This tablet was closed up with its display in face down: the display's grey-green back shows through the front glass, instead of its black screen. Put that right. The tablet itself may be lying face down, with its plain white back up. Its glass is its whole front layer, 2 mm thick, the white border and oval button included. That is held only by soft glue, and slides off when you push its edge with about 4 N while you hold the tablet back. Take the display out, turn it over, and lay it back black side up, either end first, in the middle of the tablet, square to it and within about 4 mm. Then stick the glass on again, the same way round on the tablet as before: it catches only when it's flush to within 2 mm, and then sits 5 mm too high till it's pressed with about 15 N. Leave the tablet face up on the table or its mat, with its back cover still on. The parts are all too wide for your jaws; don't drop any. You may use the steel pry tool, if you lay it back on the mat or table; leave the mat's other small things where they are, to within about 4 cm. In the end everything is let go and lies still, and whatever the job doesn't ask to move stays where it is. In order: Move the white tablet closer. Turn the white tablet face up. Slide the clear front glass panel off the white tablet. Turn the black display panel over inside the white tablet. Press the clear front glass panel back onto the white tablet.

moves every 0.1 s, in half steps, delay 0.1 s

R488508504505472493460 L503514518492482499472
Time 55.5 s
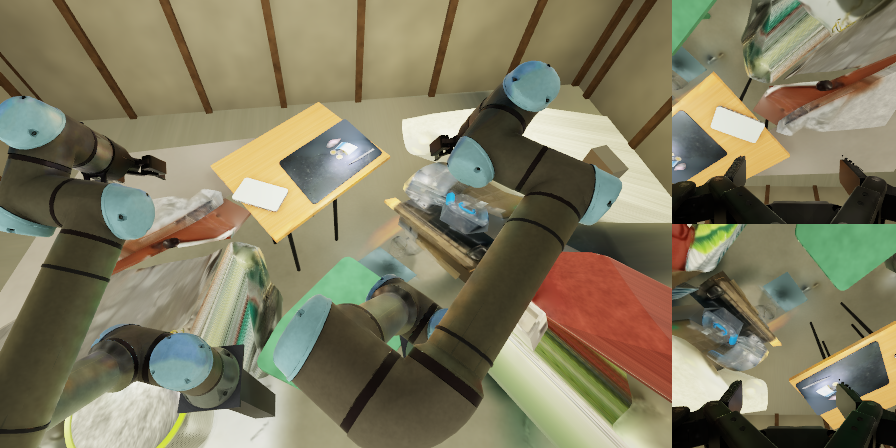C556 R568649398494590544400498490088 L384646382495588547400500490087

R475514508508444485460 L505530534483462497472
R446534519513424480460 L509550559481454495473
R425546526513424480465 L511560571483460495487
R400566536513426482481 L514566579487468496500
R389570540513428482489 L514566579489472496500
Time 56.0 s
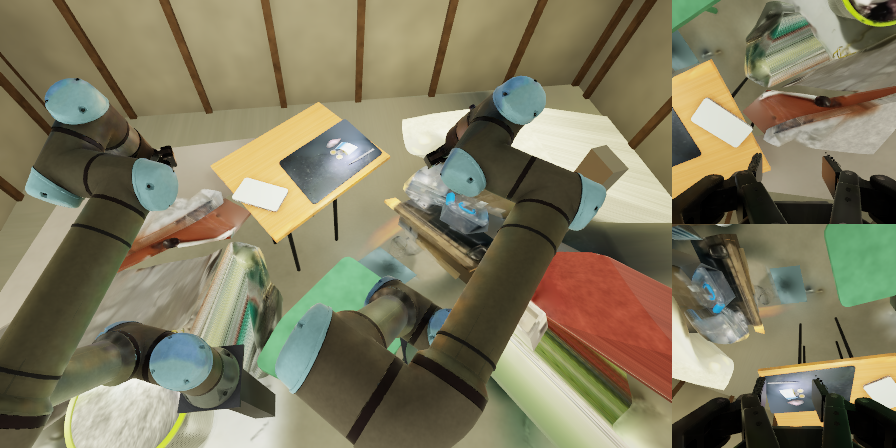C556 R555657402483587546419514443036 L386657395487594532407500463060

R381578541514434484500 L514566579491474495500
R381578541514440486500 L512568579491476495500
R381580541514444486500 L514568579491476495500
R381580541514446488500 L514568577491478495500
R383580541514450488500 L514568579493478493500
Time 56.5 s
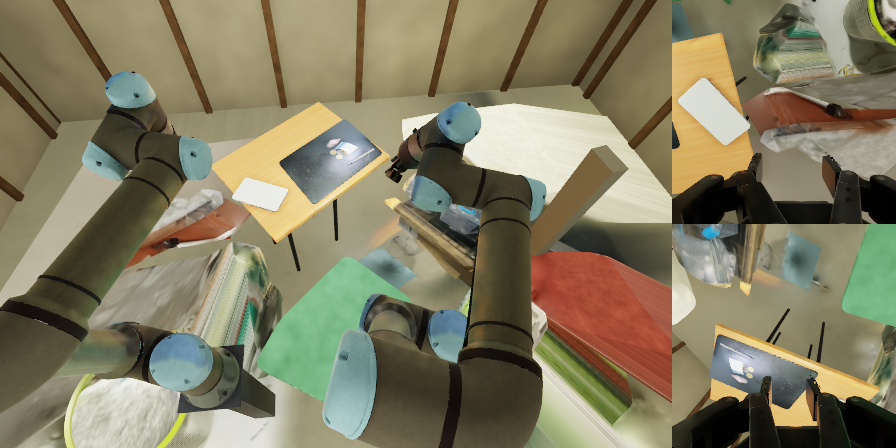C556 R531673411473585545452529417036 L389671410485596524415500447060

R383580541513452490500 L512568577493478493500
R381582541512452488500 L512570577493478495500
R383582539515452490500 L512570575493478495500
R383582539515452490500 L514572575493478495500
R383582539515452490500 L514572575493478493500
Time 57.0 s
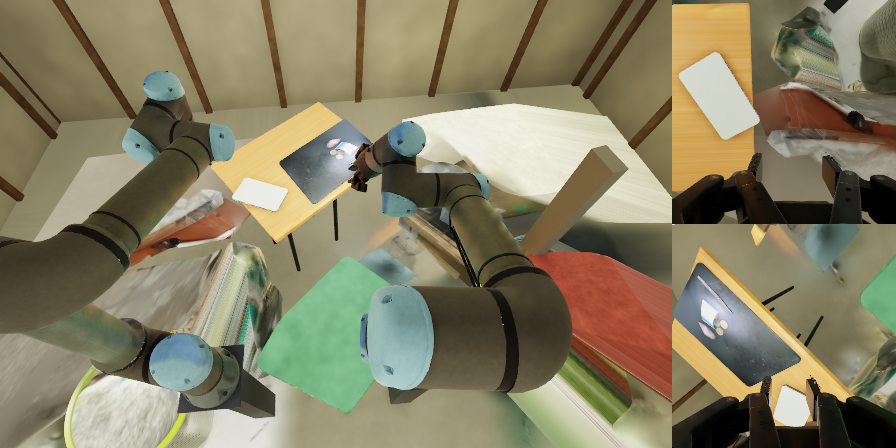C556 R504691420464583542490541410036 L392687428486598516425500433060

R381582541515452490500 L514574575493478493500
R383582541517452491500 L511574573495478493500
R385582540519450491500 L511576571495476493500
R385582540519448491500 L513574569495476491500
R387584540521446491500 L512574563495476491500
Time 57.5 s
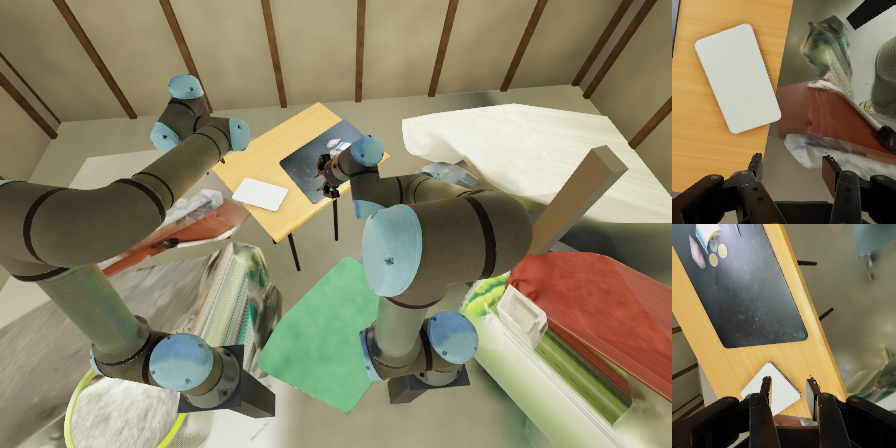C556 R478710429455581537527552419036 L395704444489599508438500421060

R389584540521444493500 L511572559495476491500
R396580534523440492500 L508570551495474491500
R406576531525440494500 L507566545495474491500
R421570526527436494500 L505564532494472489500
R433566523530434495500 L506562523494472489500
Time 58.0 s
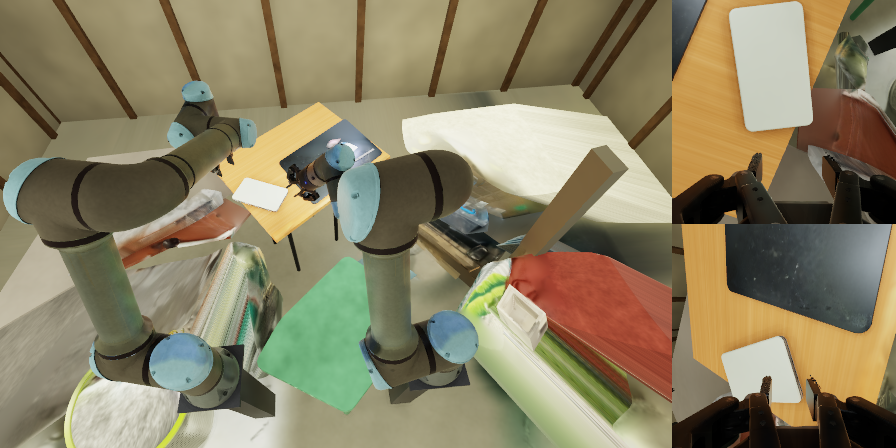C556 R455728437445578528561561450036 L397719456496600502455500411060

R462540514520456497500 L502540512497480492500
R483518505508480499500 L501516506499492496500
hold
hold
hold
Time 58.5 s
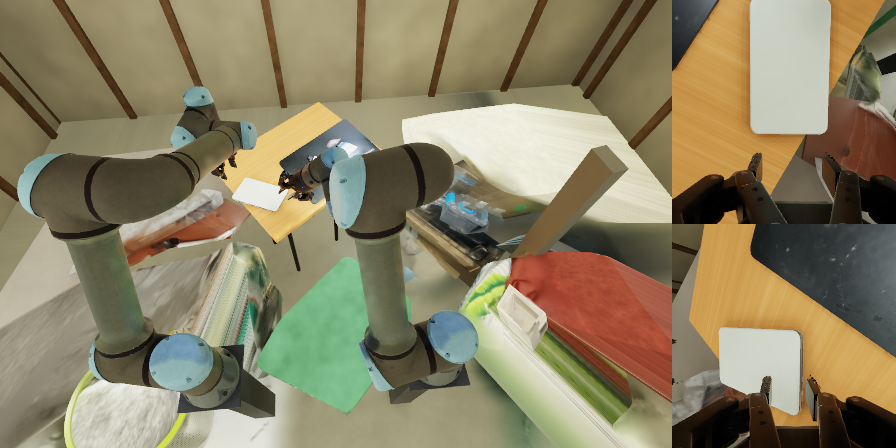C556 R448735439440577522572564473036 L398726458500600500465500406060

hold
R490510504499500496500 L498528500498500498500
R483522507496500490500 L498558502497500496500
R479532507496500488500 L498580500497500494500
R481532507496500490500 L498578500
R485528506497500492500 L500568498497500496500
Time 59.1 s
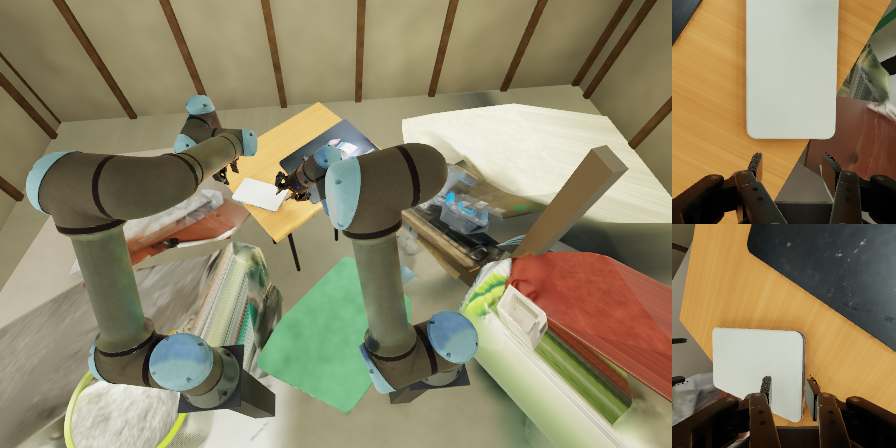C556 R445738440444580521575560472036 L398735458502600499465500406060

R487524506497502492500 L502560500
R490520504497502494500 L502544498499500496500
R492518503497500494500 L502534498
R494512503 L504520497
R494508503 L506512497
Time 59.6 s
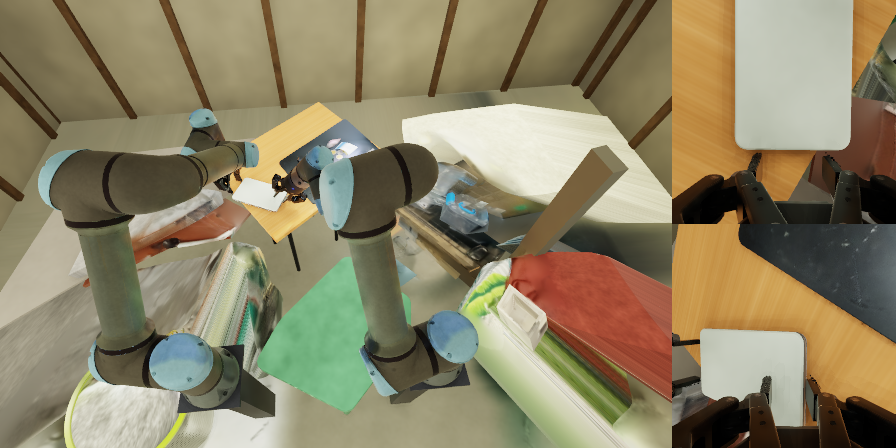C556 R442742441447583520578556471036 L398746458505600499465501406060

R496506501 L510506496
R494506503 L510504496
R496504503 L510502498
R496504503 L510500496
L510500496
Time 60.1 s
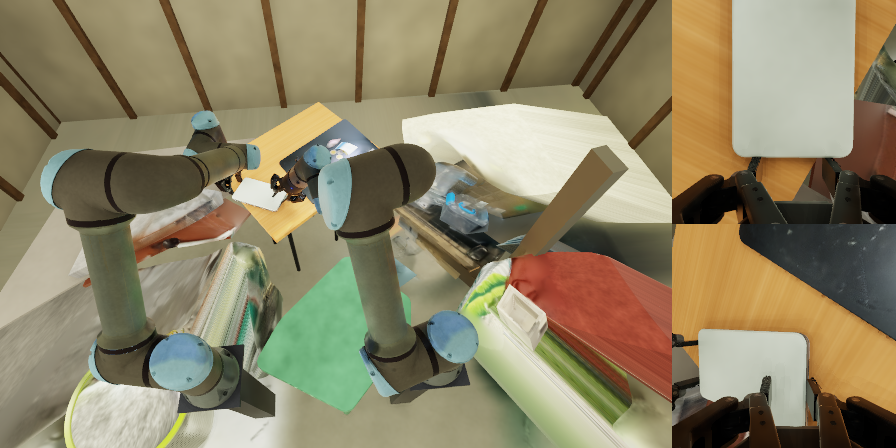C556 R441743442448583519578556471036 L399747458504600499465501406060

L510500496
L510500498
L510500498
L510500498
L510500498
L510500496
L510500496
R498500498 L512498496
R496496499 L512494496
R498492498 L512490496
R496486499 L512486498
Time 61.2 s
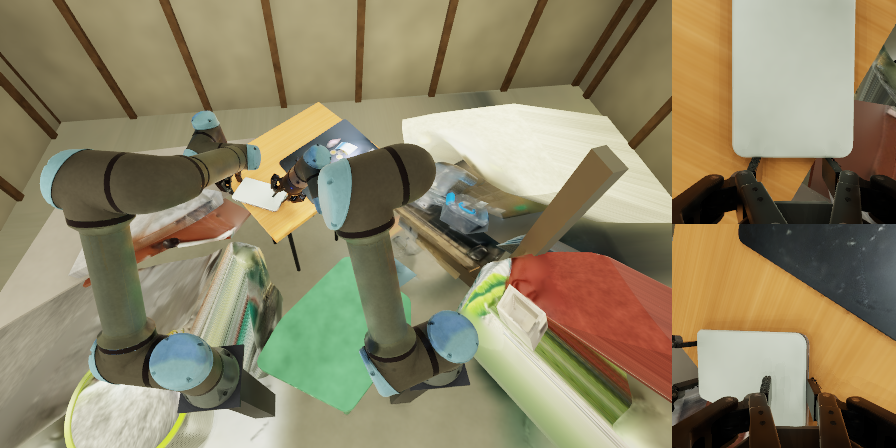C556 R442743442448583519578555471036 L399746457504600499465501406060

R496486501 L512490498
R496490501 L510494500
R496494501 L510498498
R496494501 L510498498
R496494501 L510498498
R496494501 L510498500
R496494501 L510498498
R496494501 L510498498
R494492501 L510496498
R494490501 L512494498
R505482491502508502500 L526488498498508498500
R515476479502514502500 L540482496498514498500
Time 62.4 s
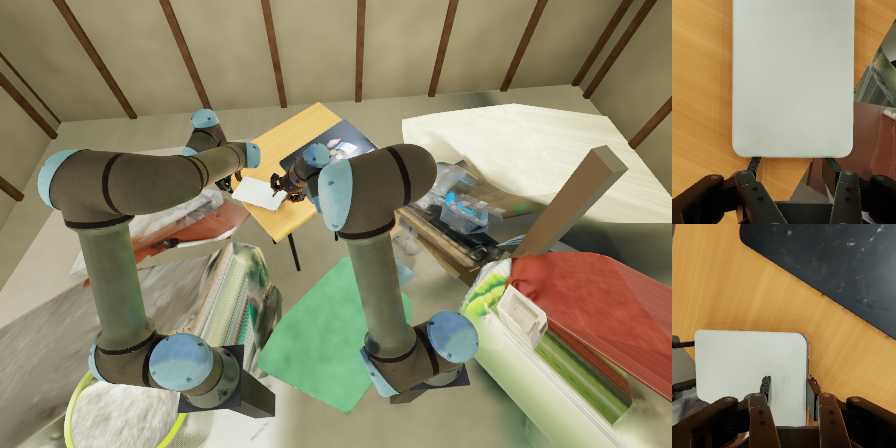C556 R442742441449584519578555470036 L399744457504600499465500406060

R535474464502518502500 L563482488498520498500
R546478456502516502500 L574484478500518498500
R557484453502514502500 L582488471500516498500
R558486455502514502500 L582490469500516498500
R558490457500512502500 L584494471500514498500
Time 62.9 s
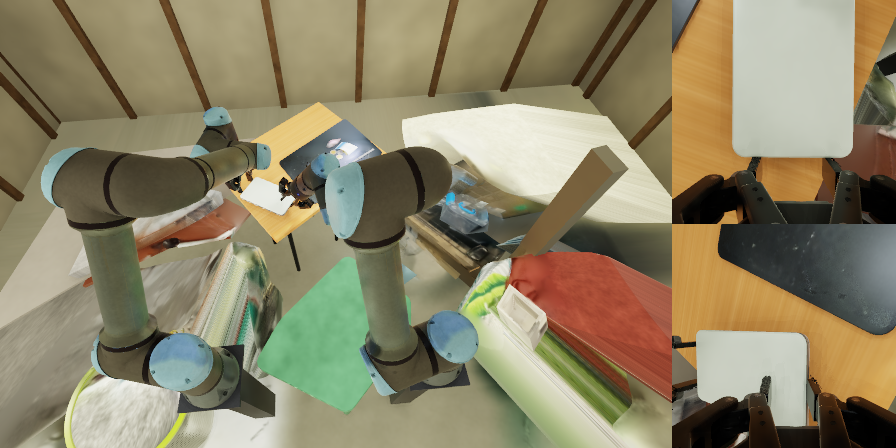C556 R453739432452583527573555460036 L413741453504600498453500412060

R558494457500512502500 L584498469500514498500
R558496457502512502500 L582502469500514498500
R556498457502514502500 L582504469500516498500
R551502462502514500500 L577506474500516498500
R543504465500514500500 L569508475500514498500
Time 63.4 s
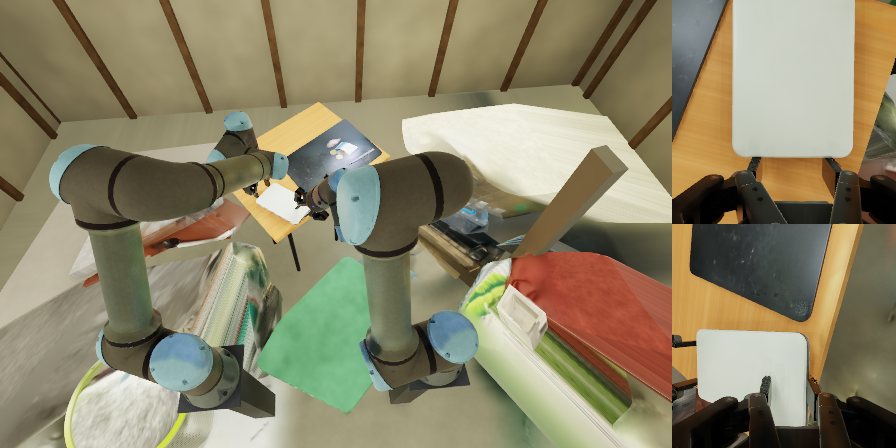C556 R467739421455583531568555452036 L429742447503600498443500418060

R528508473502514502500 L556514483498514498500
R519512479502514502500 L545518489498516498500
R507512491502508502500 L530518495498512498500
R499512496 L519518495500506498500
R496508503 L509514495
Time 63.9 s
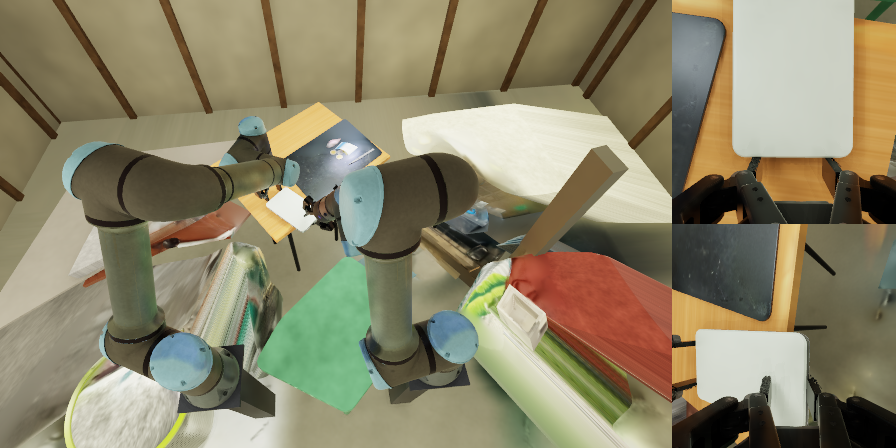C556 R471742417457583535564555447036 L436745446503600497436500423060

R496506503 L509512495
R498500500 L506508497
R500498500 L502506500
R505498495 L498504502
R509498493 L497502505
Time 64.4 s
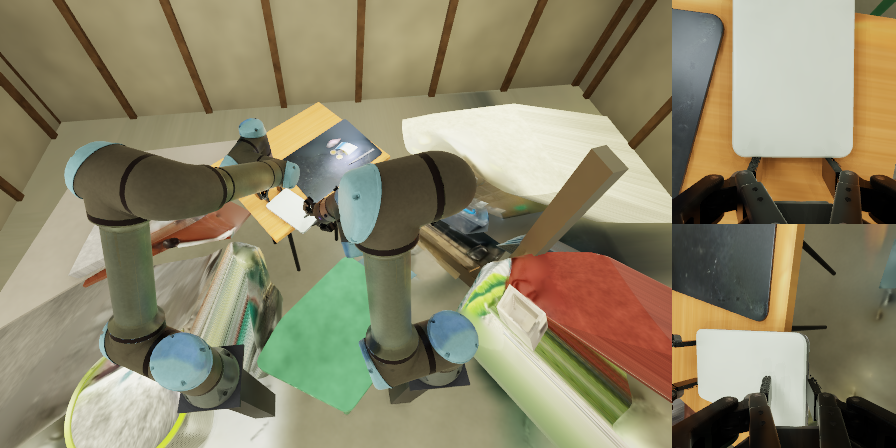C556 R471743417457583535564556447036 L436746446504600497436500423060

R511502490517500520500 L493492507
R509508493533500541500 L491484507
R509516491545500556500 L493476507
R507516493545500556500 L495470507
R503516495545502556500 L499468504
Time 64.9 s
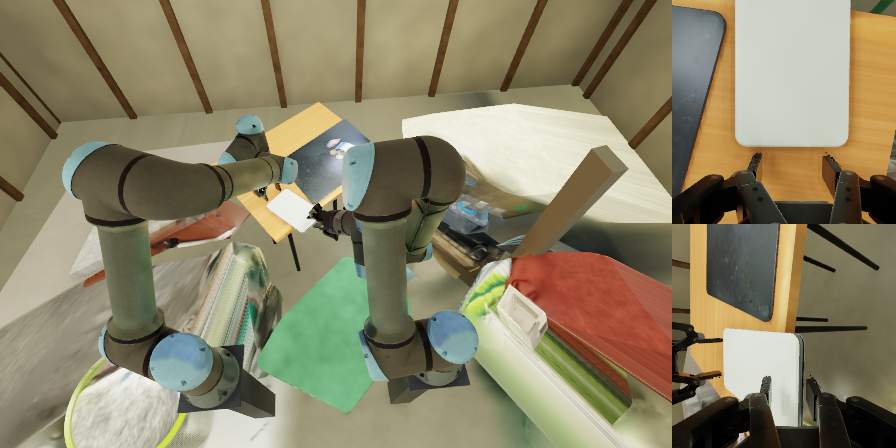C556 R473744416437557553545582464036 L435743447504600497436500423060

R500516498545500556500 L498468502
R489514506535500545500 L498468502
R481514511523500531500 L498468502
R478508518508500513500 L498478502
R478506518 L500488502
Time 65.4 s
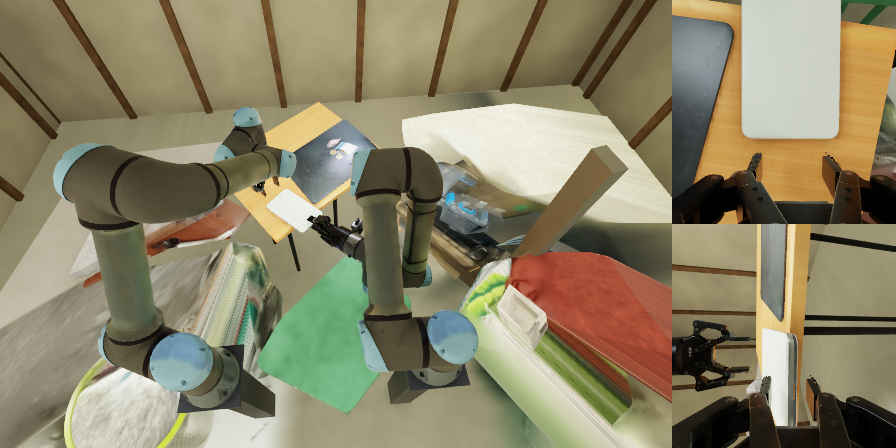C556 R470746417425521562516598487036 L434737447504600497436500423060

R488504512
R493500507
hold
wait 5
R500488500 L493488505
R500478500 L485476510
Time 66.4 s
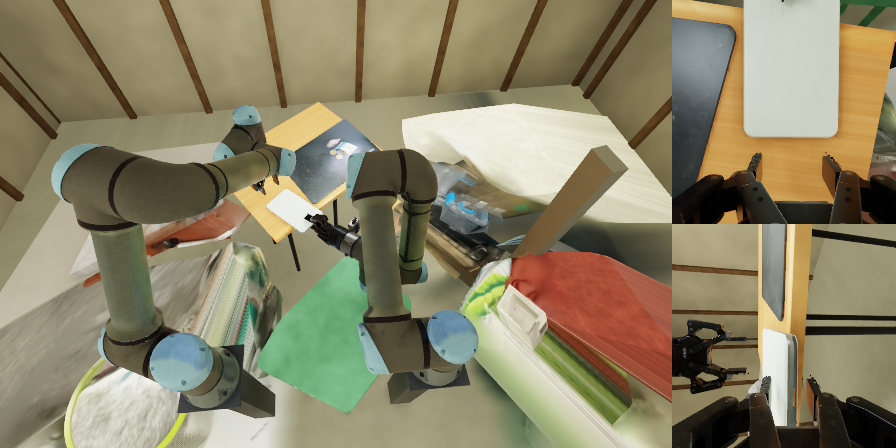C556 R469747419425521562516598487036 L434736448504600497436500423060

R500470500 L470458513
R500470500 L461450512
R498470500 L448442506500504500500
R496470501 L442442503500510502500
R496476501500500500464 L445452496505534507500
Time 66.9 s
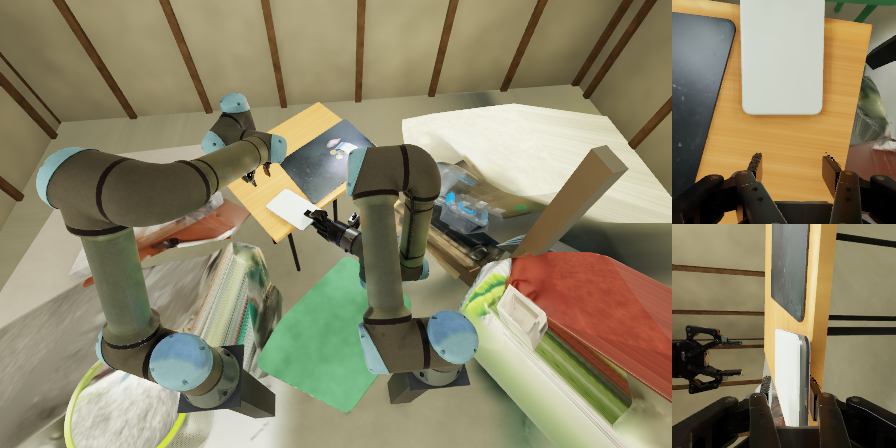C556 R468740419425521562516598487036 L425725450504600497434500425060

R496478503500500500464 L453462495510554511500
R496480503500500500465 L460472490512566512460
R496478503500500500481 L462474490512566510460
R496466501500500500486 L459476486512566512460
R498454500500500500487 L459478484514568512469
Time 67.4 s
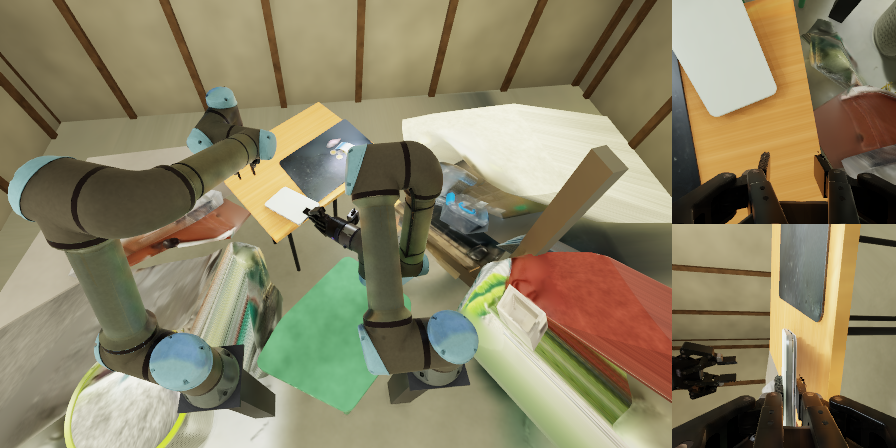C556 R468735420425521562516598487013 L416718448497600505409499458037

R494436503486504498487 L459480482514568512484
R493428507473506496490 L459482482514568512495
R489424508458512492490 L460484480512566512500
R489428510452514491490 L462486478514566512500
R489444506450518492490 L462488476514566512500
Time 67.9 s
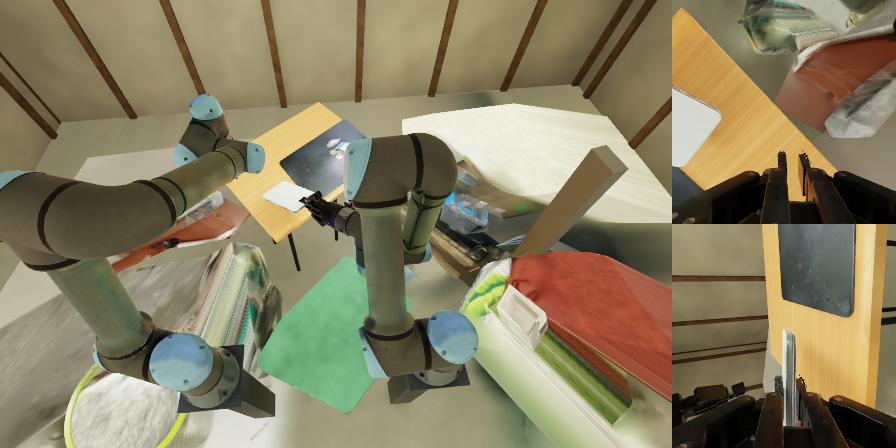C556 R466720421430538560518591464013 L406713444493598520402490515014

R493460505450520492490 L462490476514566512500
R489450510436536502490 L464492475514566512500
R486428514421552510490 L467494473516566512500
R480416517416568521490 L469496470516566512500
R480428515421570523490 L469498470516566512500
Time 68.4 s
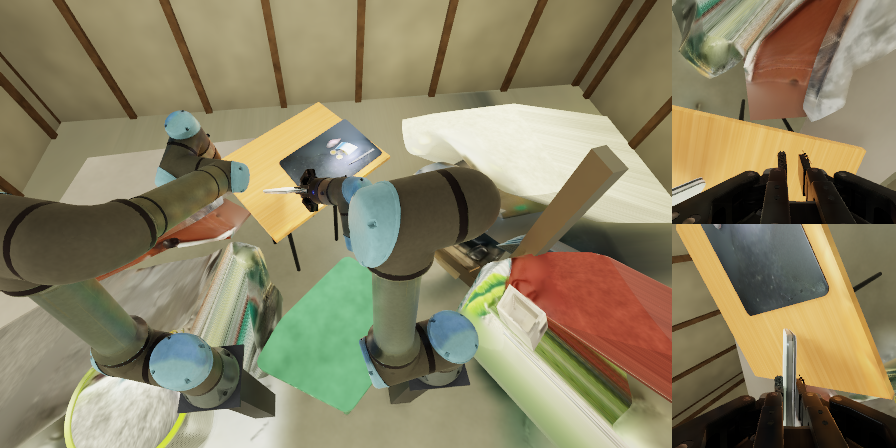C556 R464708424444564552501564423013 L399711439498595533420479556014

R480442517429574527490 L471500472518566511500
R480448517436578528490 L473500472518566511500
R480464517444580531490 L477502471520564511500
R478472518449582534490 L478504473520564511500
R481488519454582540490 L480506473522564511500
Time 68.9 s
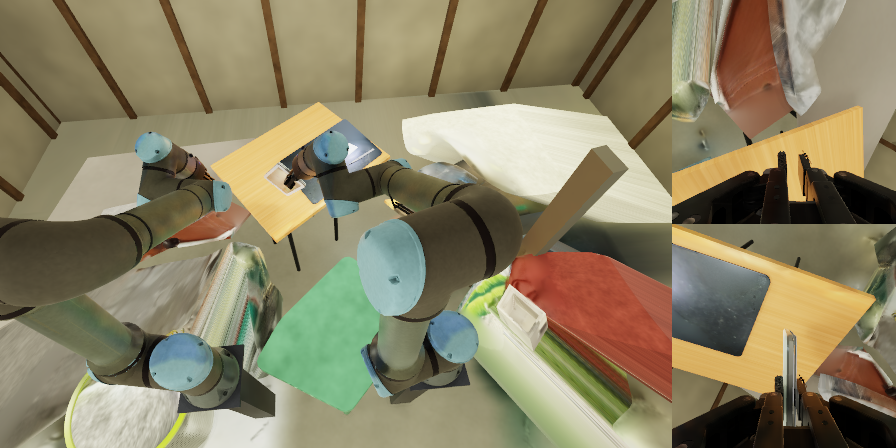C556 R459696428457579543437507423013 L392711432511589545465461585014

R479498520458582543490 L480506473522566511500
R479512520463582550490 L484506474522564511500
R477516520468582554490 L486508476522564511500
R479530520469580562490 L488510478524564508500
R478536518472576565490 L489510479526564508500
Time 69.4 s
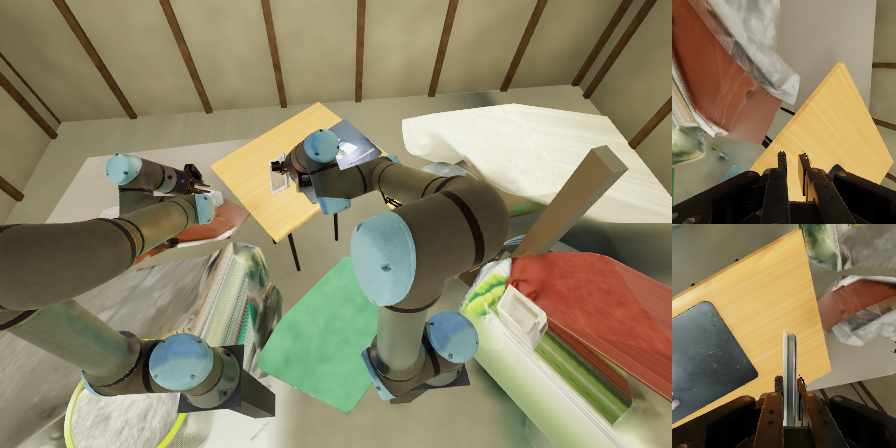C556 R454697432455575549411459481013 L388711426529581550513445582014

R478548518473574571490 L491510481525564506500
R479550520473572575490 L496508485525562506500
R478556518472566579490 L498506488527562504500
R478556518473562583490 L499504492529562504500
R485538510482538553490 L499506496518540501500
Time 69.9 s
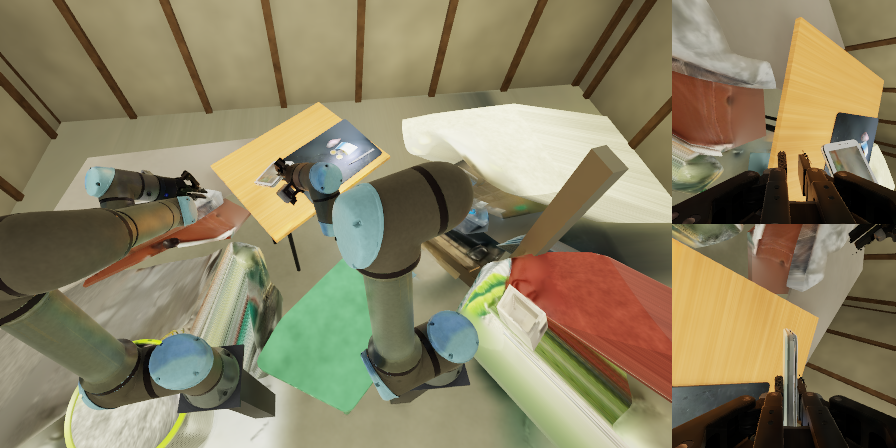C556 R449708437446556563455418535013 L387712423551572547550431552014

R495520505494516523490 L500504500508518501500
L502504500
hold
hold
hold
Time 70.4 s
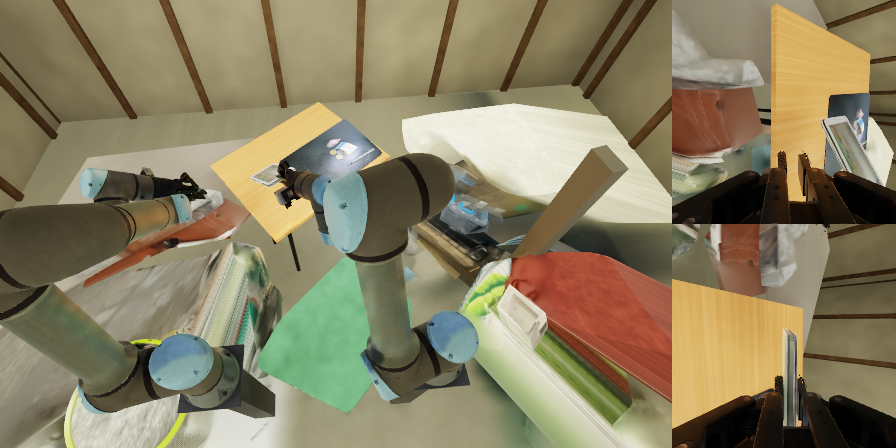C556 R449710437445552565466415540013 L387712423554571546554429545014

hold
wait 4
R496526503503500504490
R493552507507500507490
R493566507507500507490
R495560507507500505490
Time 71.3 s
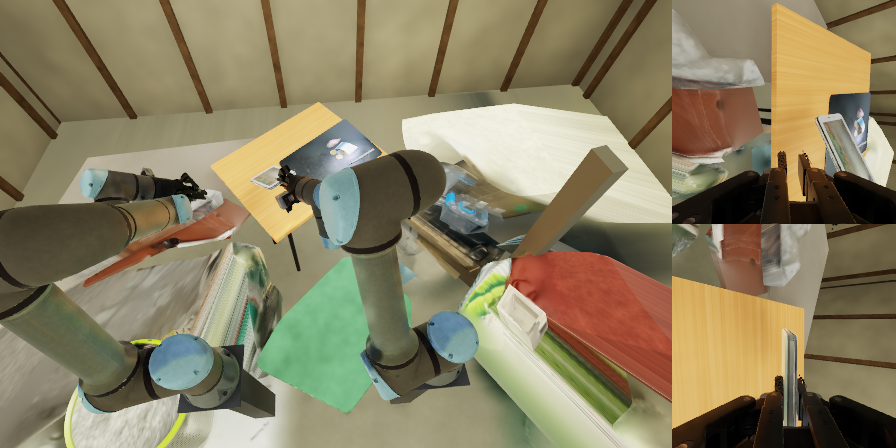C556 R448718438443549566468413537013 L387713423554571546554429545014

R497546505505500505490
R497542505505500505490
R498530502
R498524502
R502516500502500502490
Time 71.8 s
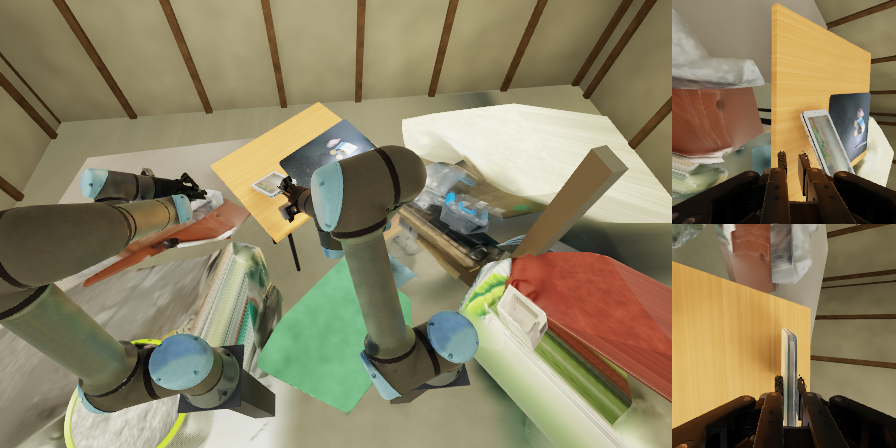C556 R447726438442545568471411535013 L387713423554571546554429545014

R504514497
R505518495505502503490
R507524493
R505526495500500500519
R501522496493500495519
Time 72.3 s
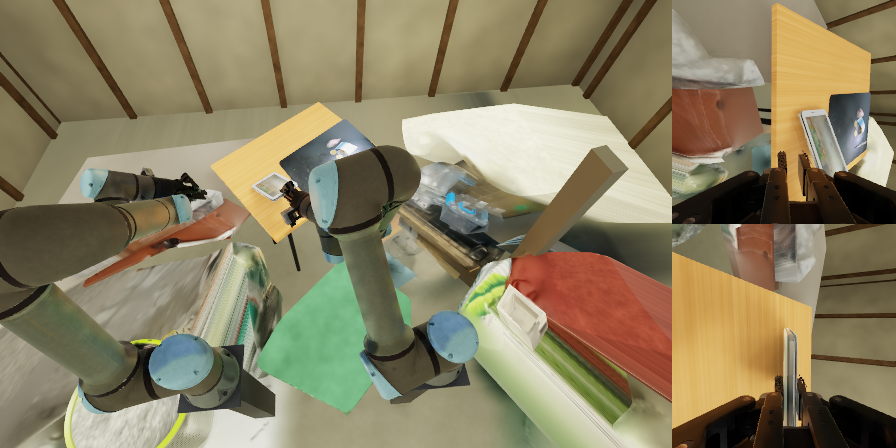C556 R448730438442542569472409532013 L387713423554571546554429545014

R501530496491500491519
R505536493488500490510
R505538495491500491500
R505540495489500492500
R504532497493500493500
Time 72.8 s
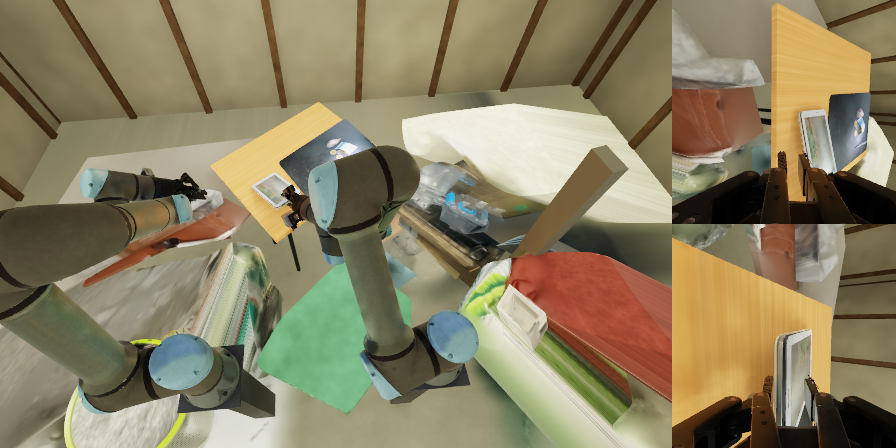C556 R449737436444551566467414539032 L387713423554571546554429545014

R502526498495500495500
R500516500
R500510500
R505502495
R509500491
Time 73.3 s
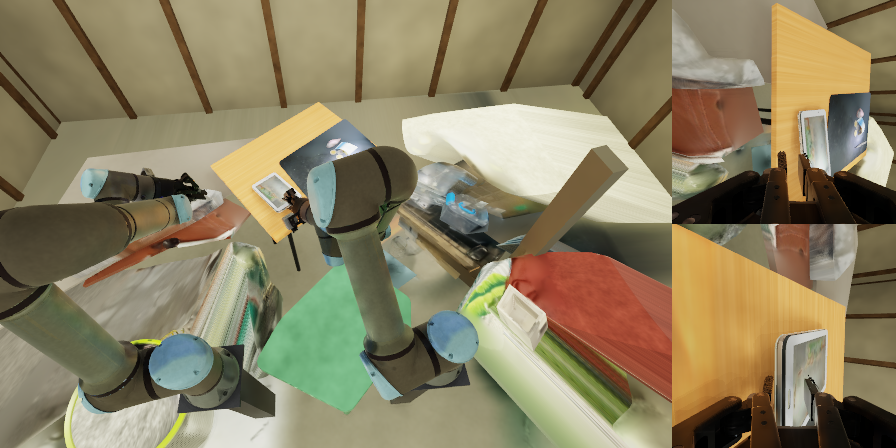C556 R450742436446554564465416541032 L387713423554571546554429545014

R515500481
R517498479
R521496477
R521496477
R521496477 L523512506502500498500
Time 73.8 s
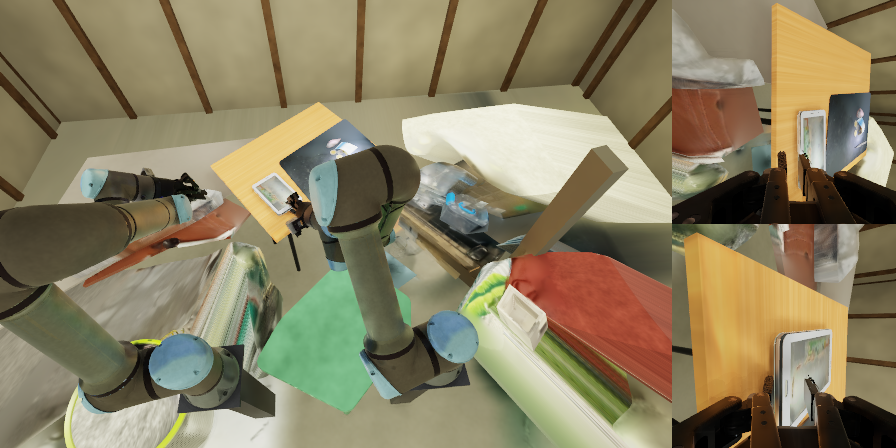C556 R453742432446554564465416541032 L387713423554571546554429545014

R521498477 L548522511503500495500
R513478490 L567532516
R506458501 L565532516501500496500
R498442529498510474500 L564534518502500498500
R497440547496520446500 L563534516
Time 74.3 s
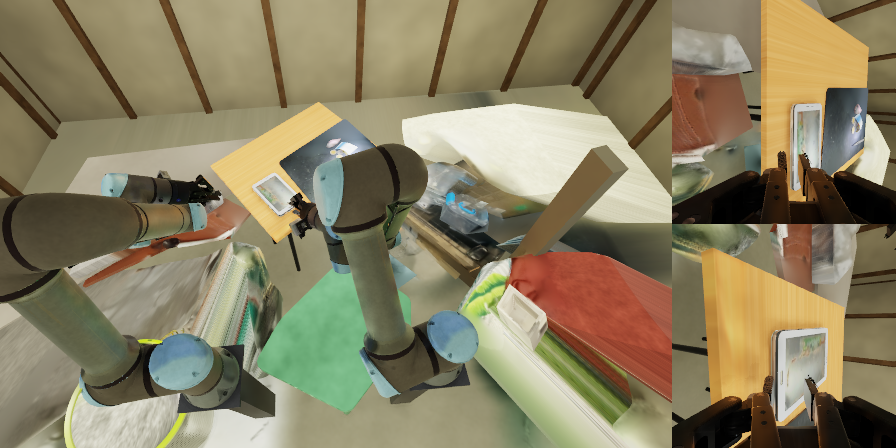C556 R457737430448556564463417542032 L400719426556568547552427544014

R489436575486526425528 L564534518502500498500
R490440589476524425528 L564536518502500498500
R489456599462518435528 L562538521504500497500
R494474568469510458515 L540524512
R496484567462510465500 L538526512
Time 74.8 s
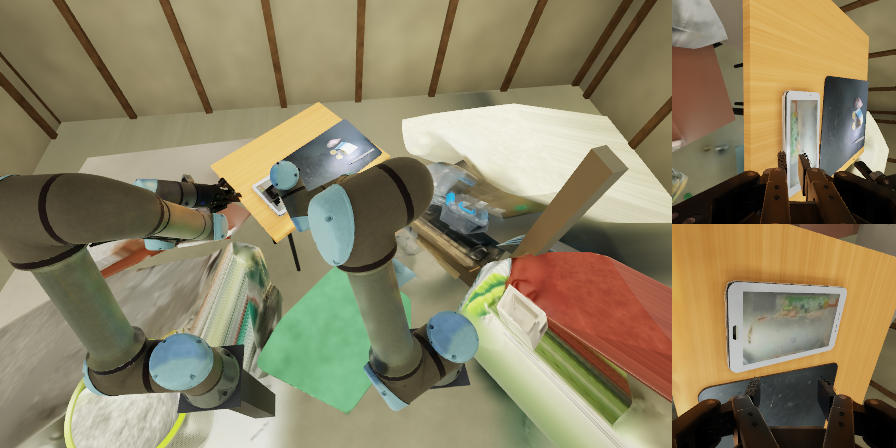C556 R455726448495584554436456563060 L414727430557566548551425542014

R498494541474508478500 L521514507
R497504559452506479500 L537526515500500498500
R502532554433504488500 L540530520501500496500
R496548549424502504500 L551542526
R491562518434500520500 L545540527504500497500
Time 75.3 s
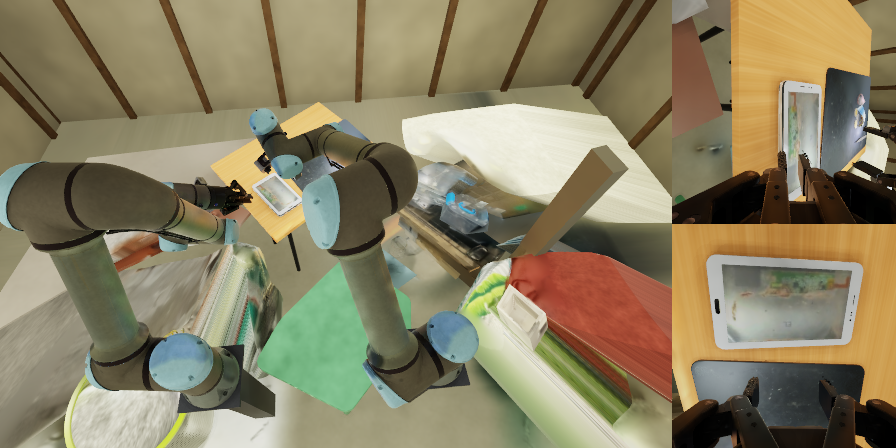C556 R454729459509597522435489575060 L421732433558565548550424542014

R491546495465500520500 L525524516
R496518501485500508500 L509510509
hold
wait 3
R498520498 L505516507505500493500
R496540499 L510532513510498488500
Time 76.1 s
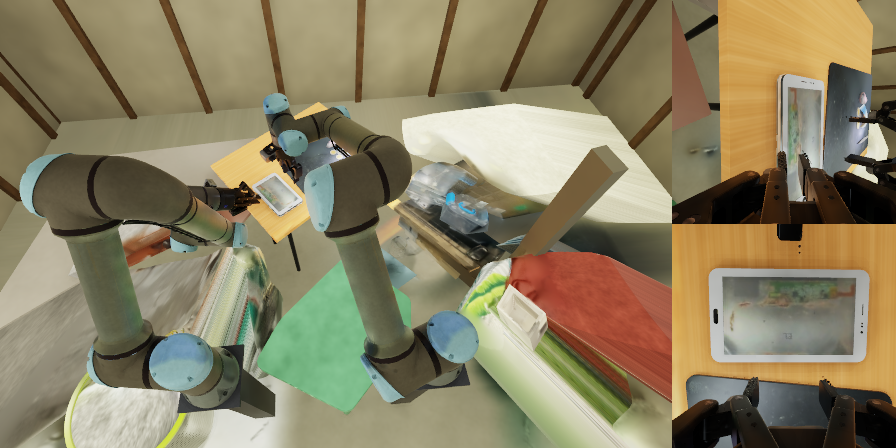C556 R453736460500600500435500576060 L425736436559564549549423541014

R494550499 L515540518510498486500
R496546499 L515532518509500491500
R496534499 L517520516505500493500
R498528500 L514512512505500493500
R498514500 L511504506
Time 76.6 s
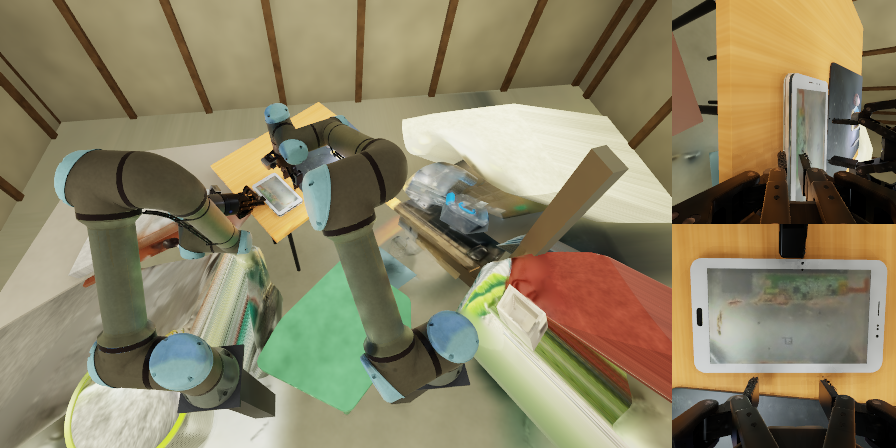C556 R452745460500600500435500576060 L428743440563555554542417536014

R500508500 L505502503
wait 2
R498502498
R497502496
R495502495
R495502495
R495500497
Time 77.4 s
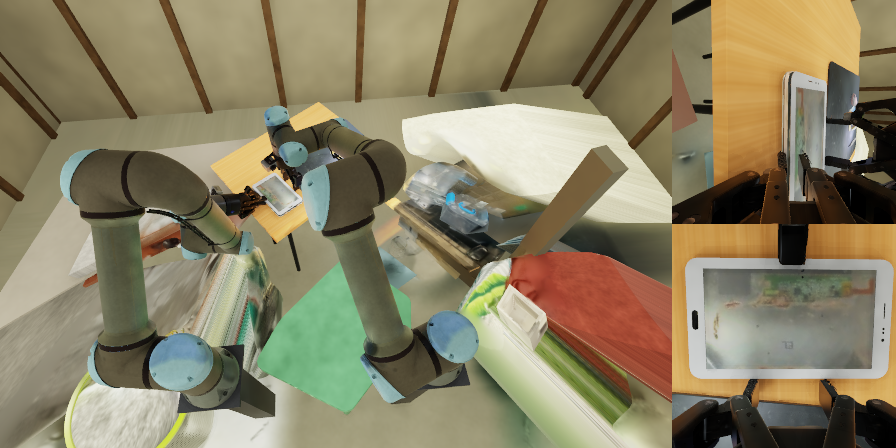C556 R452746459500600500435500576060 L429743440564554554541416535014

R495500497
R495500497
R495498497
R495498495
R493498495
R493498495
R493498495
R491498493
R491498493
R500500500
R500500500
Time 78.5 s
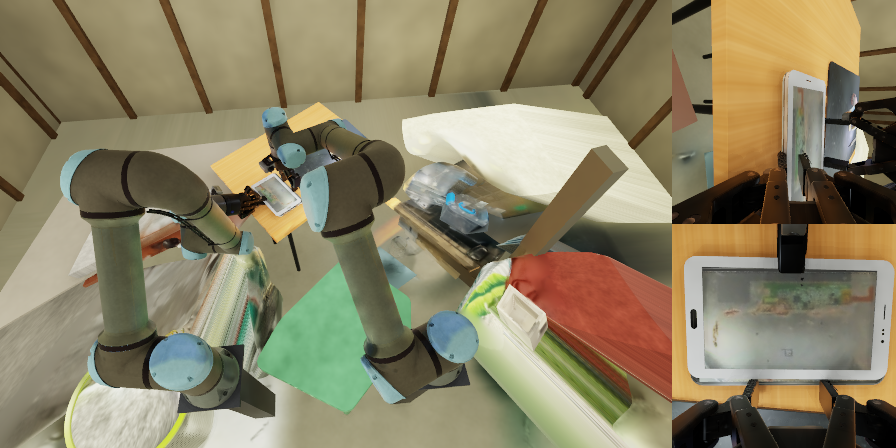C556 R450746458500600500435500576060 L429743440564554554541416535014

hold
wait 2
R505492503
R509486509 L500498500
R512474510 L500496500502500498500
R508464511 L500496500505500495500
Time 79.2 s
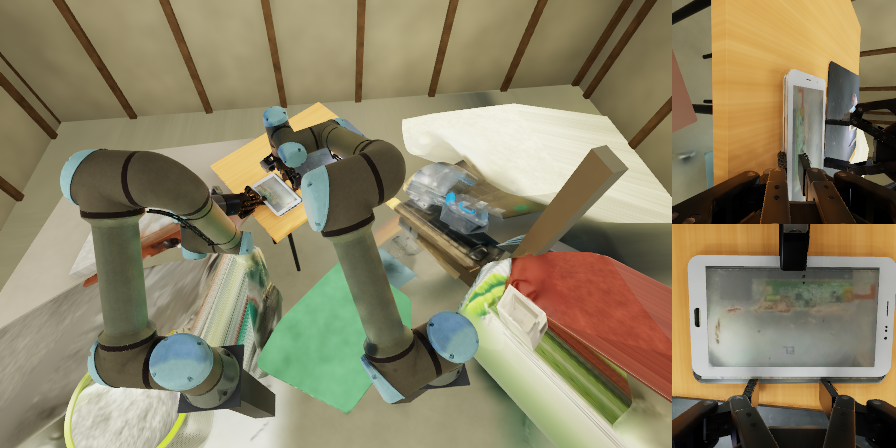C556 R452745459500600500435501576060 L429743440564554554541416535014

R505460507 L500496500505500495486
R503460506 L498498502504500497486
R503458506 L498496502500500500486
R501458504 L498496502500500500494
R501472504 L493480495500500500494
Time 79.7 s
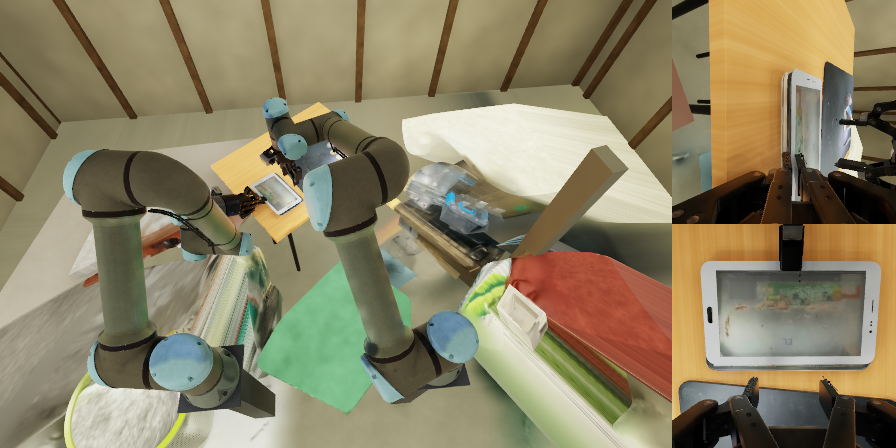C556 R453738460500600500435501576060 L429743440565552555539414534006

R500484502 L486464490500500500494
R500492502 L470444476
R500492502 L458438466
R500494502 L437434447
R500494502 L423434435500500502496
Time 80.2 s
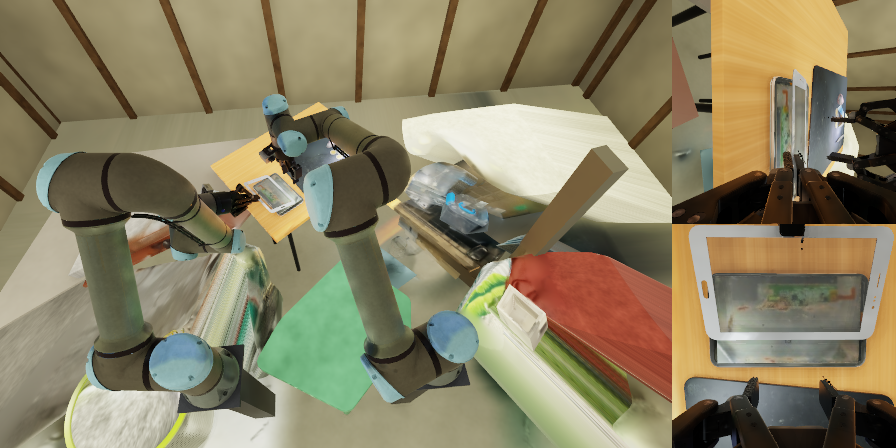C556 R453736460500600500435500576060 L422732434566552555539415534004

R500496502 L400442416499500504496
L390448408497500505497
L383474401495500507497
L383492401495500509497
L425502437497500507497
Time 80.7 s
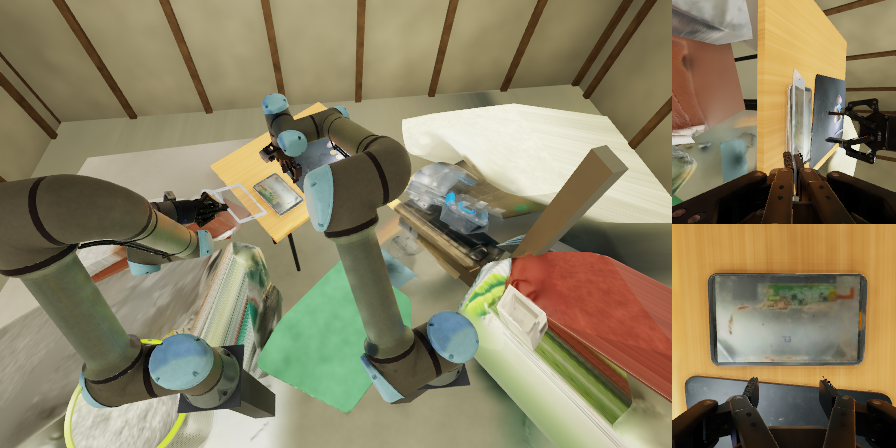C556 R453736460500600500435500576060 L398724413563557553543418537004

L467498473
hold
hold
hold
R490496504505466495470
R481492507511432490470
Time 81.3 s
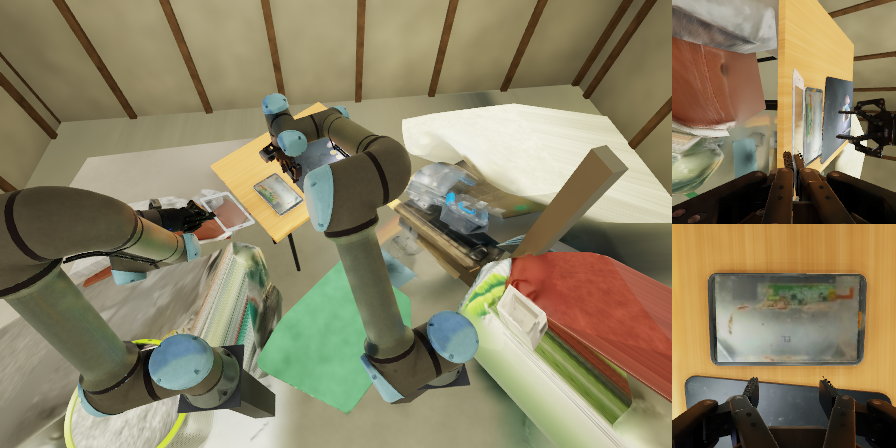C556 R453736460500600500434500575060 L394724410563557553544418537003

R459494510516406487471
R445504513519408489486
R429512515519408493500
R424516518519408495500
R422522516518410497500
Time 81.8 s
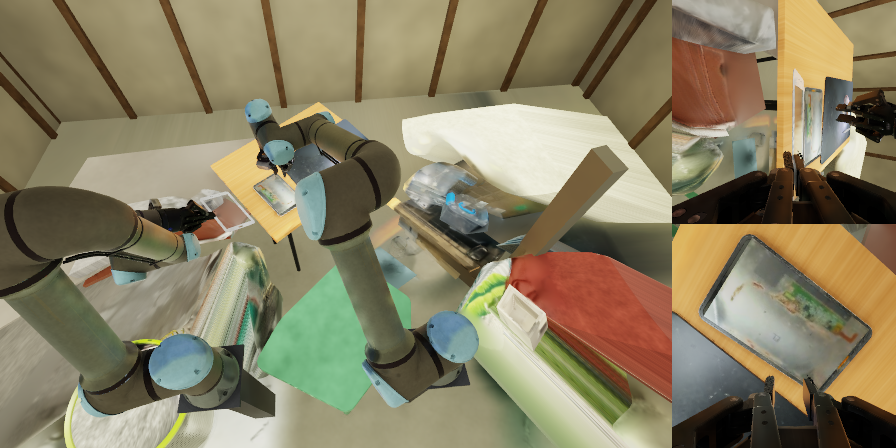C556 R442734464502599516401499516030 L394724410563557553544418537003

R422524516518412499500
R431528513517416503500
R441534509517416505500
R460540504513430506500
R472540504511442506500
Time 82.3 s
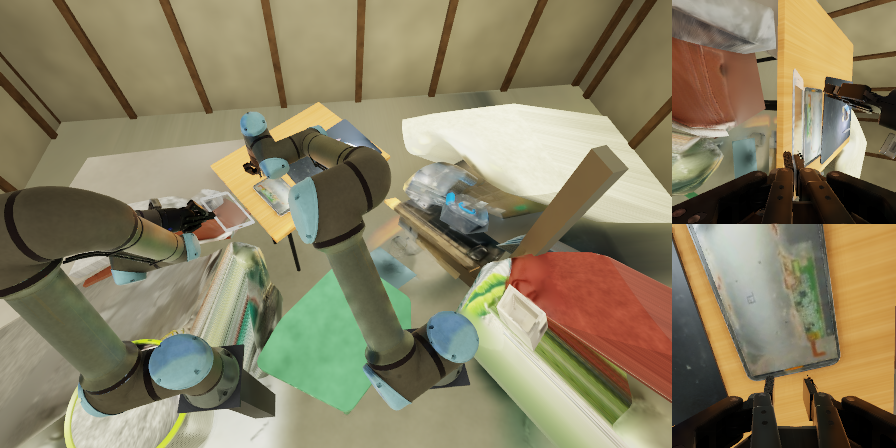C556 R425739468483595527416500446030 L394723410563557553544418537003

R490530500505470503500
R498518498500486500500
R501510496
R502508498
R500508498
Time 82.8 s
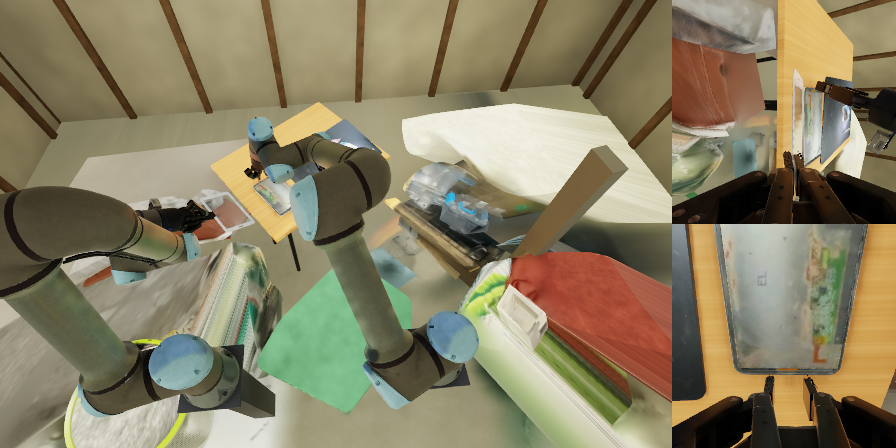C556 R423742468478594526424500435030 L394723410563557553544418537003

R500508498
R500506498
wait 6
R500506500
R500512500
R500514502
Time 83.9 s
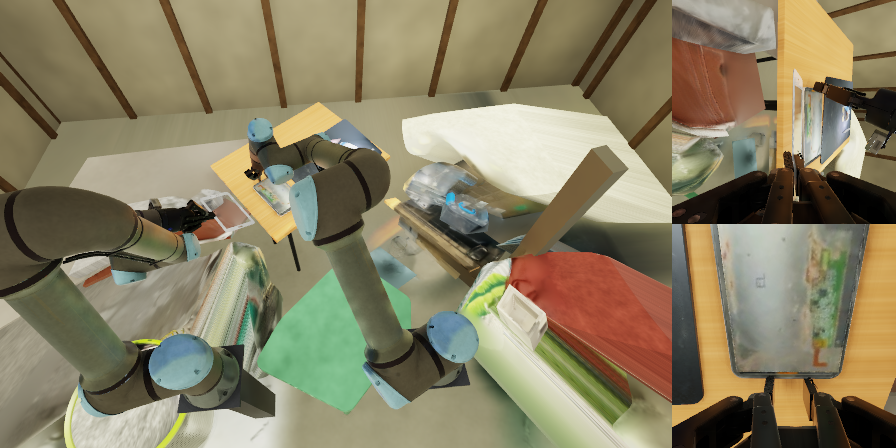C556 R423744468478594526424500435030 L394723410563557553544418537003

R502512500
R502508500
R502506500
R502504498
R502504498
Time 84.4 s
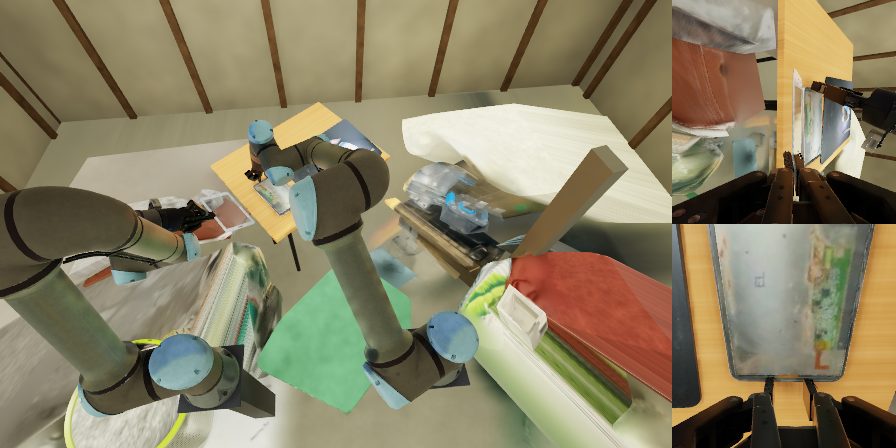C556 R423745468478594526424500435030 L394723410563557553544418537003

R502504498
R502504498
R502504498
R502504498
R505504495
R509502491
R512502486
R512502486
R512502488
R512502488
R514502486
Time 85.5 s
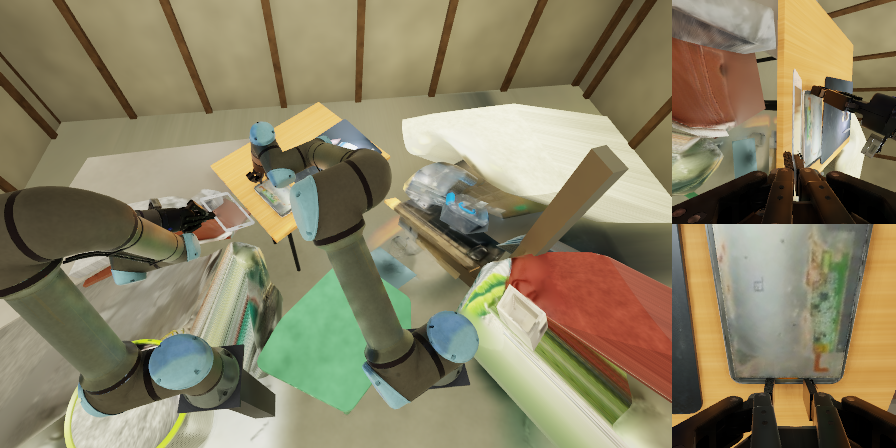C556 R425745465478594526424500435030 L394723410563557553544418537003

R512502486
R512502486
R512502488
R512502488
R512502488
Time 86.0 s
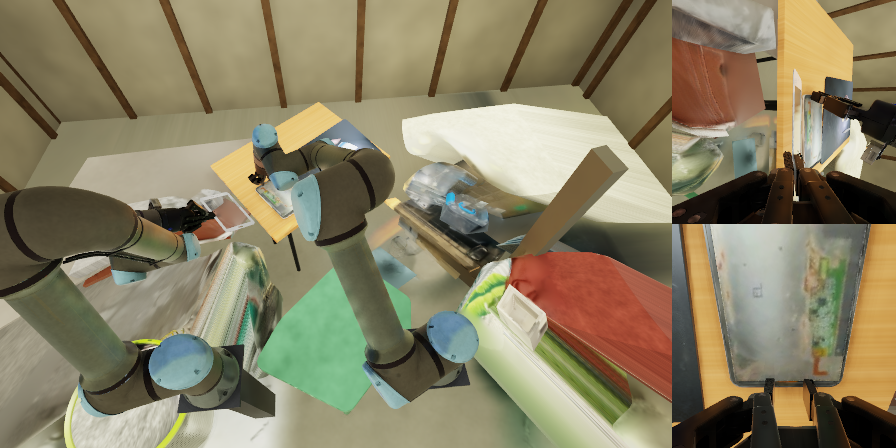C556 R427745463478594526424500435030 L394723410563557553544418537003

R509502491
R505502495
R507490493508488501500
R512478488514476500500
R528472469530452497500
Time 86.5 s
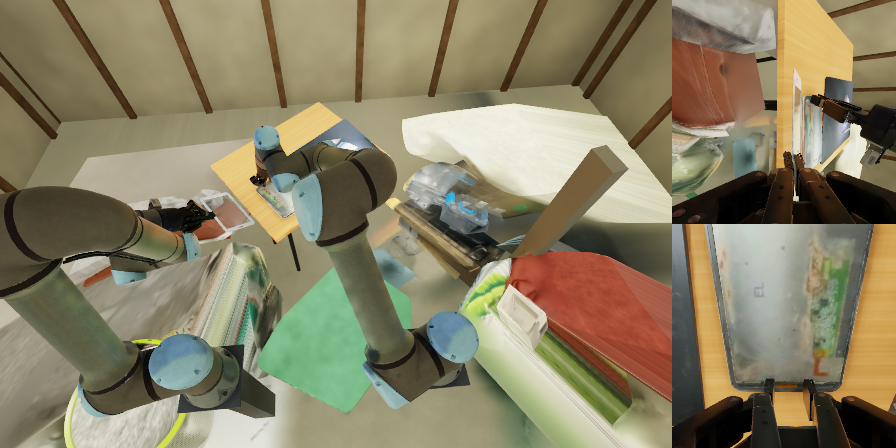C556 R429744461477593528429503430030 L394723410563557553544418537003

R536470460540438496500
R553476437549428492500
R560478430553428492500
R569484420555430487484
R572490418556434485484
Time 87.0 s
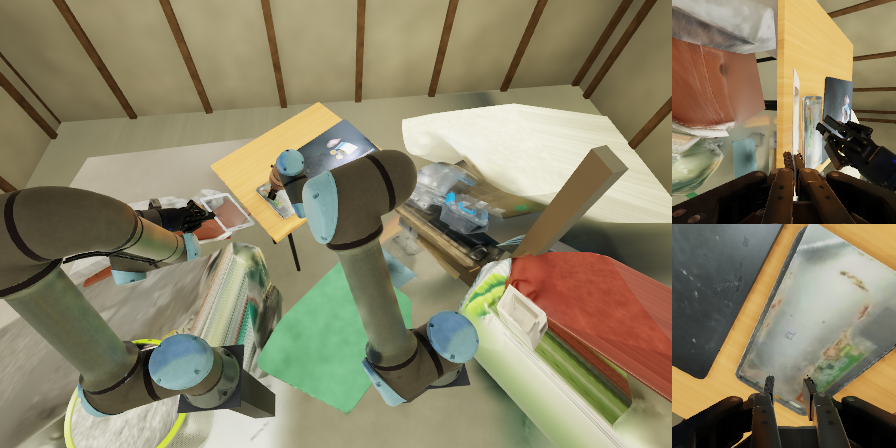C556 R439740449464583543468532411030 L394723410563557553544418537003

R569494422556440483485
R564498427556446483500
R553502439556450481500
R548508442553454479500
R539516453555456477500
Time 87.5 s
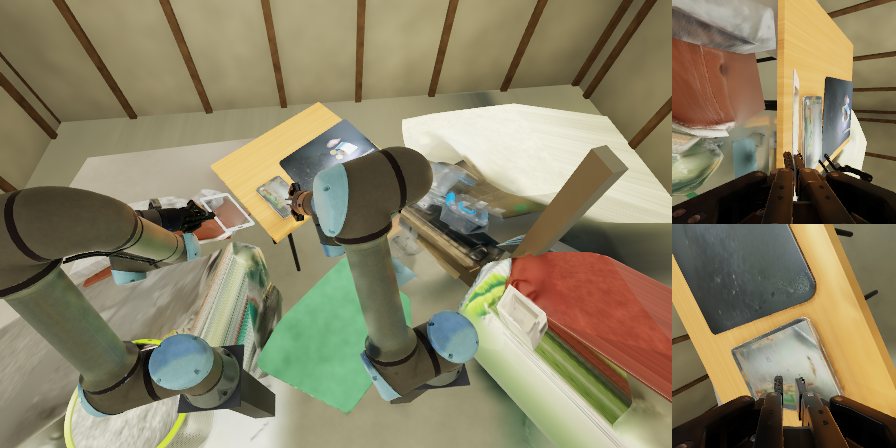C556 R453739433452566557513570430014 L394723410563557553544418537003

R534520460557458475500
R519524479538472484500
R508524489517488491500
R502518498
R502512500
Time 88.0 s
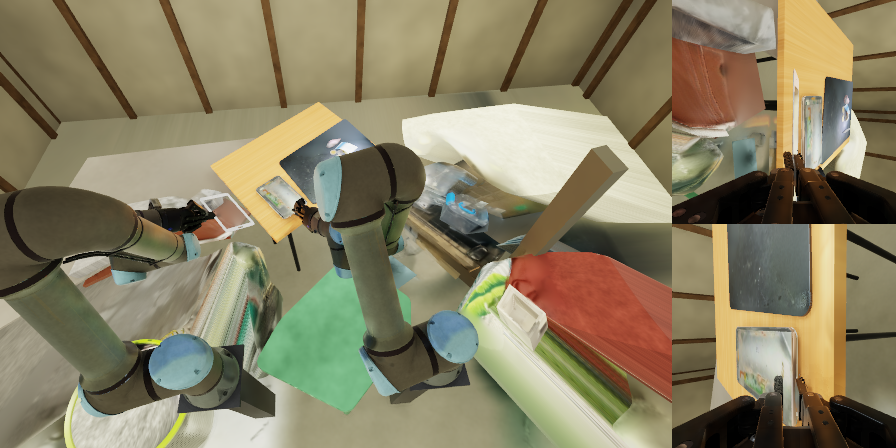C556 R458744427446555564536583458014 L394723410563557553544418537003

hold
hold
hold
hold
R495488505489506506500
R490474512479514509500
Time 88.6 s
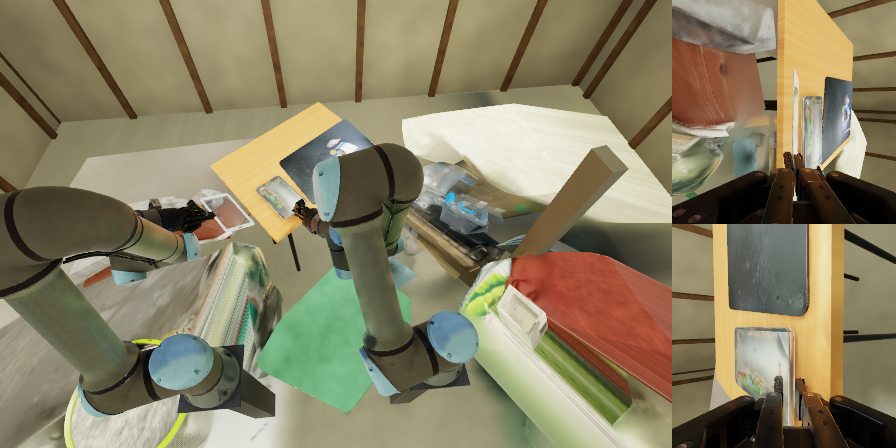C556 R458744427446555564535583458014 L394723410563557553544418537003

R471466533454534519516
R457466551437548526516
R438470572428562530515
R432476582429564527500
R424484587434566520500
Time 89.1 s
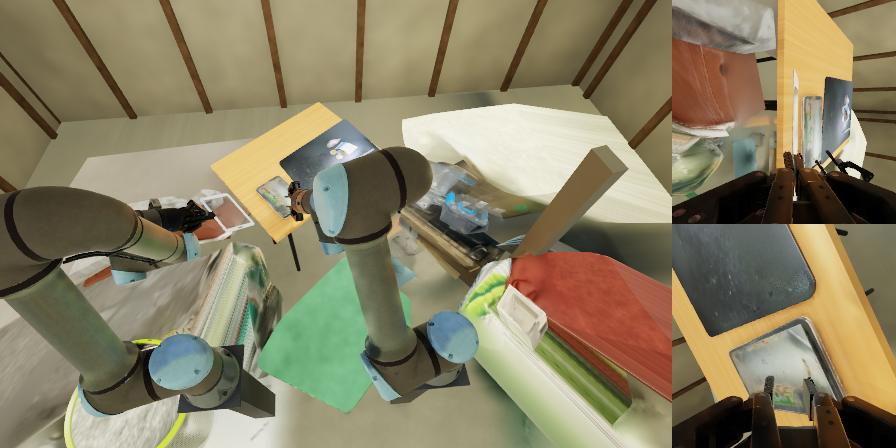C556 R449739437455571553503561421030 L394723410563557553544418537003

R427490588438568520500
R431498580446568515500
R437506575447568512500
R447512561453566507500
R454516556454568505500
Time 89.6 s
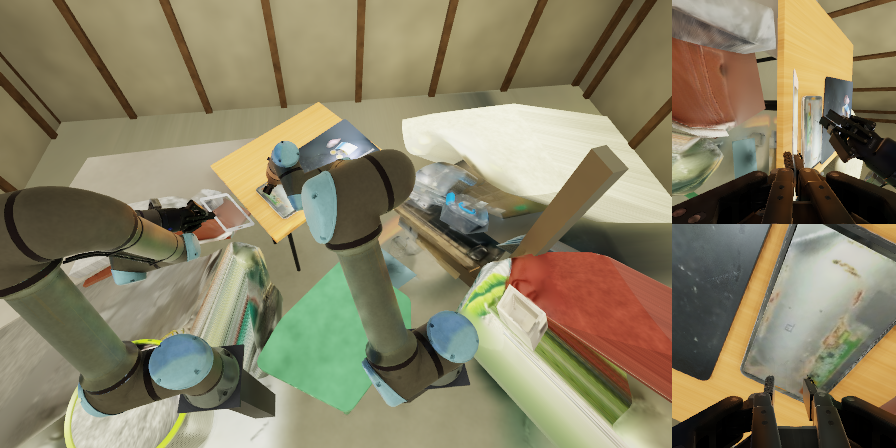C556 R433738457470589535447514417030 L394723410563557553544418537003

R467524537466554503500
R476528528474542502500
R490522512488520500500
R495508507496508499500
hold
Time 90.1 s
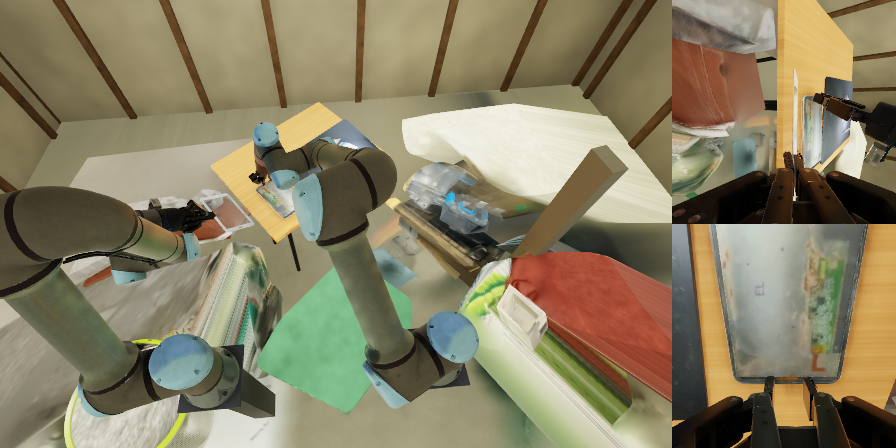C556 R428743463478594526425500434030 L394723410563557553544418537003

hold
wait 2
R496502503
R495504507
R493508507
R497510505500498500500
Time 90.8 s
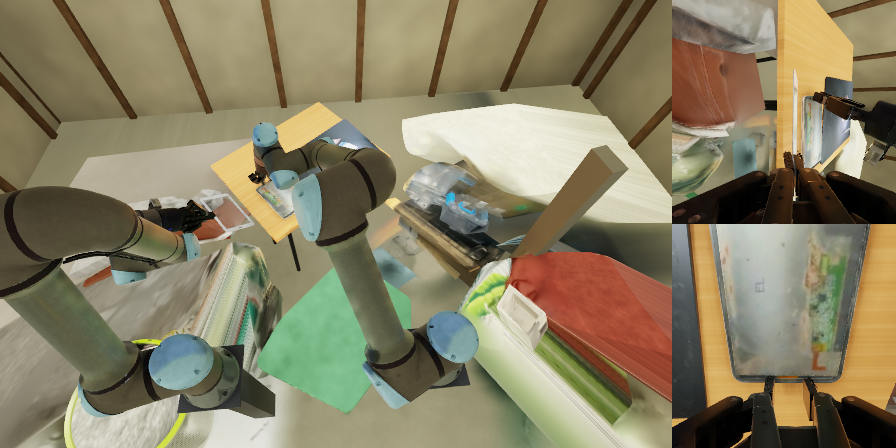C556 R427744463478594526425501434030 L394723410563557553544418537003

R498508502
hold
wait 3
R504500497
R507500493
R510500488
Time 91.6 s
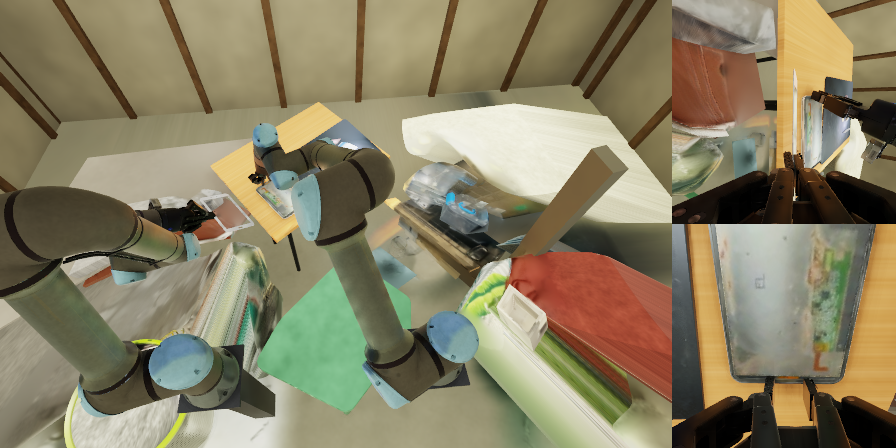C556 R427745464478594526426501433030 L394723410563557553544418537003

R512500488
R512500488
R510500488
R510500488
R510500488
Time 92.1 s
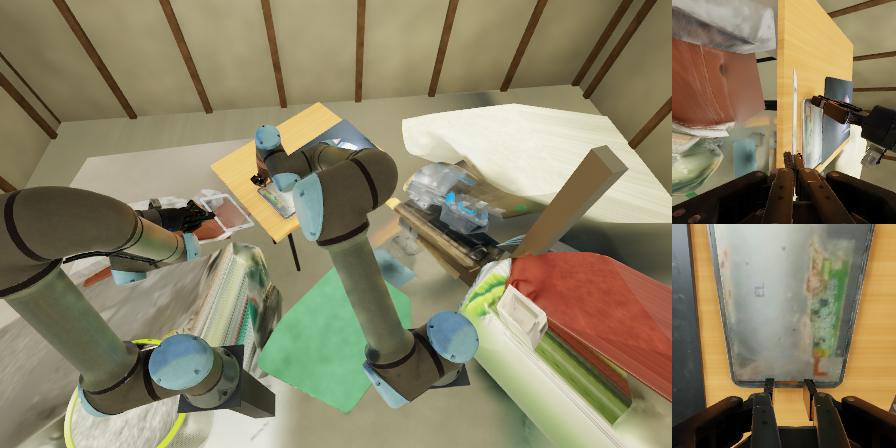C556 R429745461478594526426501433030 L394723410563557553544418537003

R510500488
R510498488
R510498488
R510498488
R507498491
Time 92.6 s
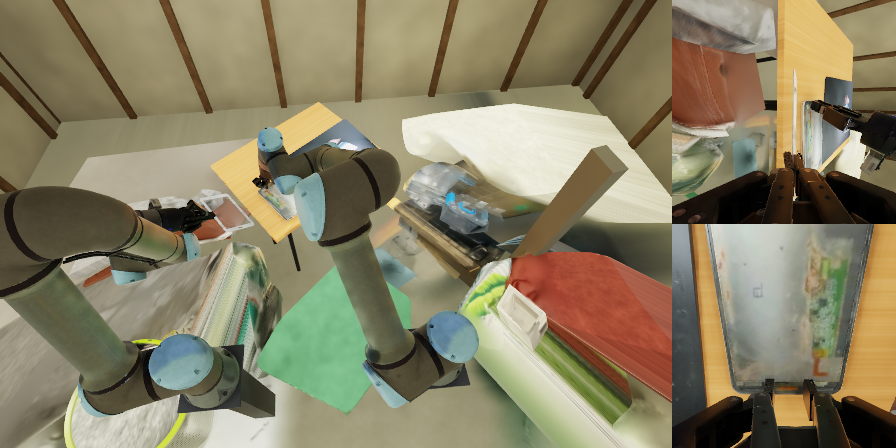C556 R431745459478594526426501433030 L394723410563557553544418537003

R503498495
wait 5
R504496497
R505496495
R505498493
R505498495
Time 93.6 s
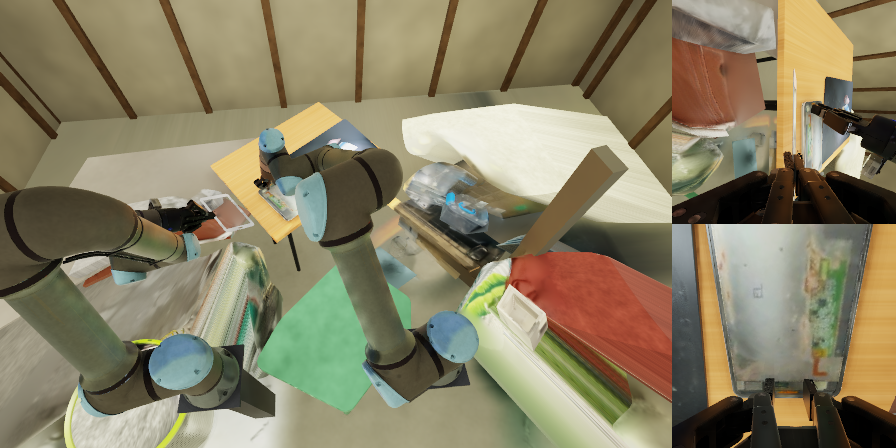C556 R432745458478594526426501433030 L394723410563557553544418537003

R504498497
hold
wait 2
R500498498
R503500495
R505500493
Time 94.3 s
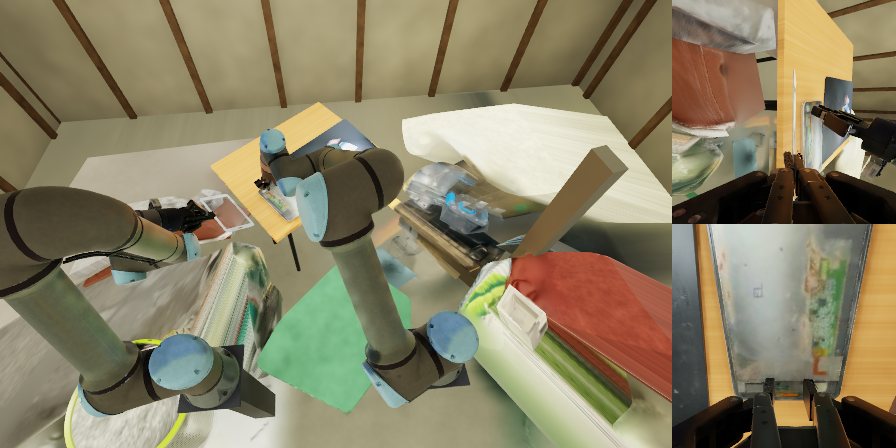C556 R433744457478594526426501433030 L394723410563557553544418537003

R507500493
R507500493
R507502493
R503502495
hold
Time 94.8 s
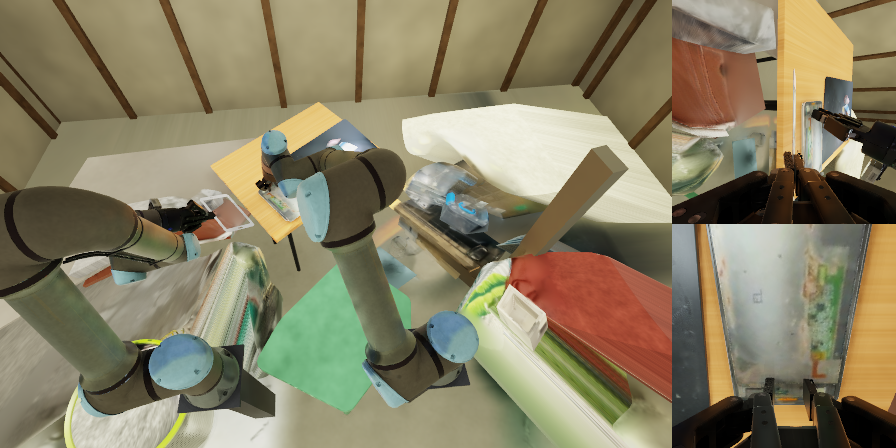C556 R434744456478594526426501433030 L394723410563557553544418537003

R507490493506488501500
R512480488512476500500
R526472472528452500500
R537474462540438496500
R556482441551426492500
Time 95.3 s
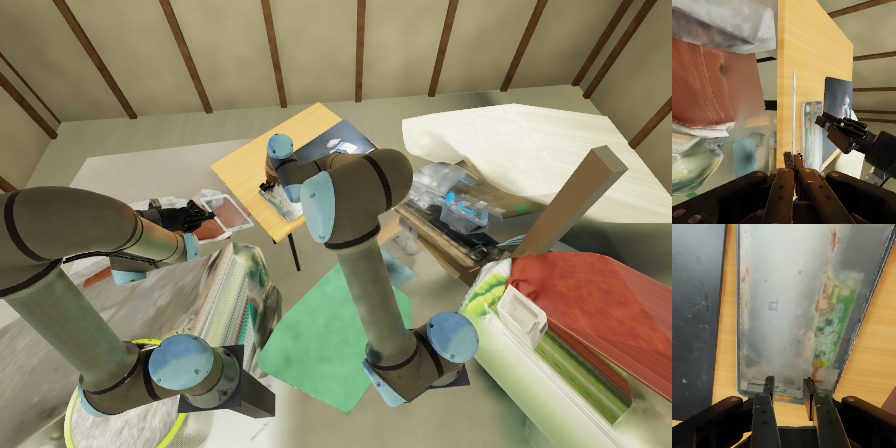C556 R438740451471590533445512418030 L394723410563557553544418537003

R562484434553428492500
R571490422557430487484
R571492422557434487484
R569500424556440483485
R564504431554444483500
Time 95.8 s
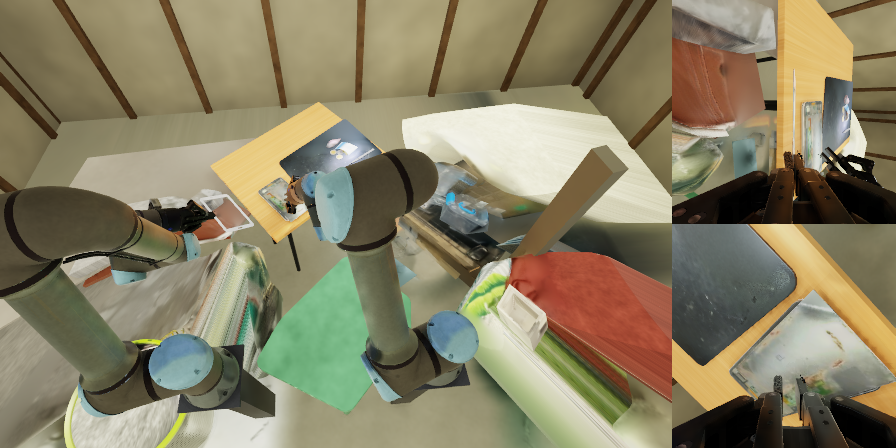C556 R453738434456575549496553415014 L394723410563557553544418537003

R556508441556450481500
R550514446554454481500
R540518457555456479500
R533522464557458477500
R519526481538472484500
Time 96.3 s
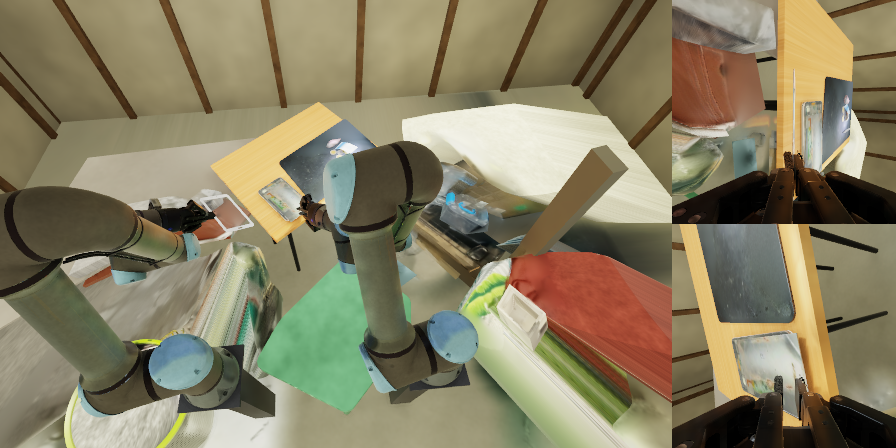C556 R463740424446559560529580447014 L394723410563557553544418537003

R510530488517488493500
R502518498
R500510500
hold
hold
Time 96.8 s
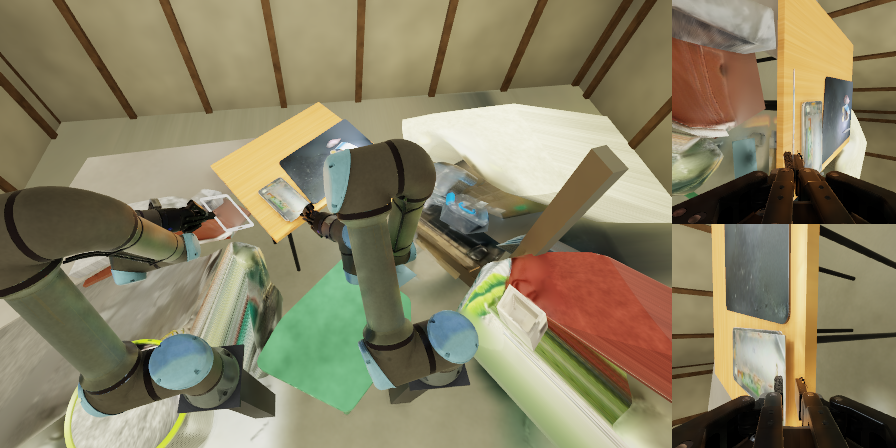C556 R465744422444555562537584460014 L394723410563557553544418537003

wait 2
R495502505
R491502509
R488502512
R490502512
R490502512
R492504511
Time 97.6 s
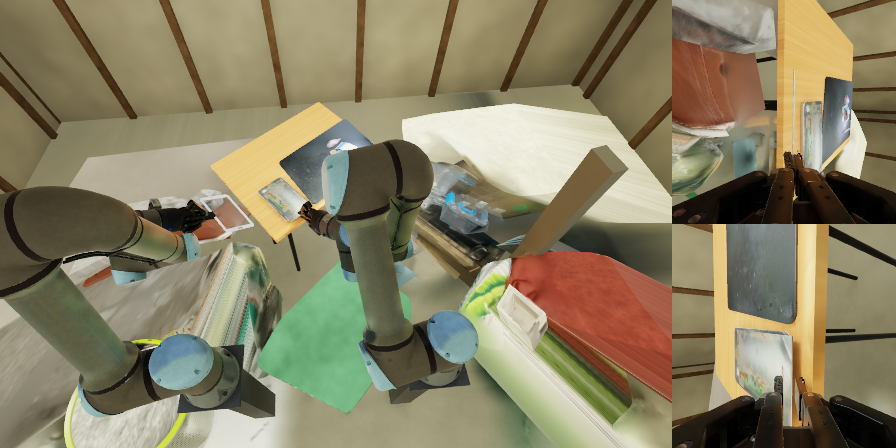C556 R463744424444554562537584460014 L394723410563557553544418537003

R491504509
R491504509
R493500507503502504500
R497498505507502507500
R498494500512500512500
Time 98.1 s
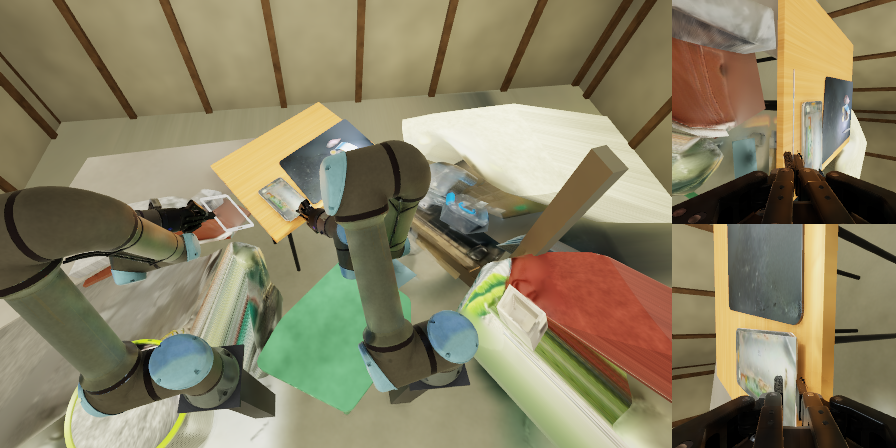C556 R461744426443553563536585461014 L394723410563557553544418537003

R498492500516500514500
R500494502512500510486
R500496500505500503486
R500498500500500500486
hold
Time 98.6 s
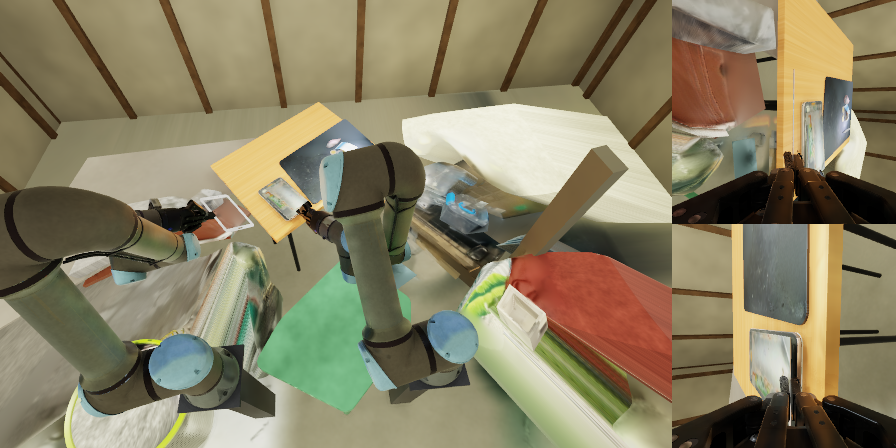C556 R461743426440545566530590467004 L394723410563557553544418537002

R500490500
R500484500
R500468500
R500460500
R500468500
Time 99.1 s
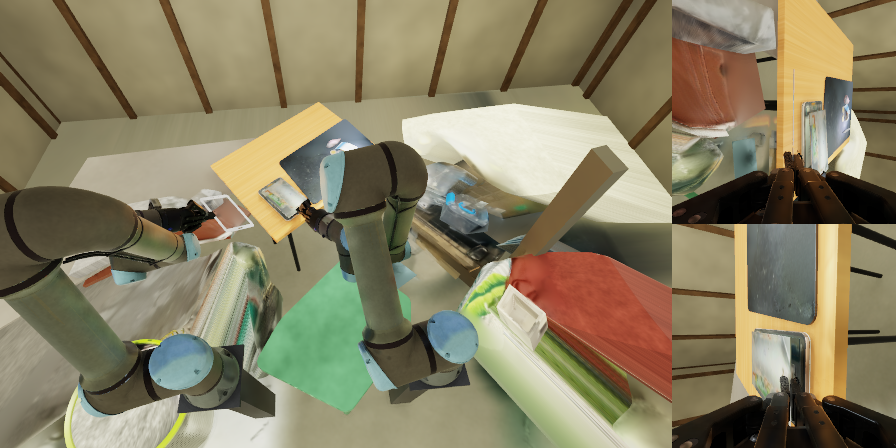C556 R461738426440544567530590467003 L394723410563557553544418537002

R500486500
hold
hold
R497472505
R491446509
R479418521
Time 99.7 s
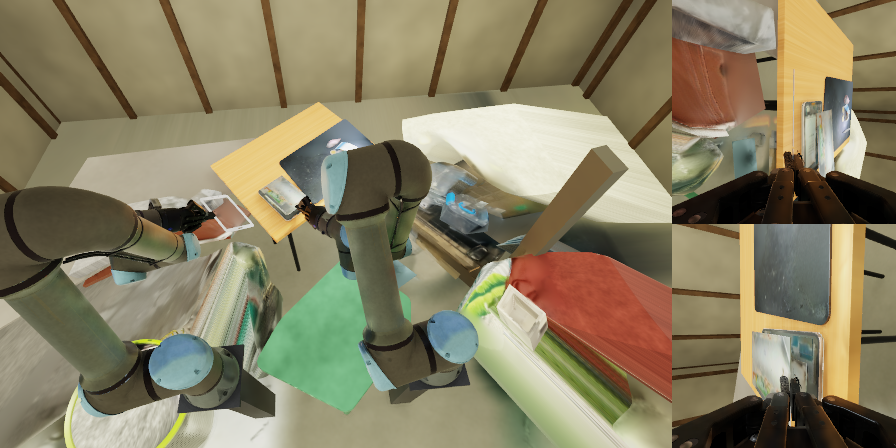C556 R461734427440544567530590467003 L394723410563557553544418537002

R472412529
R464404540488508512497
R462402542477516524497
R458406543460528541497
R460412541453534548497
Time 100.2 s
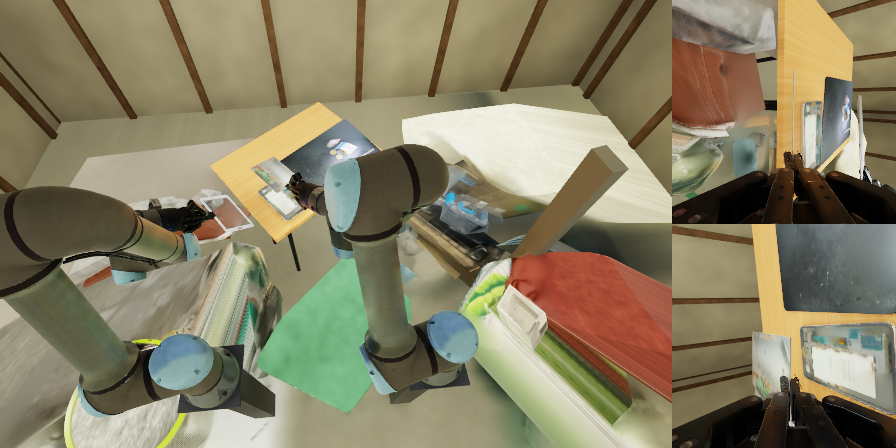C556 R453713435440545566516587454003 L394723410563557553544418537002

R469432533446538555497
R480450525448540553497
R488478514443544562497
R491490509440548568497
R493500505439550574497
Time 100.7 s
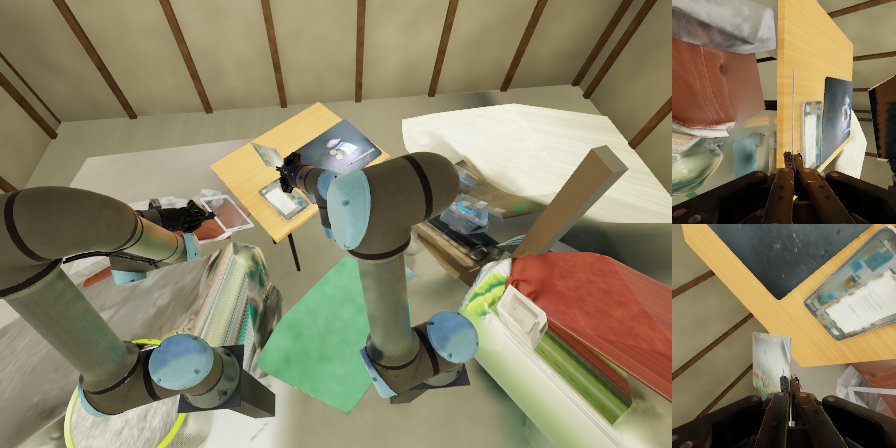C556 R448703440441547565466559427003 L394723410563557553544418537002

R493500507438550572497
R493502507436550573497
R495502507437550575497
R495504505437548575497
R493500507437548575497
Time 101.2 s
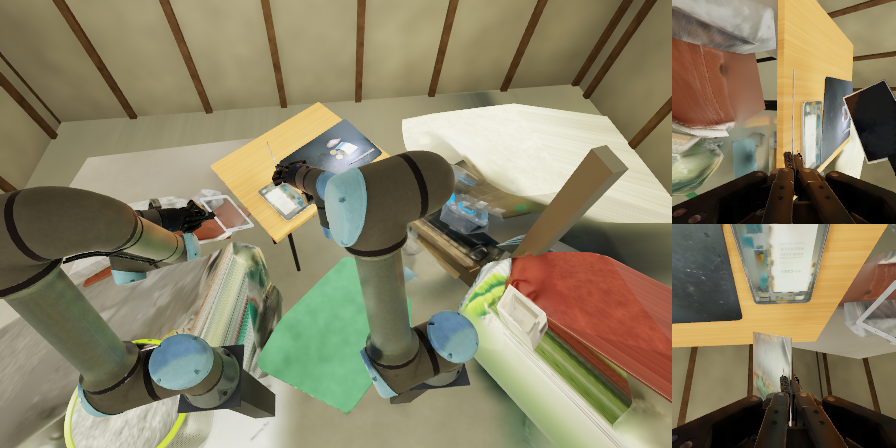C556 R447703442440545566423488438003 L394723410563557553544418537002

R493500507437548575497
R493502507437548575497
R495504505437548575497
R495502507435546575497
R493500507435546577497
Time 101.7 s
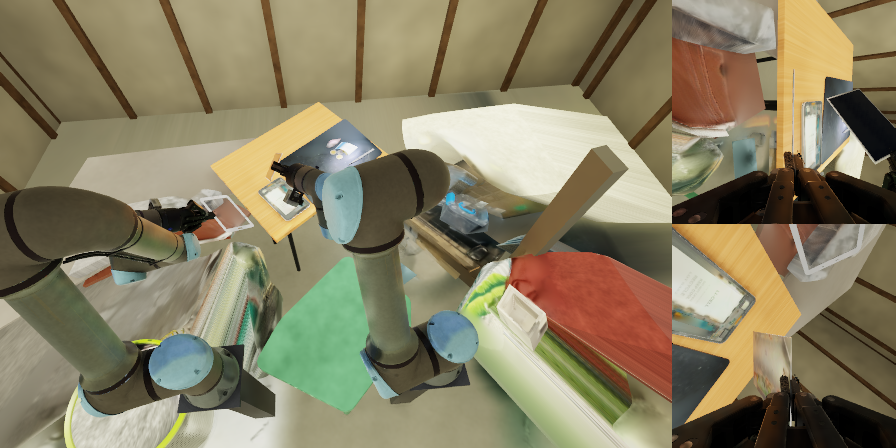C556 R446704443439542567436424490003 L394723410563557553544418537002

R493500507435544577497
R497502505459528549497
R498500502483512521497
hold
hold
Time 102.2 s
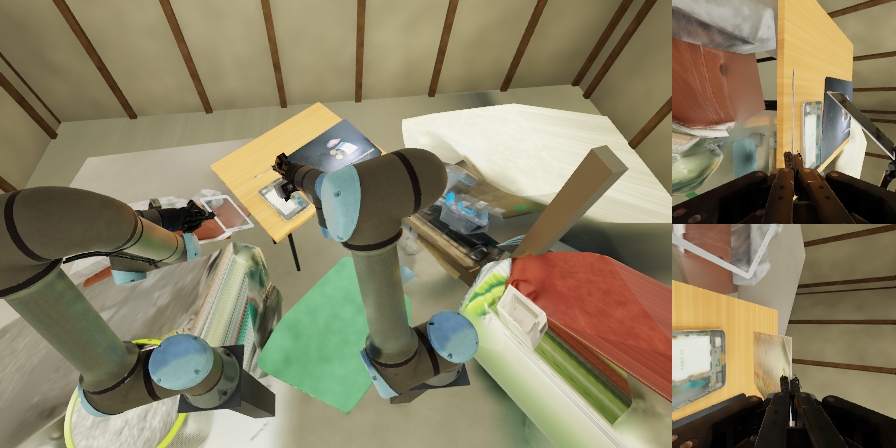C556 R445704444438541567472409530003 L394723410563557553544418537002

hold
hold
R503516495
R507530493
R509540491500498500497
R509534491
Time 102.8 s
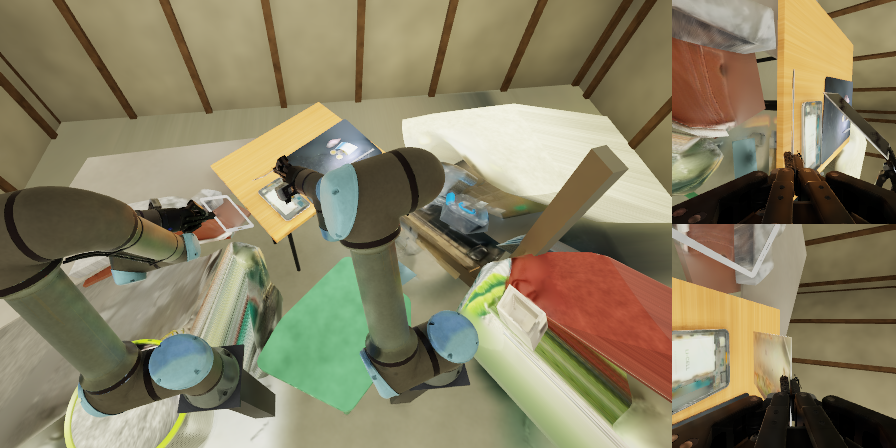C556 R446707443439540568473409530003 L394723410563557553544418537002

R521540477500498498497
R535546462497500496497
R542558455
R538560458496500499497
R533566464
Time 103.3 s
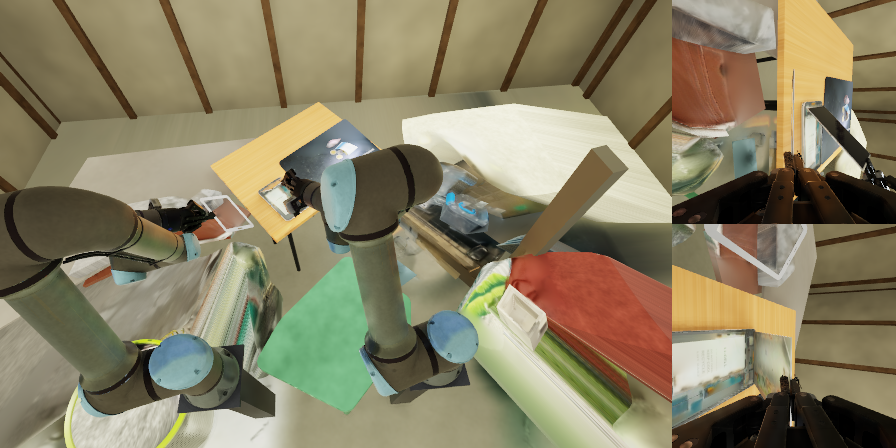C556 R451717437439542567471409530003 L394723410563557553544418537002

R531568467495500497497
R526570472
R523570476495500495497
R516566483
R512562486
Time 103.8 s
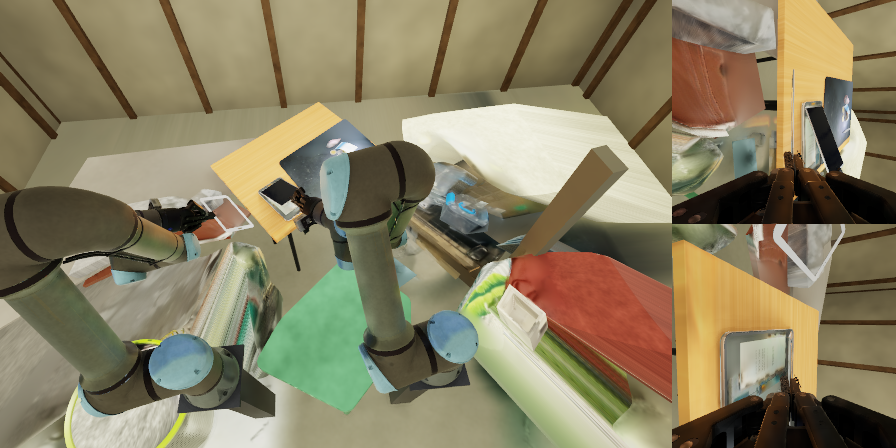C556 R457732430440545566469411532003 L394723410563557553544418537002

R509550491498500498497
R507540493
R504530497
R502526498
R502514500
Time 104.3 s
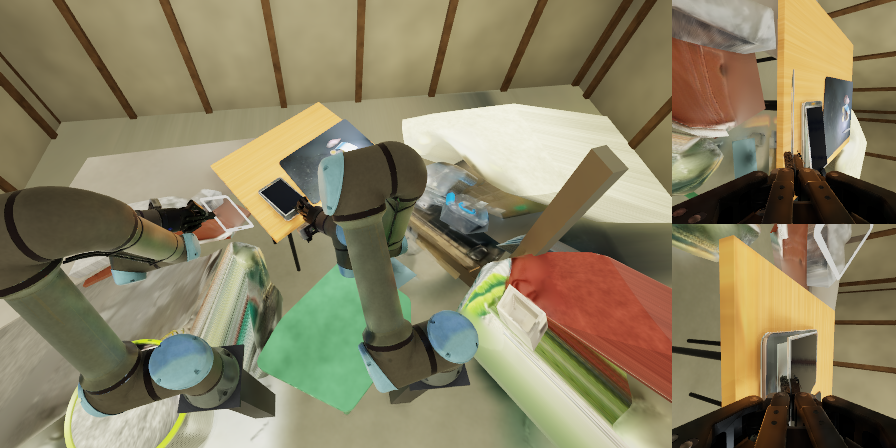C556 R459742429440546565468411534003 L394723410563557553544418537002

R502506498
R502498500498500498514
R500494498498500498508
R505494493495500495508
R510498488491500491500
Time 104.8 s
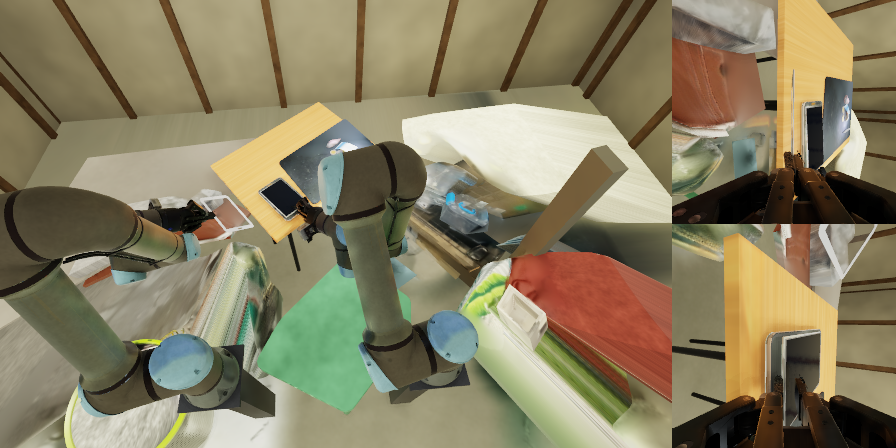C556 R459742429441548565467412535011 L394723410563557553544418537002

R516498483486500486500
R519494481481500483500
R515476490488500488500
R506458499495500495500
R498446525500510476500 L537496518505498495498
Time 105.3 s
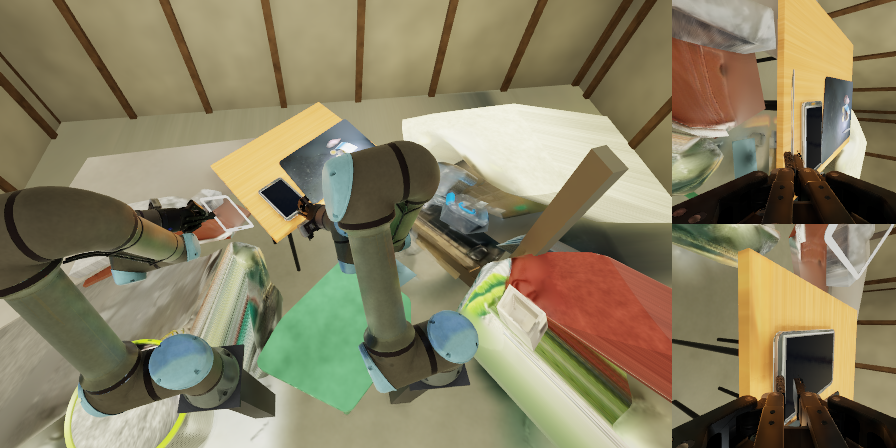C556 R462740426445559559460419543011 L394723410563557553544418537002

R497440543498518450500 L574492535510496488498
R491438570491522429540 L605496548510496486498
R489444585480522426540 L605500548508498489498
R489458599463518433540 L603506553507498491498
R491470601452516439535 L599512553507498493498
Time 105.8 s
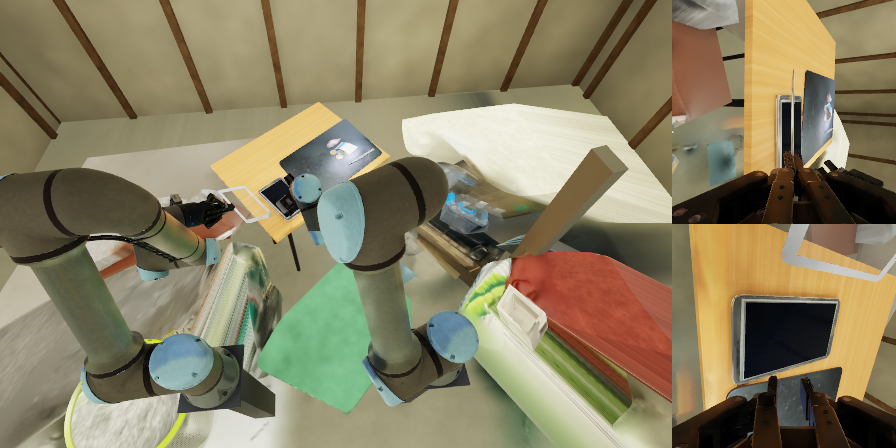C556 R460727441489582556435452559037 L414722420566548558536412531002

R498502591433510460523 L587520551505498493498
R500526579423506472510 L578524546505500493498
R499552545425502502500 L563526541503500493498
R492562515440500517500 L554528536503500495498
R493546495467500519500 L539528530
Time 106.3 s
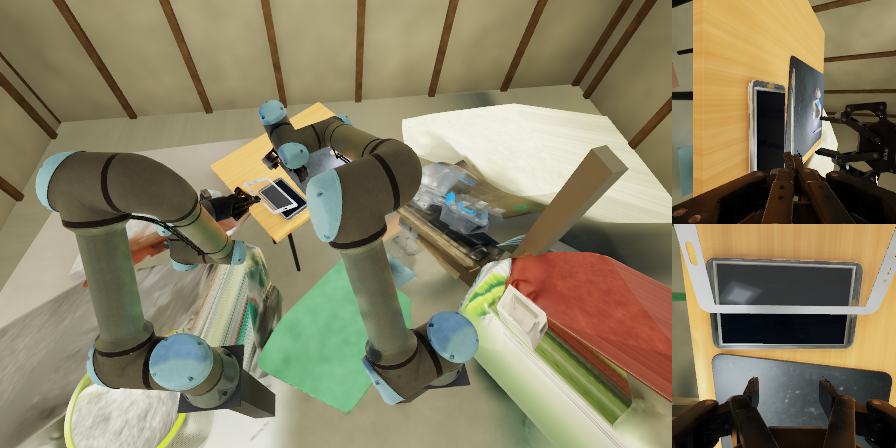C556 R460732456506599511432496573060 L430726429567543560532410529002

R496518499485500508500 L532528525504498497498
L518516513
L509508505
hold
hold
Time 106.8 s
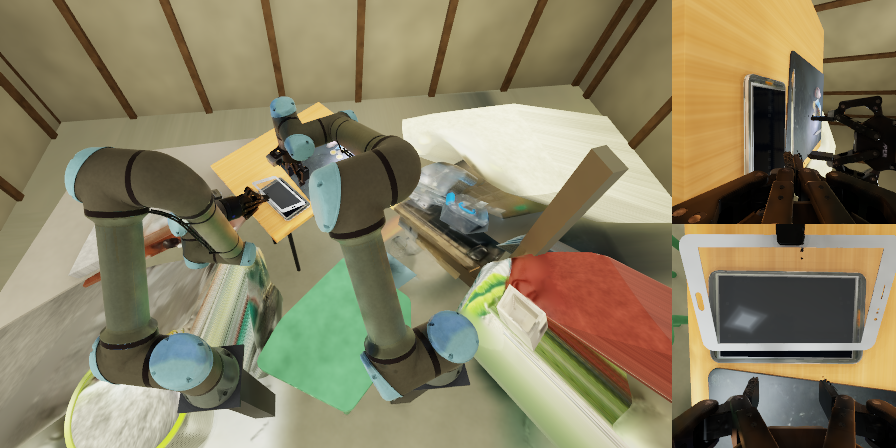C556 R459735455500600500432500574060 L435730433567541562530409527002

L507508507
L516516514
L521518517500502500498
L516514514
L509510509
L505512503
L500514500
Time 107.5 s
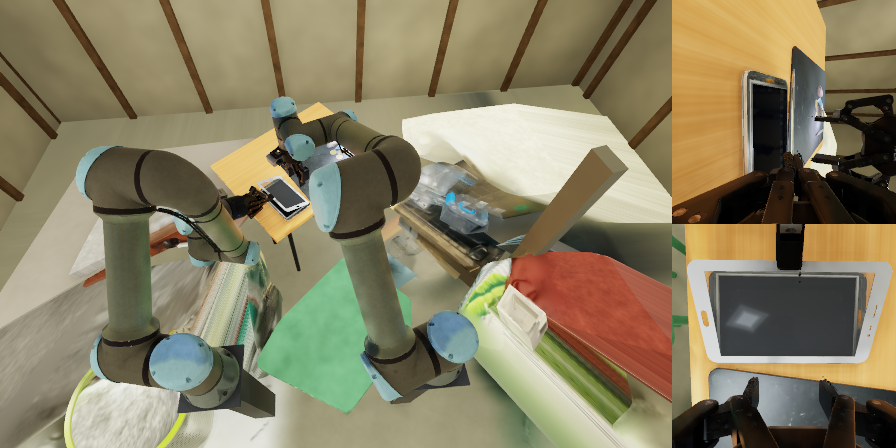C556 R459736455500600500432500574060 L438734436568541561530409527002

L497516496498500502498
L495518497
L495518497496500503498
L495516497496500503498
L495516497
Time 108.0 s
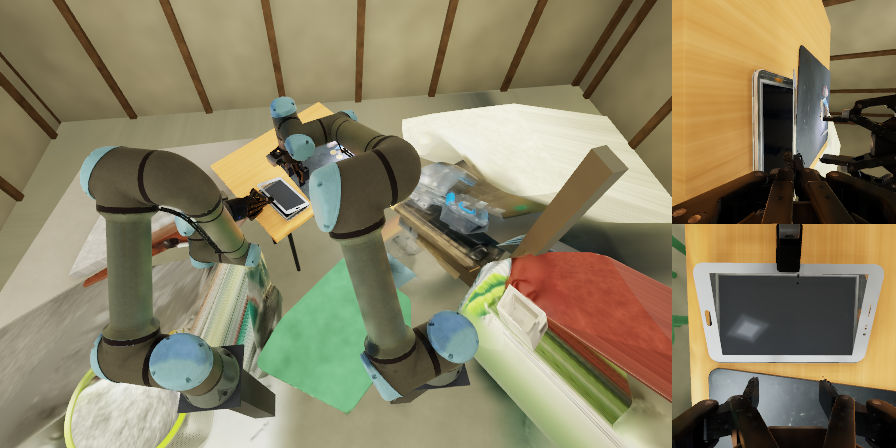C556 R459736455500600500432500574060 L438736435568542561531409528003

L495518497496500503497
L496518499496500503497
L498518498495500505497
L496520499495500505497
L498518498495500505497
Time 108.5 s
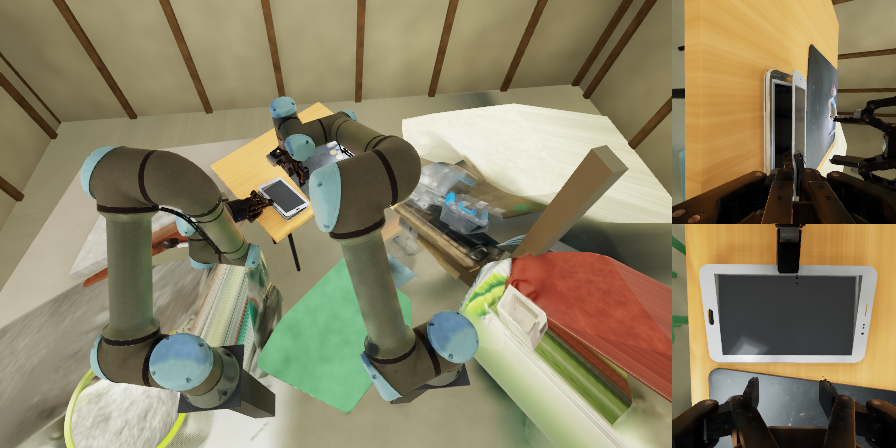C556 R459736455500600500432500574060 L437740435566546559534411531004

L498516498497500505496
L498512498
L500508498
L500504498
hold
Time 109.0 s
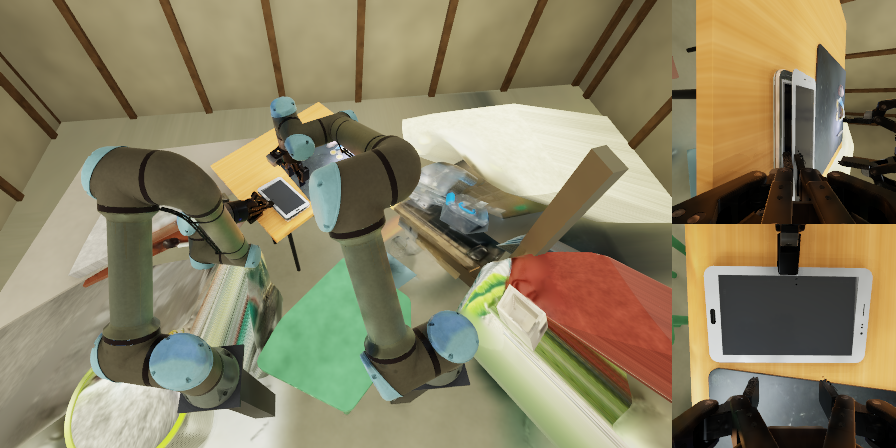C556 R459736455500600500432500574060 L437741435566547559536412532004

hold
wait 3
L498502498498500500514
L497500496500500500505
L493500495500500500505
L489502492
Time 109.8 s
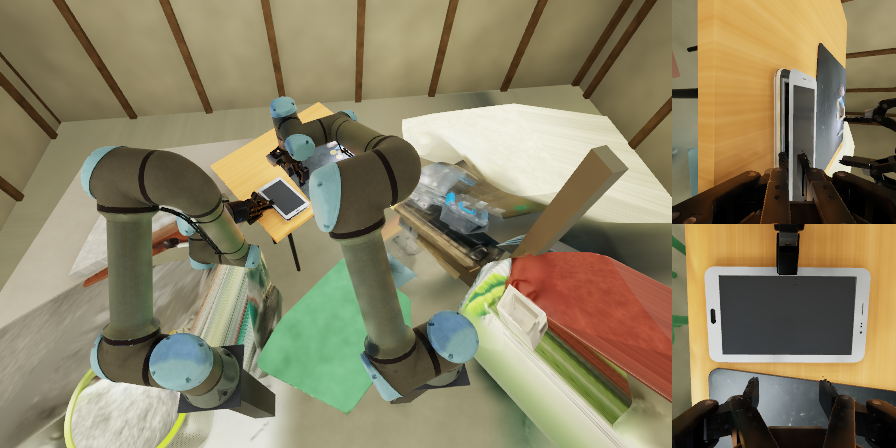C556 R459736455500600500432500574060 L436742434566548558536412532011

R483500484 L484500488
R467498469 L484498486
R452500455 L474484478498500502500
R453500457 L465470471495500507500
R457506460 L451450457491500509500
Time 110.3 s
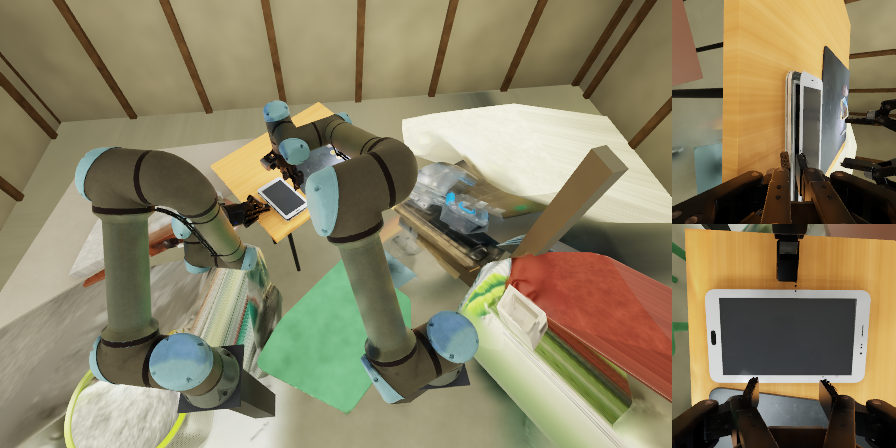C556 R453736450500600500432500574060 L432741430565550558537413533009

R462508463 L446440452492500511500
R471512472 L439432445488500514500
R476516477 L437430445487500518500
R488512488 L458452466490500512500
R495508493 L482476487
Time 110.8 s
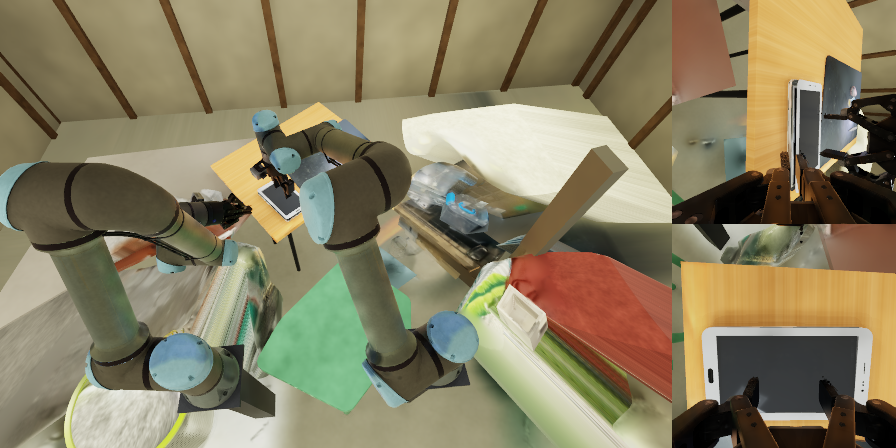C556 R446739443500600500432500574060 L419727418558563552547422542009

hold
L498496502
L500496502
L500496502
hold
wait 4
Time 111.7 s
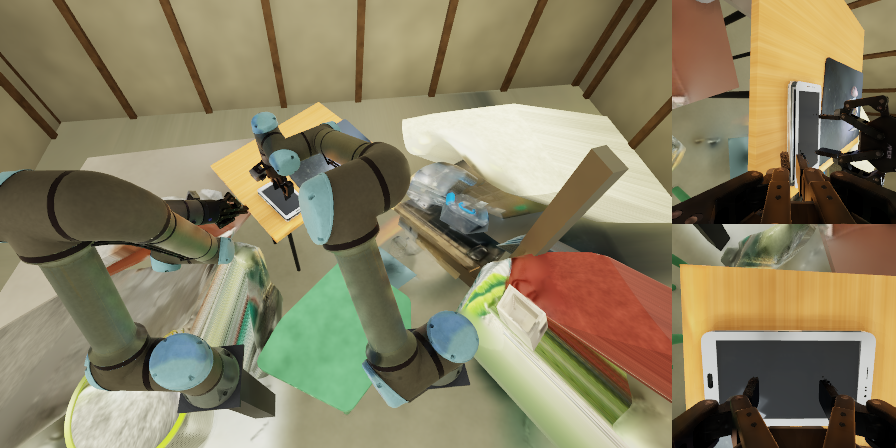C556 R446739443500600500432500574060 L419727418558563552546422542009

hold
R500512500
R500522500
R500528500
R500524500
R500518500
R500512500
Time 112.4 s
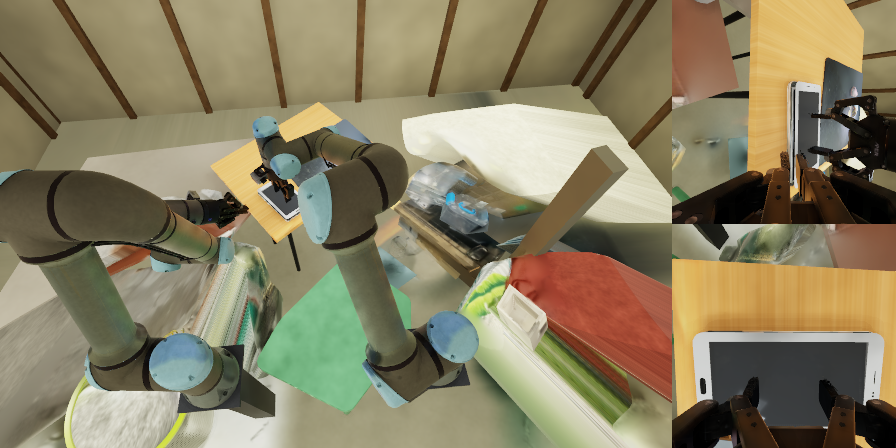C556 R446743443500600500432500574060 L419727418558563552546422542009

R500510498
R500510498
R500510500
R500512500
R500512498
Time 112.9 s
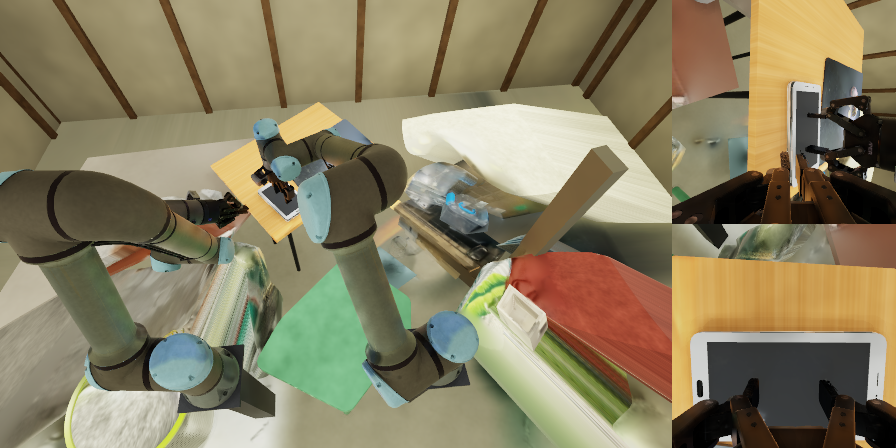C556 R446745443500600500432500574060 L419727418558563552546422542009

R500512500
R502512498
R502510498
R501510496
R500500500500500500500
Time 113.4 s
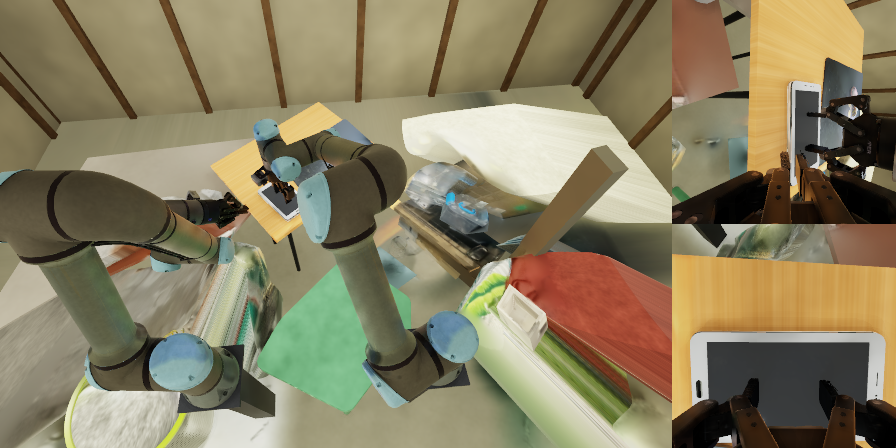C556 R446745444499600501432499574060 L419727418558563552546422542009

R500500500
R500498500
R502496498
R502494498
R502496498
R500496500
R500496502
R500496502
R505470505
R507444509498500498500
R529424528
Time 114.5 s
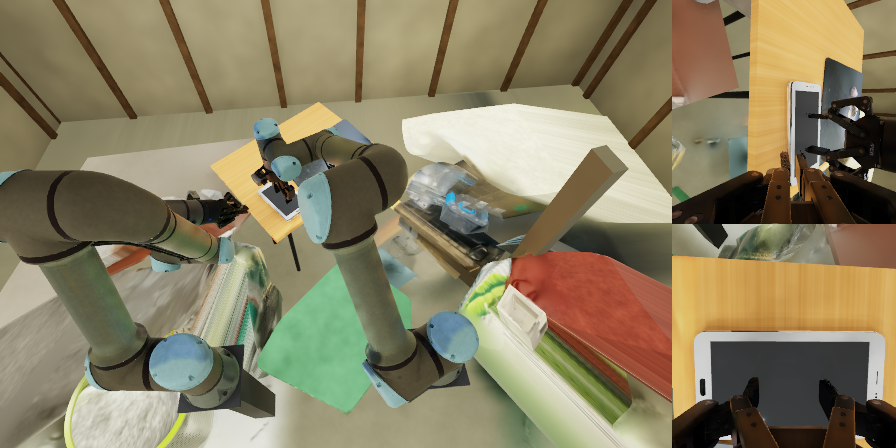C556 R446743444500600500432500574060 L419727418558563552546422542009

R545424544
R538452537
R515476516
R500498502
hold
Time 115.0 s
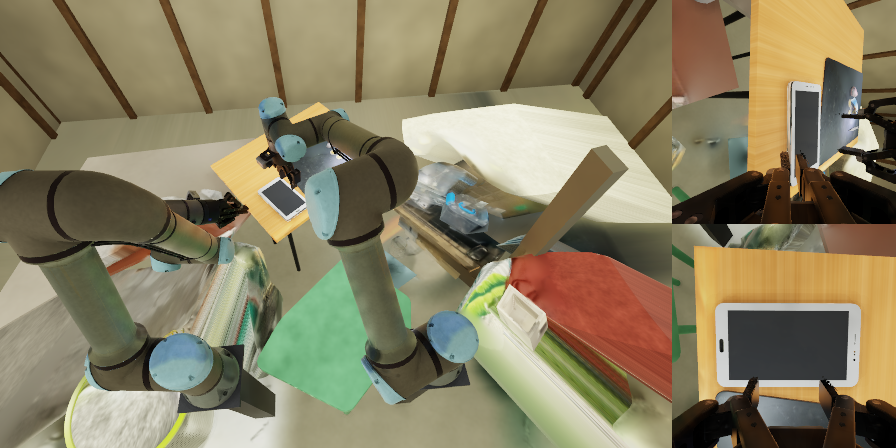C556 R452732449500600499432501574060 L419727418558563552546422542009

hold
hold
hold
hold
hold
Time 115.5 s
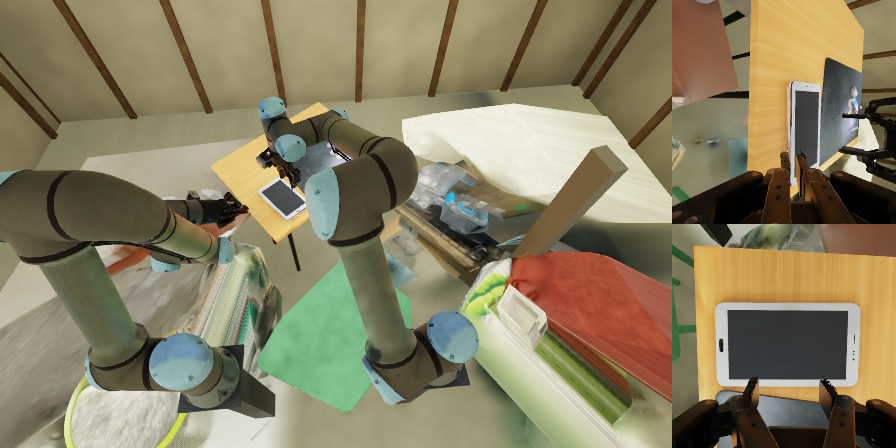C556 R452731449500600499432501574060 L419727418558563552546422542009

hold
hold
hold
hold
hold
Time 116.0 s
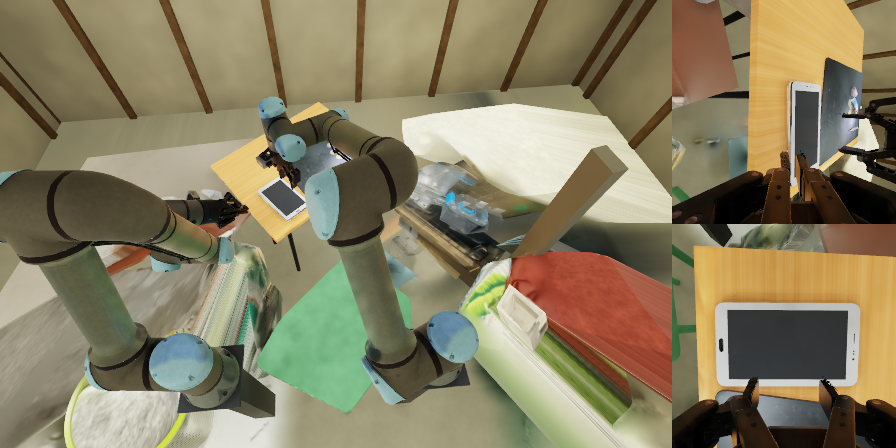C556 R452731449500600499432501574060 L419727418558563552546422542009

done
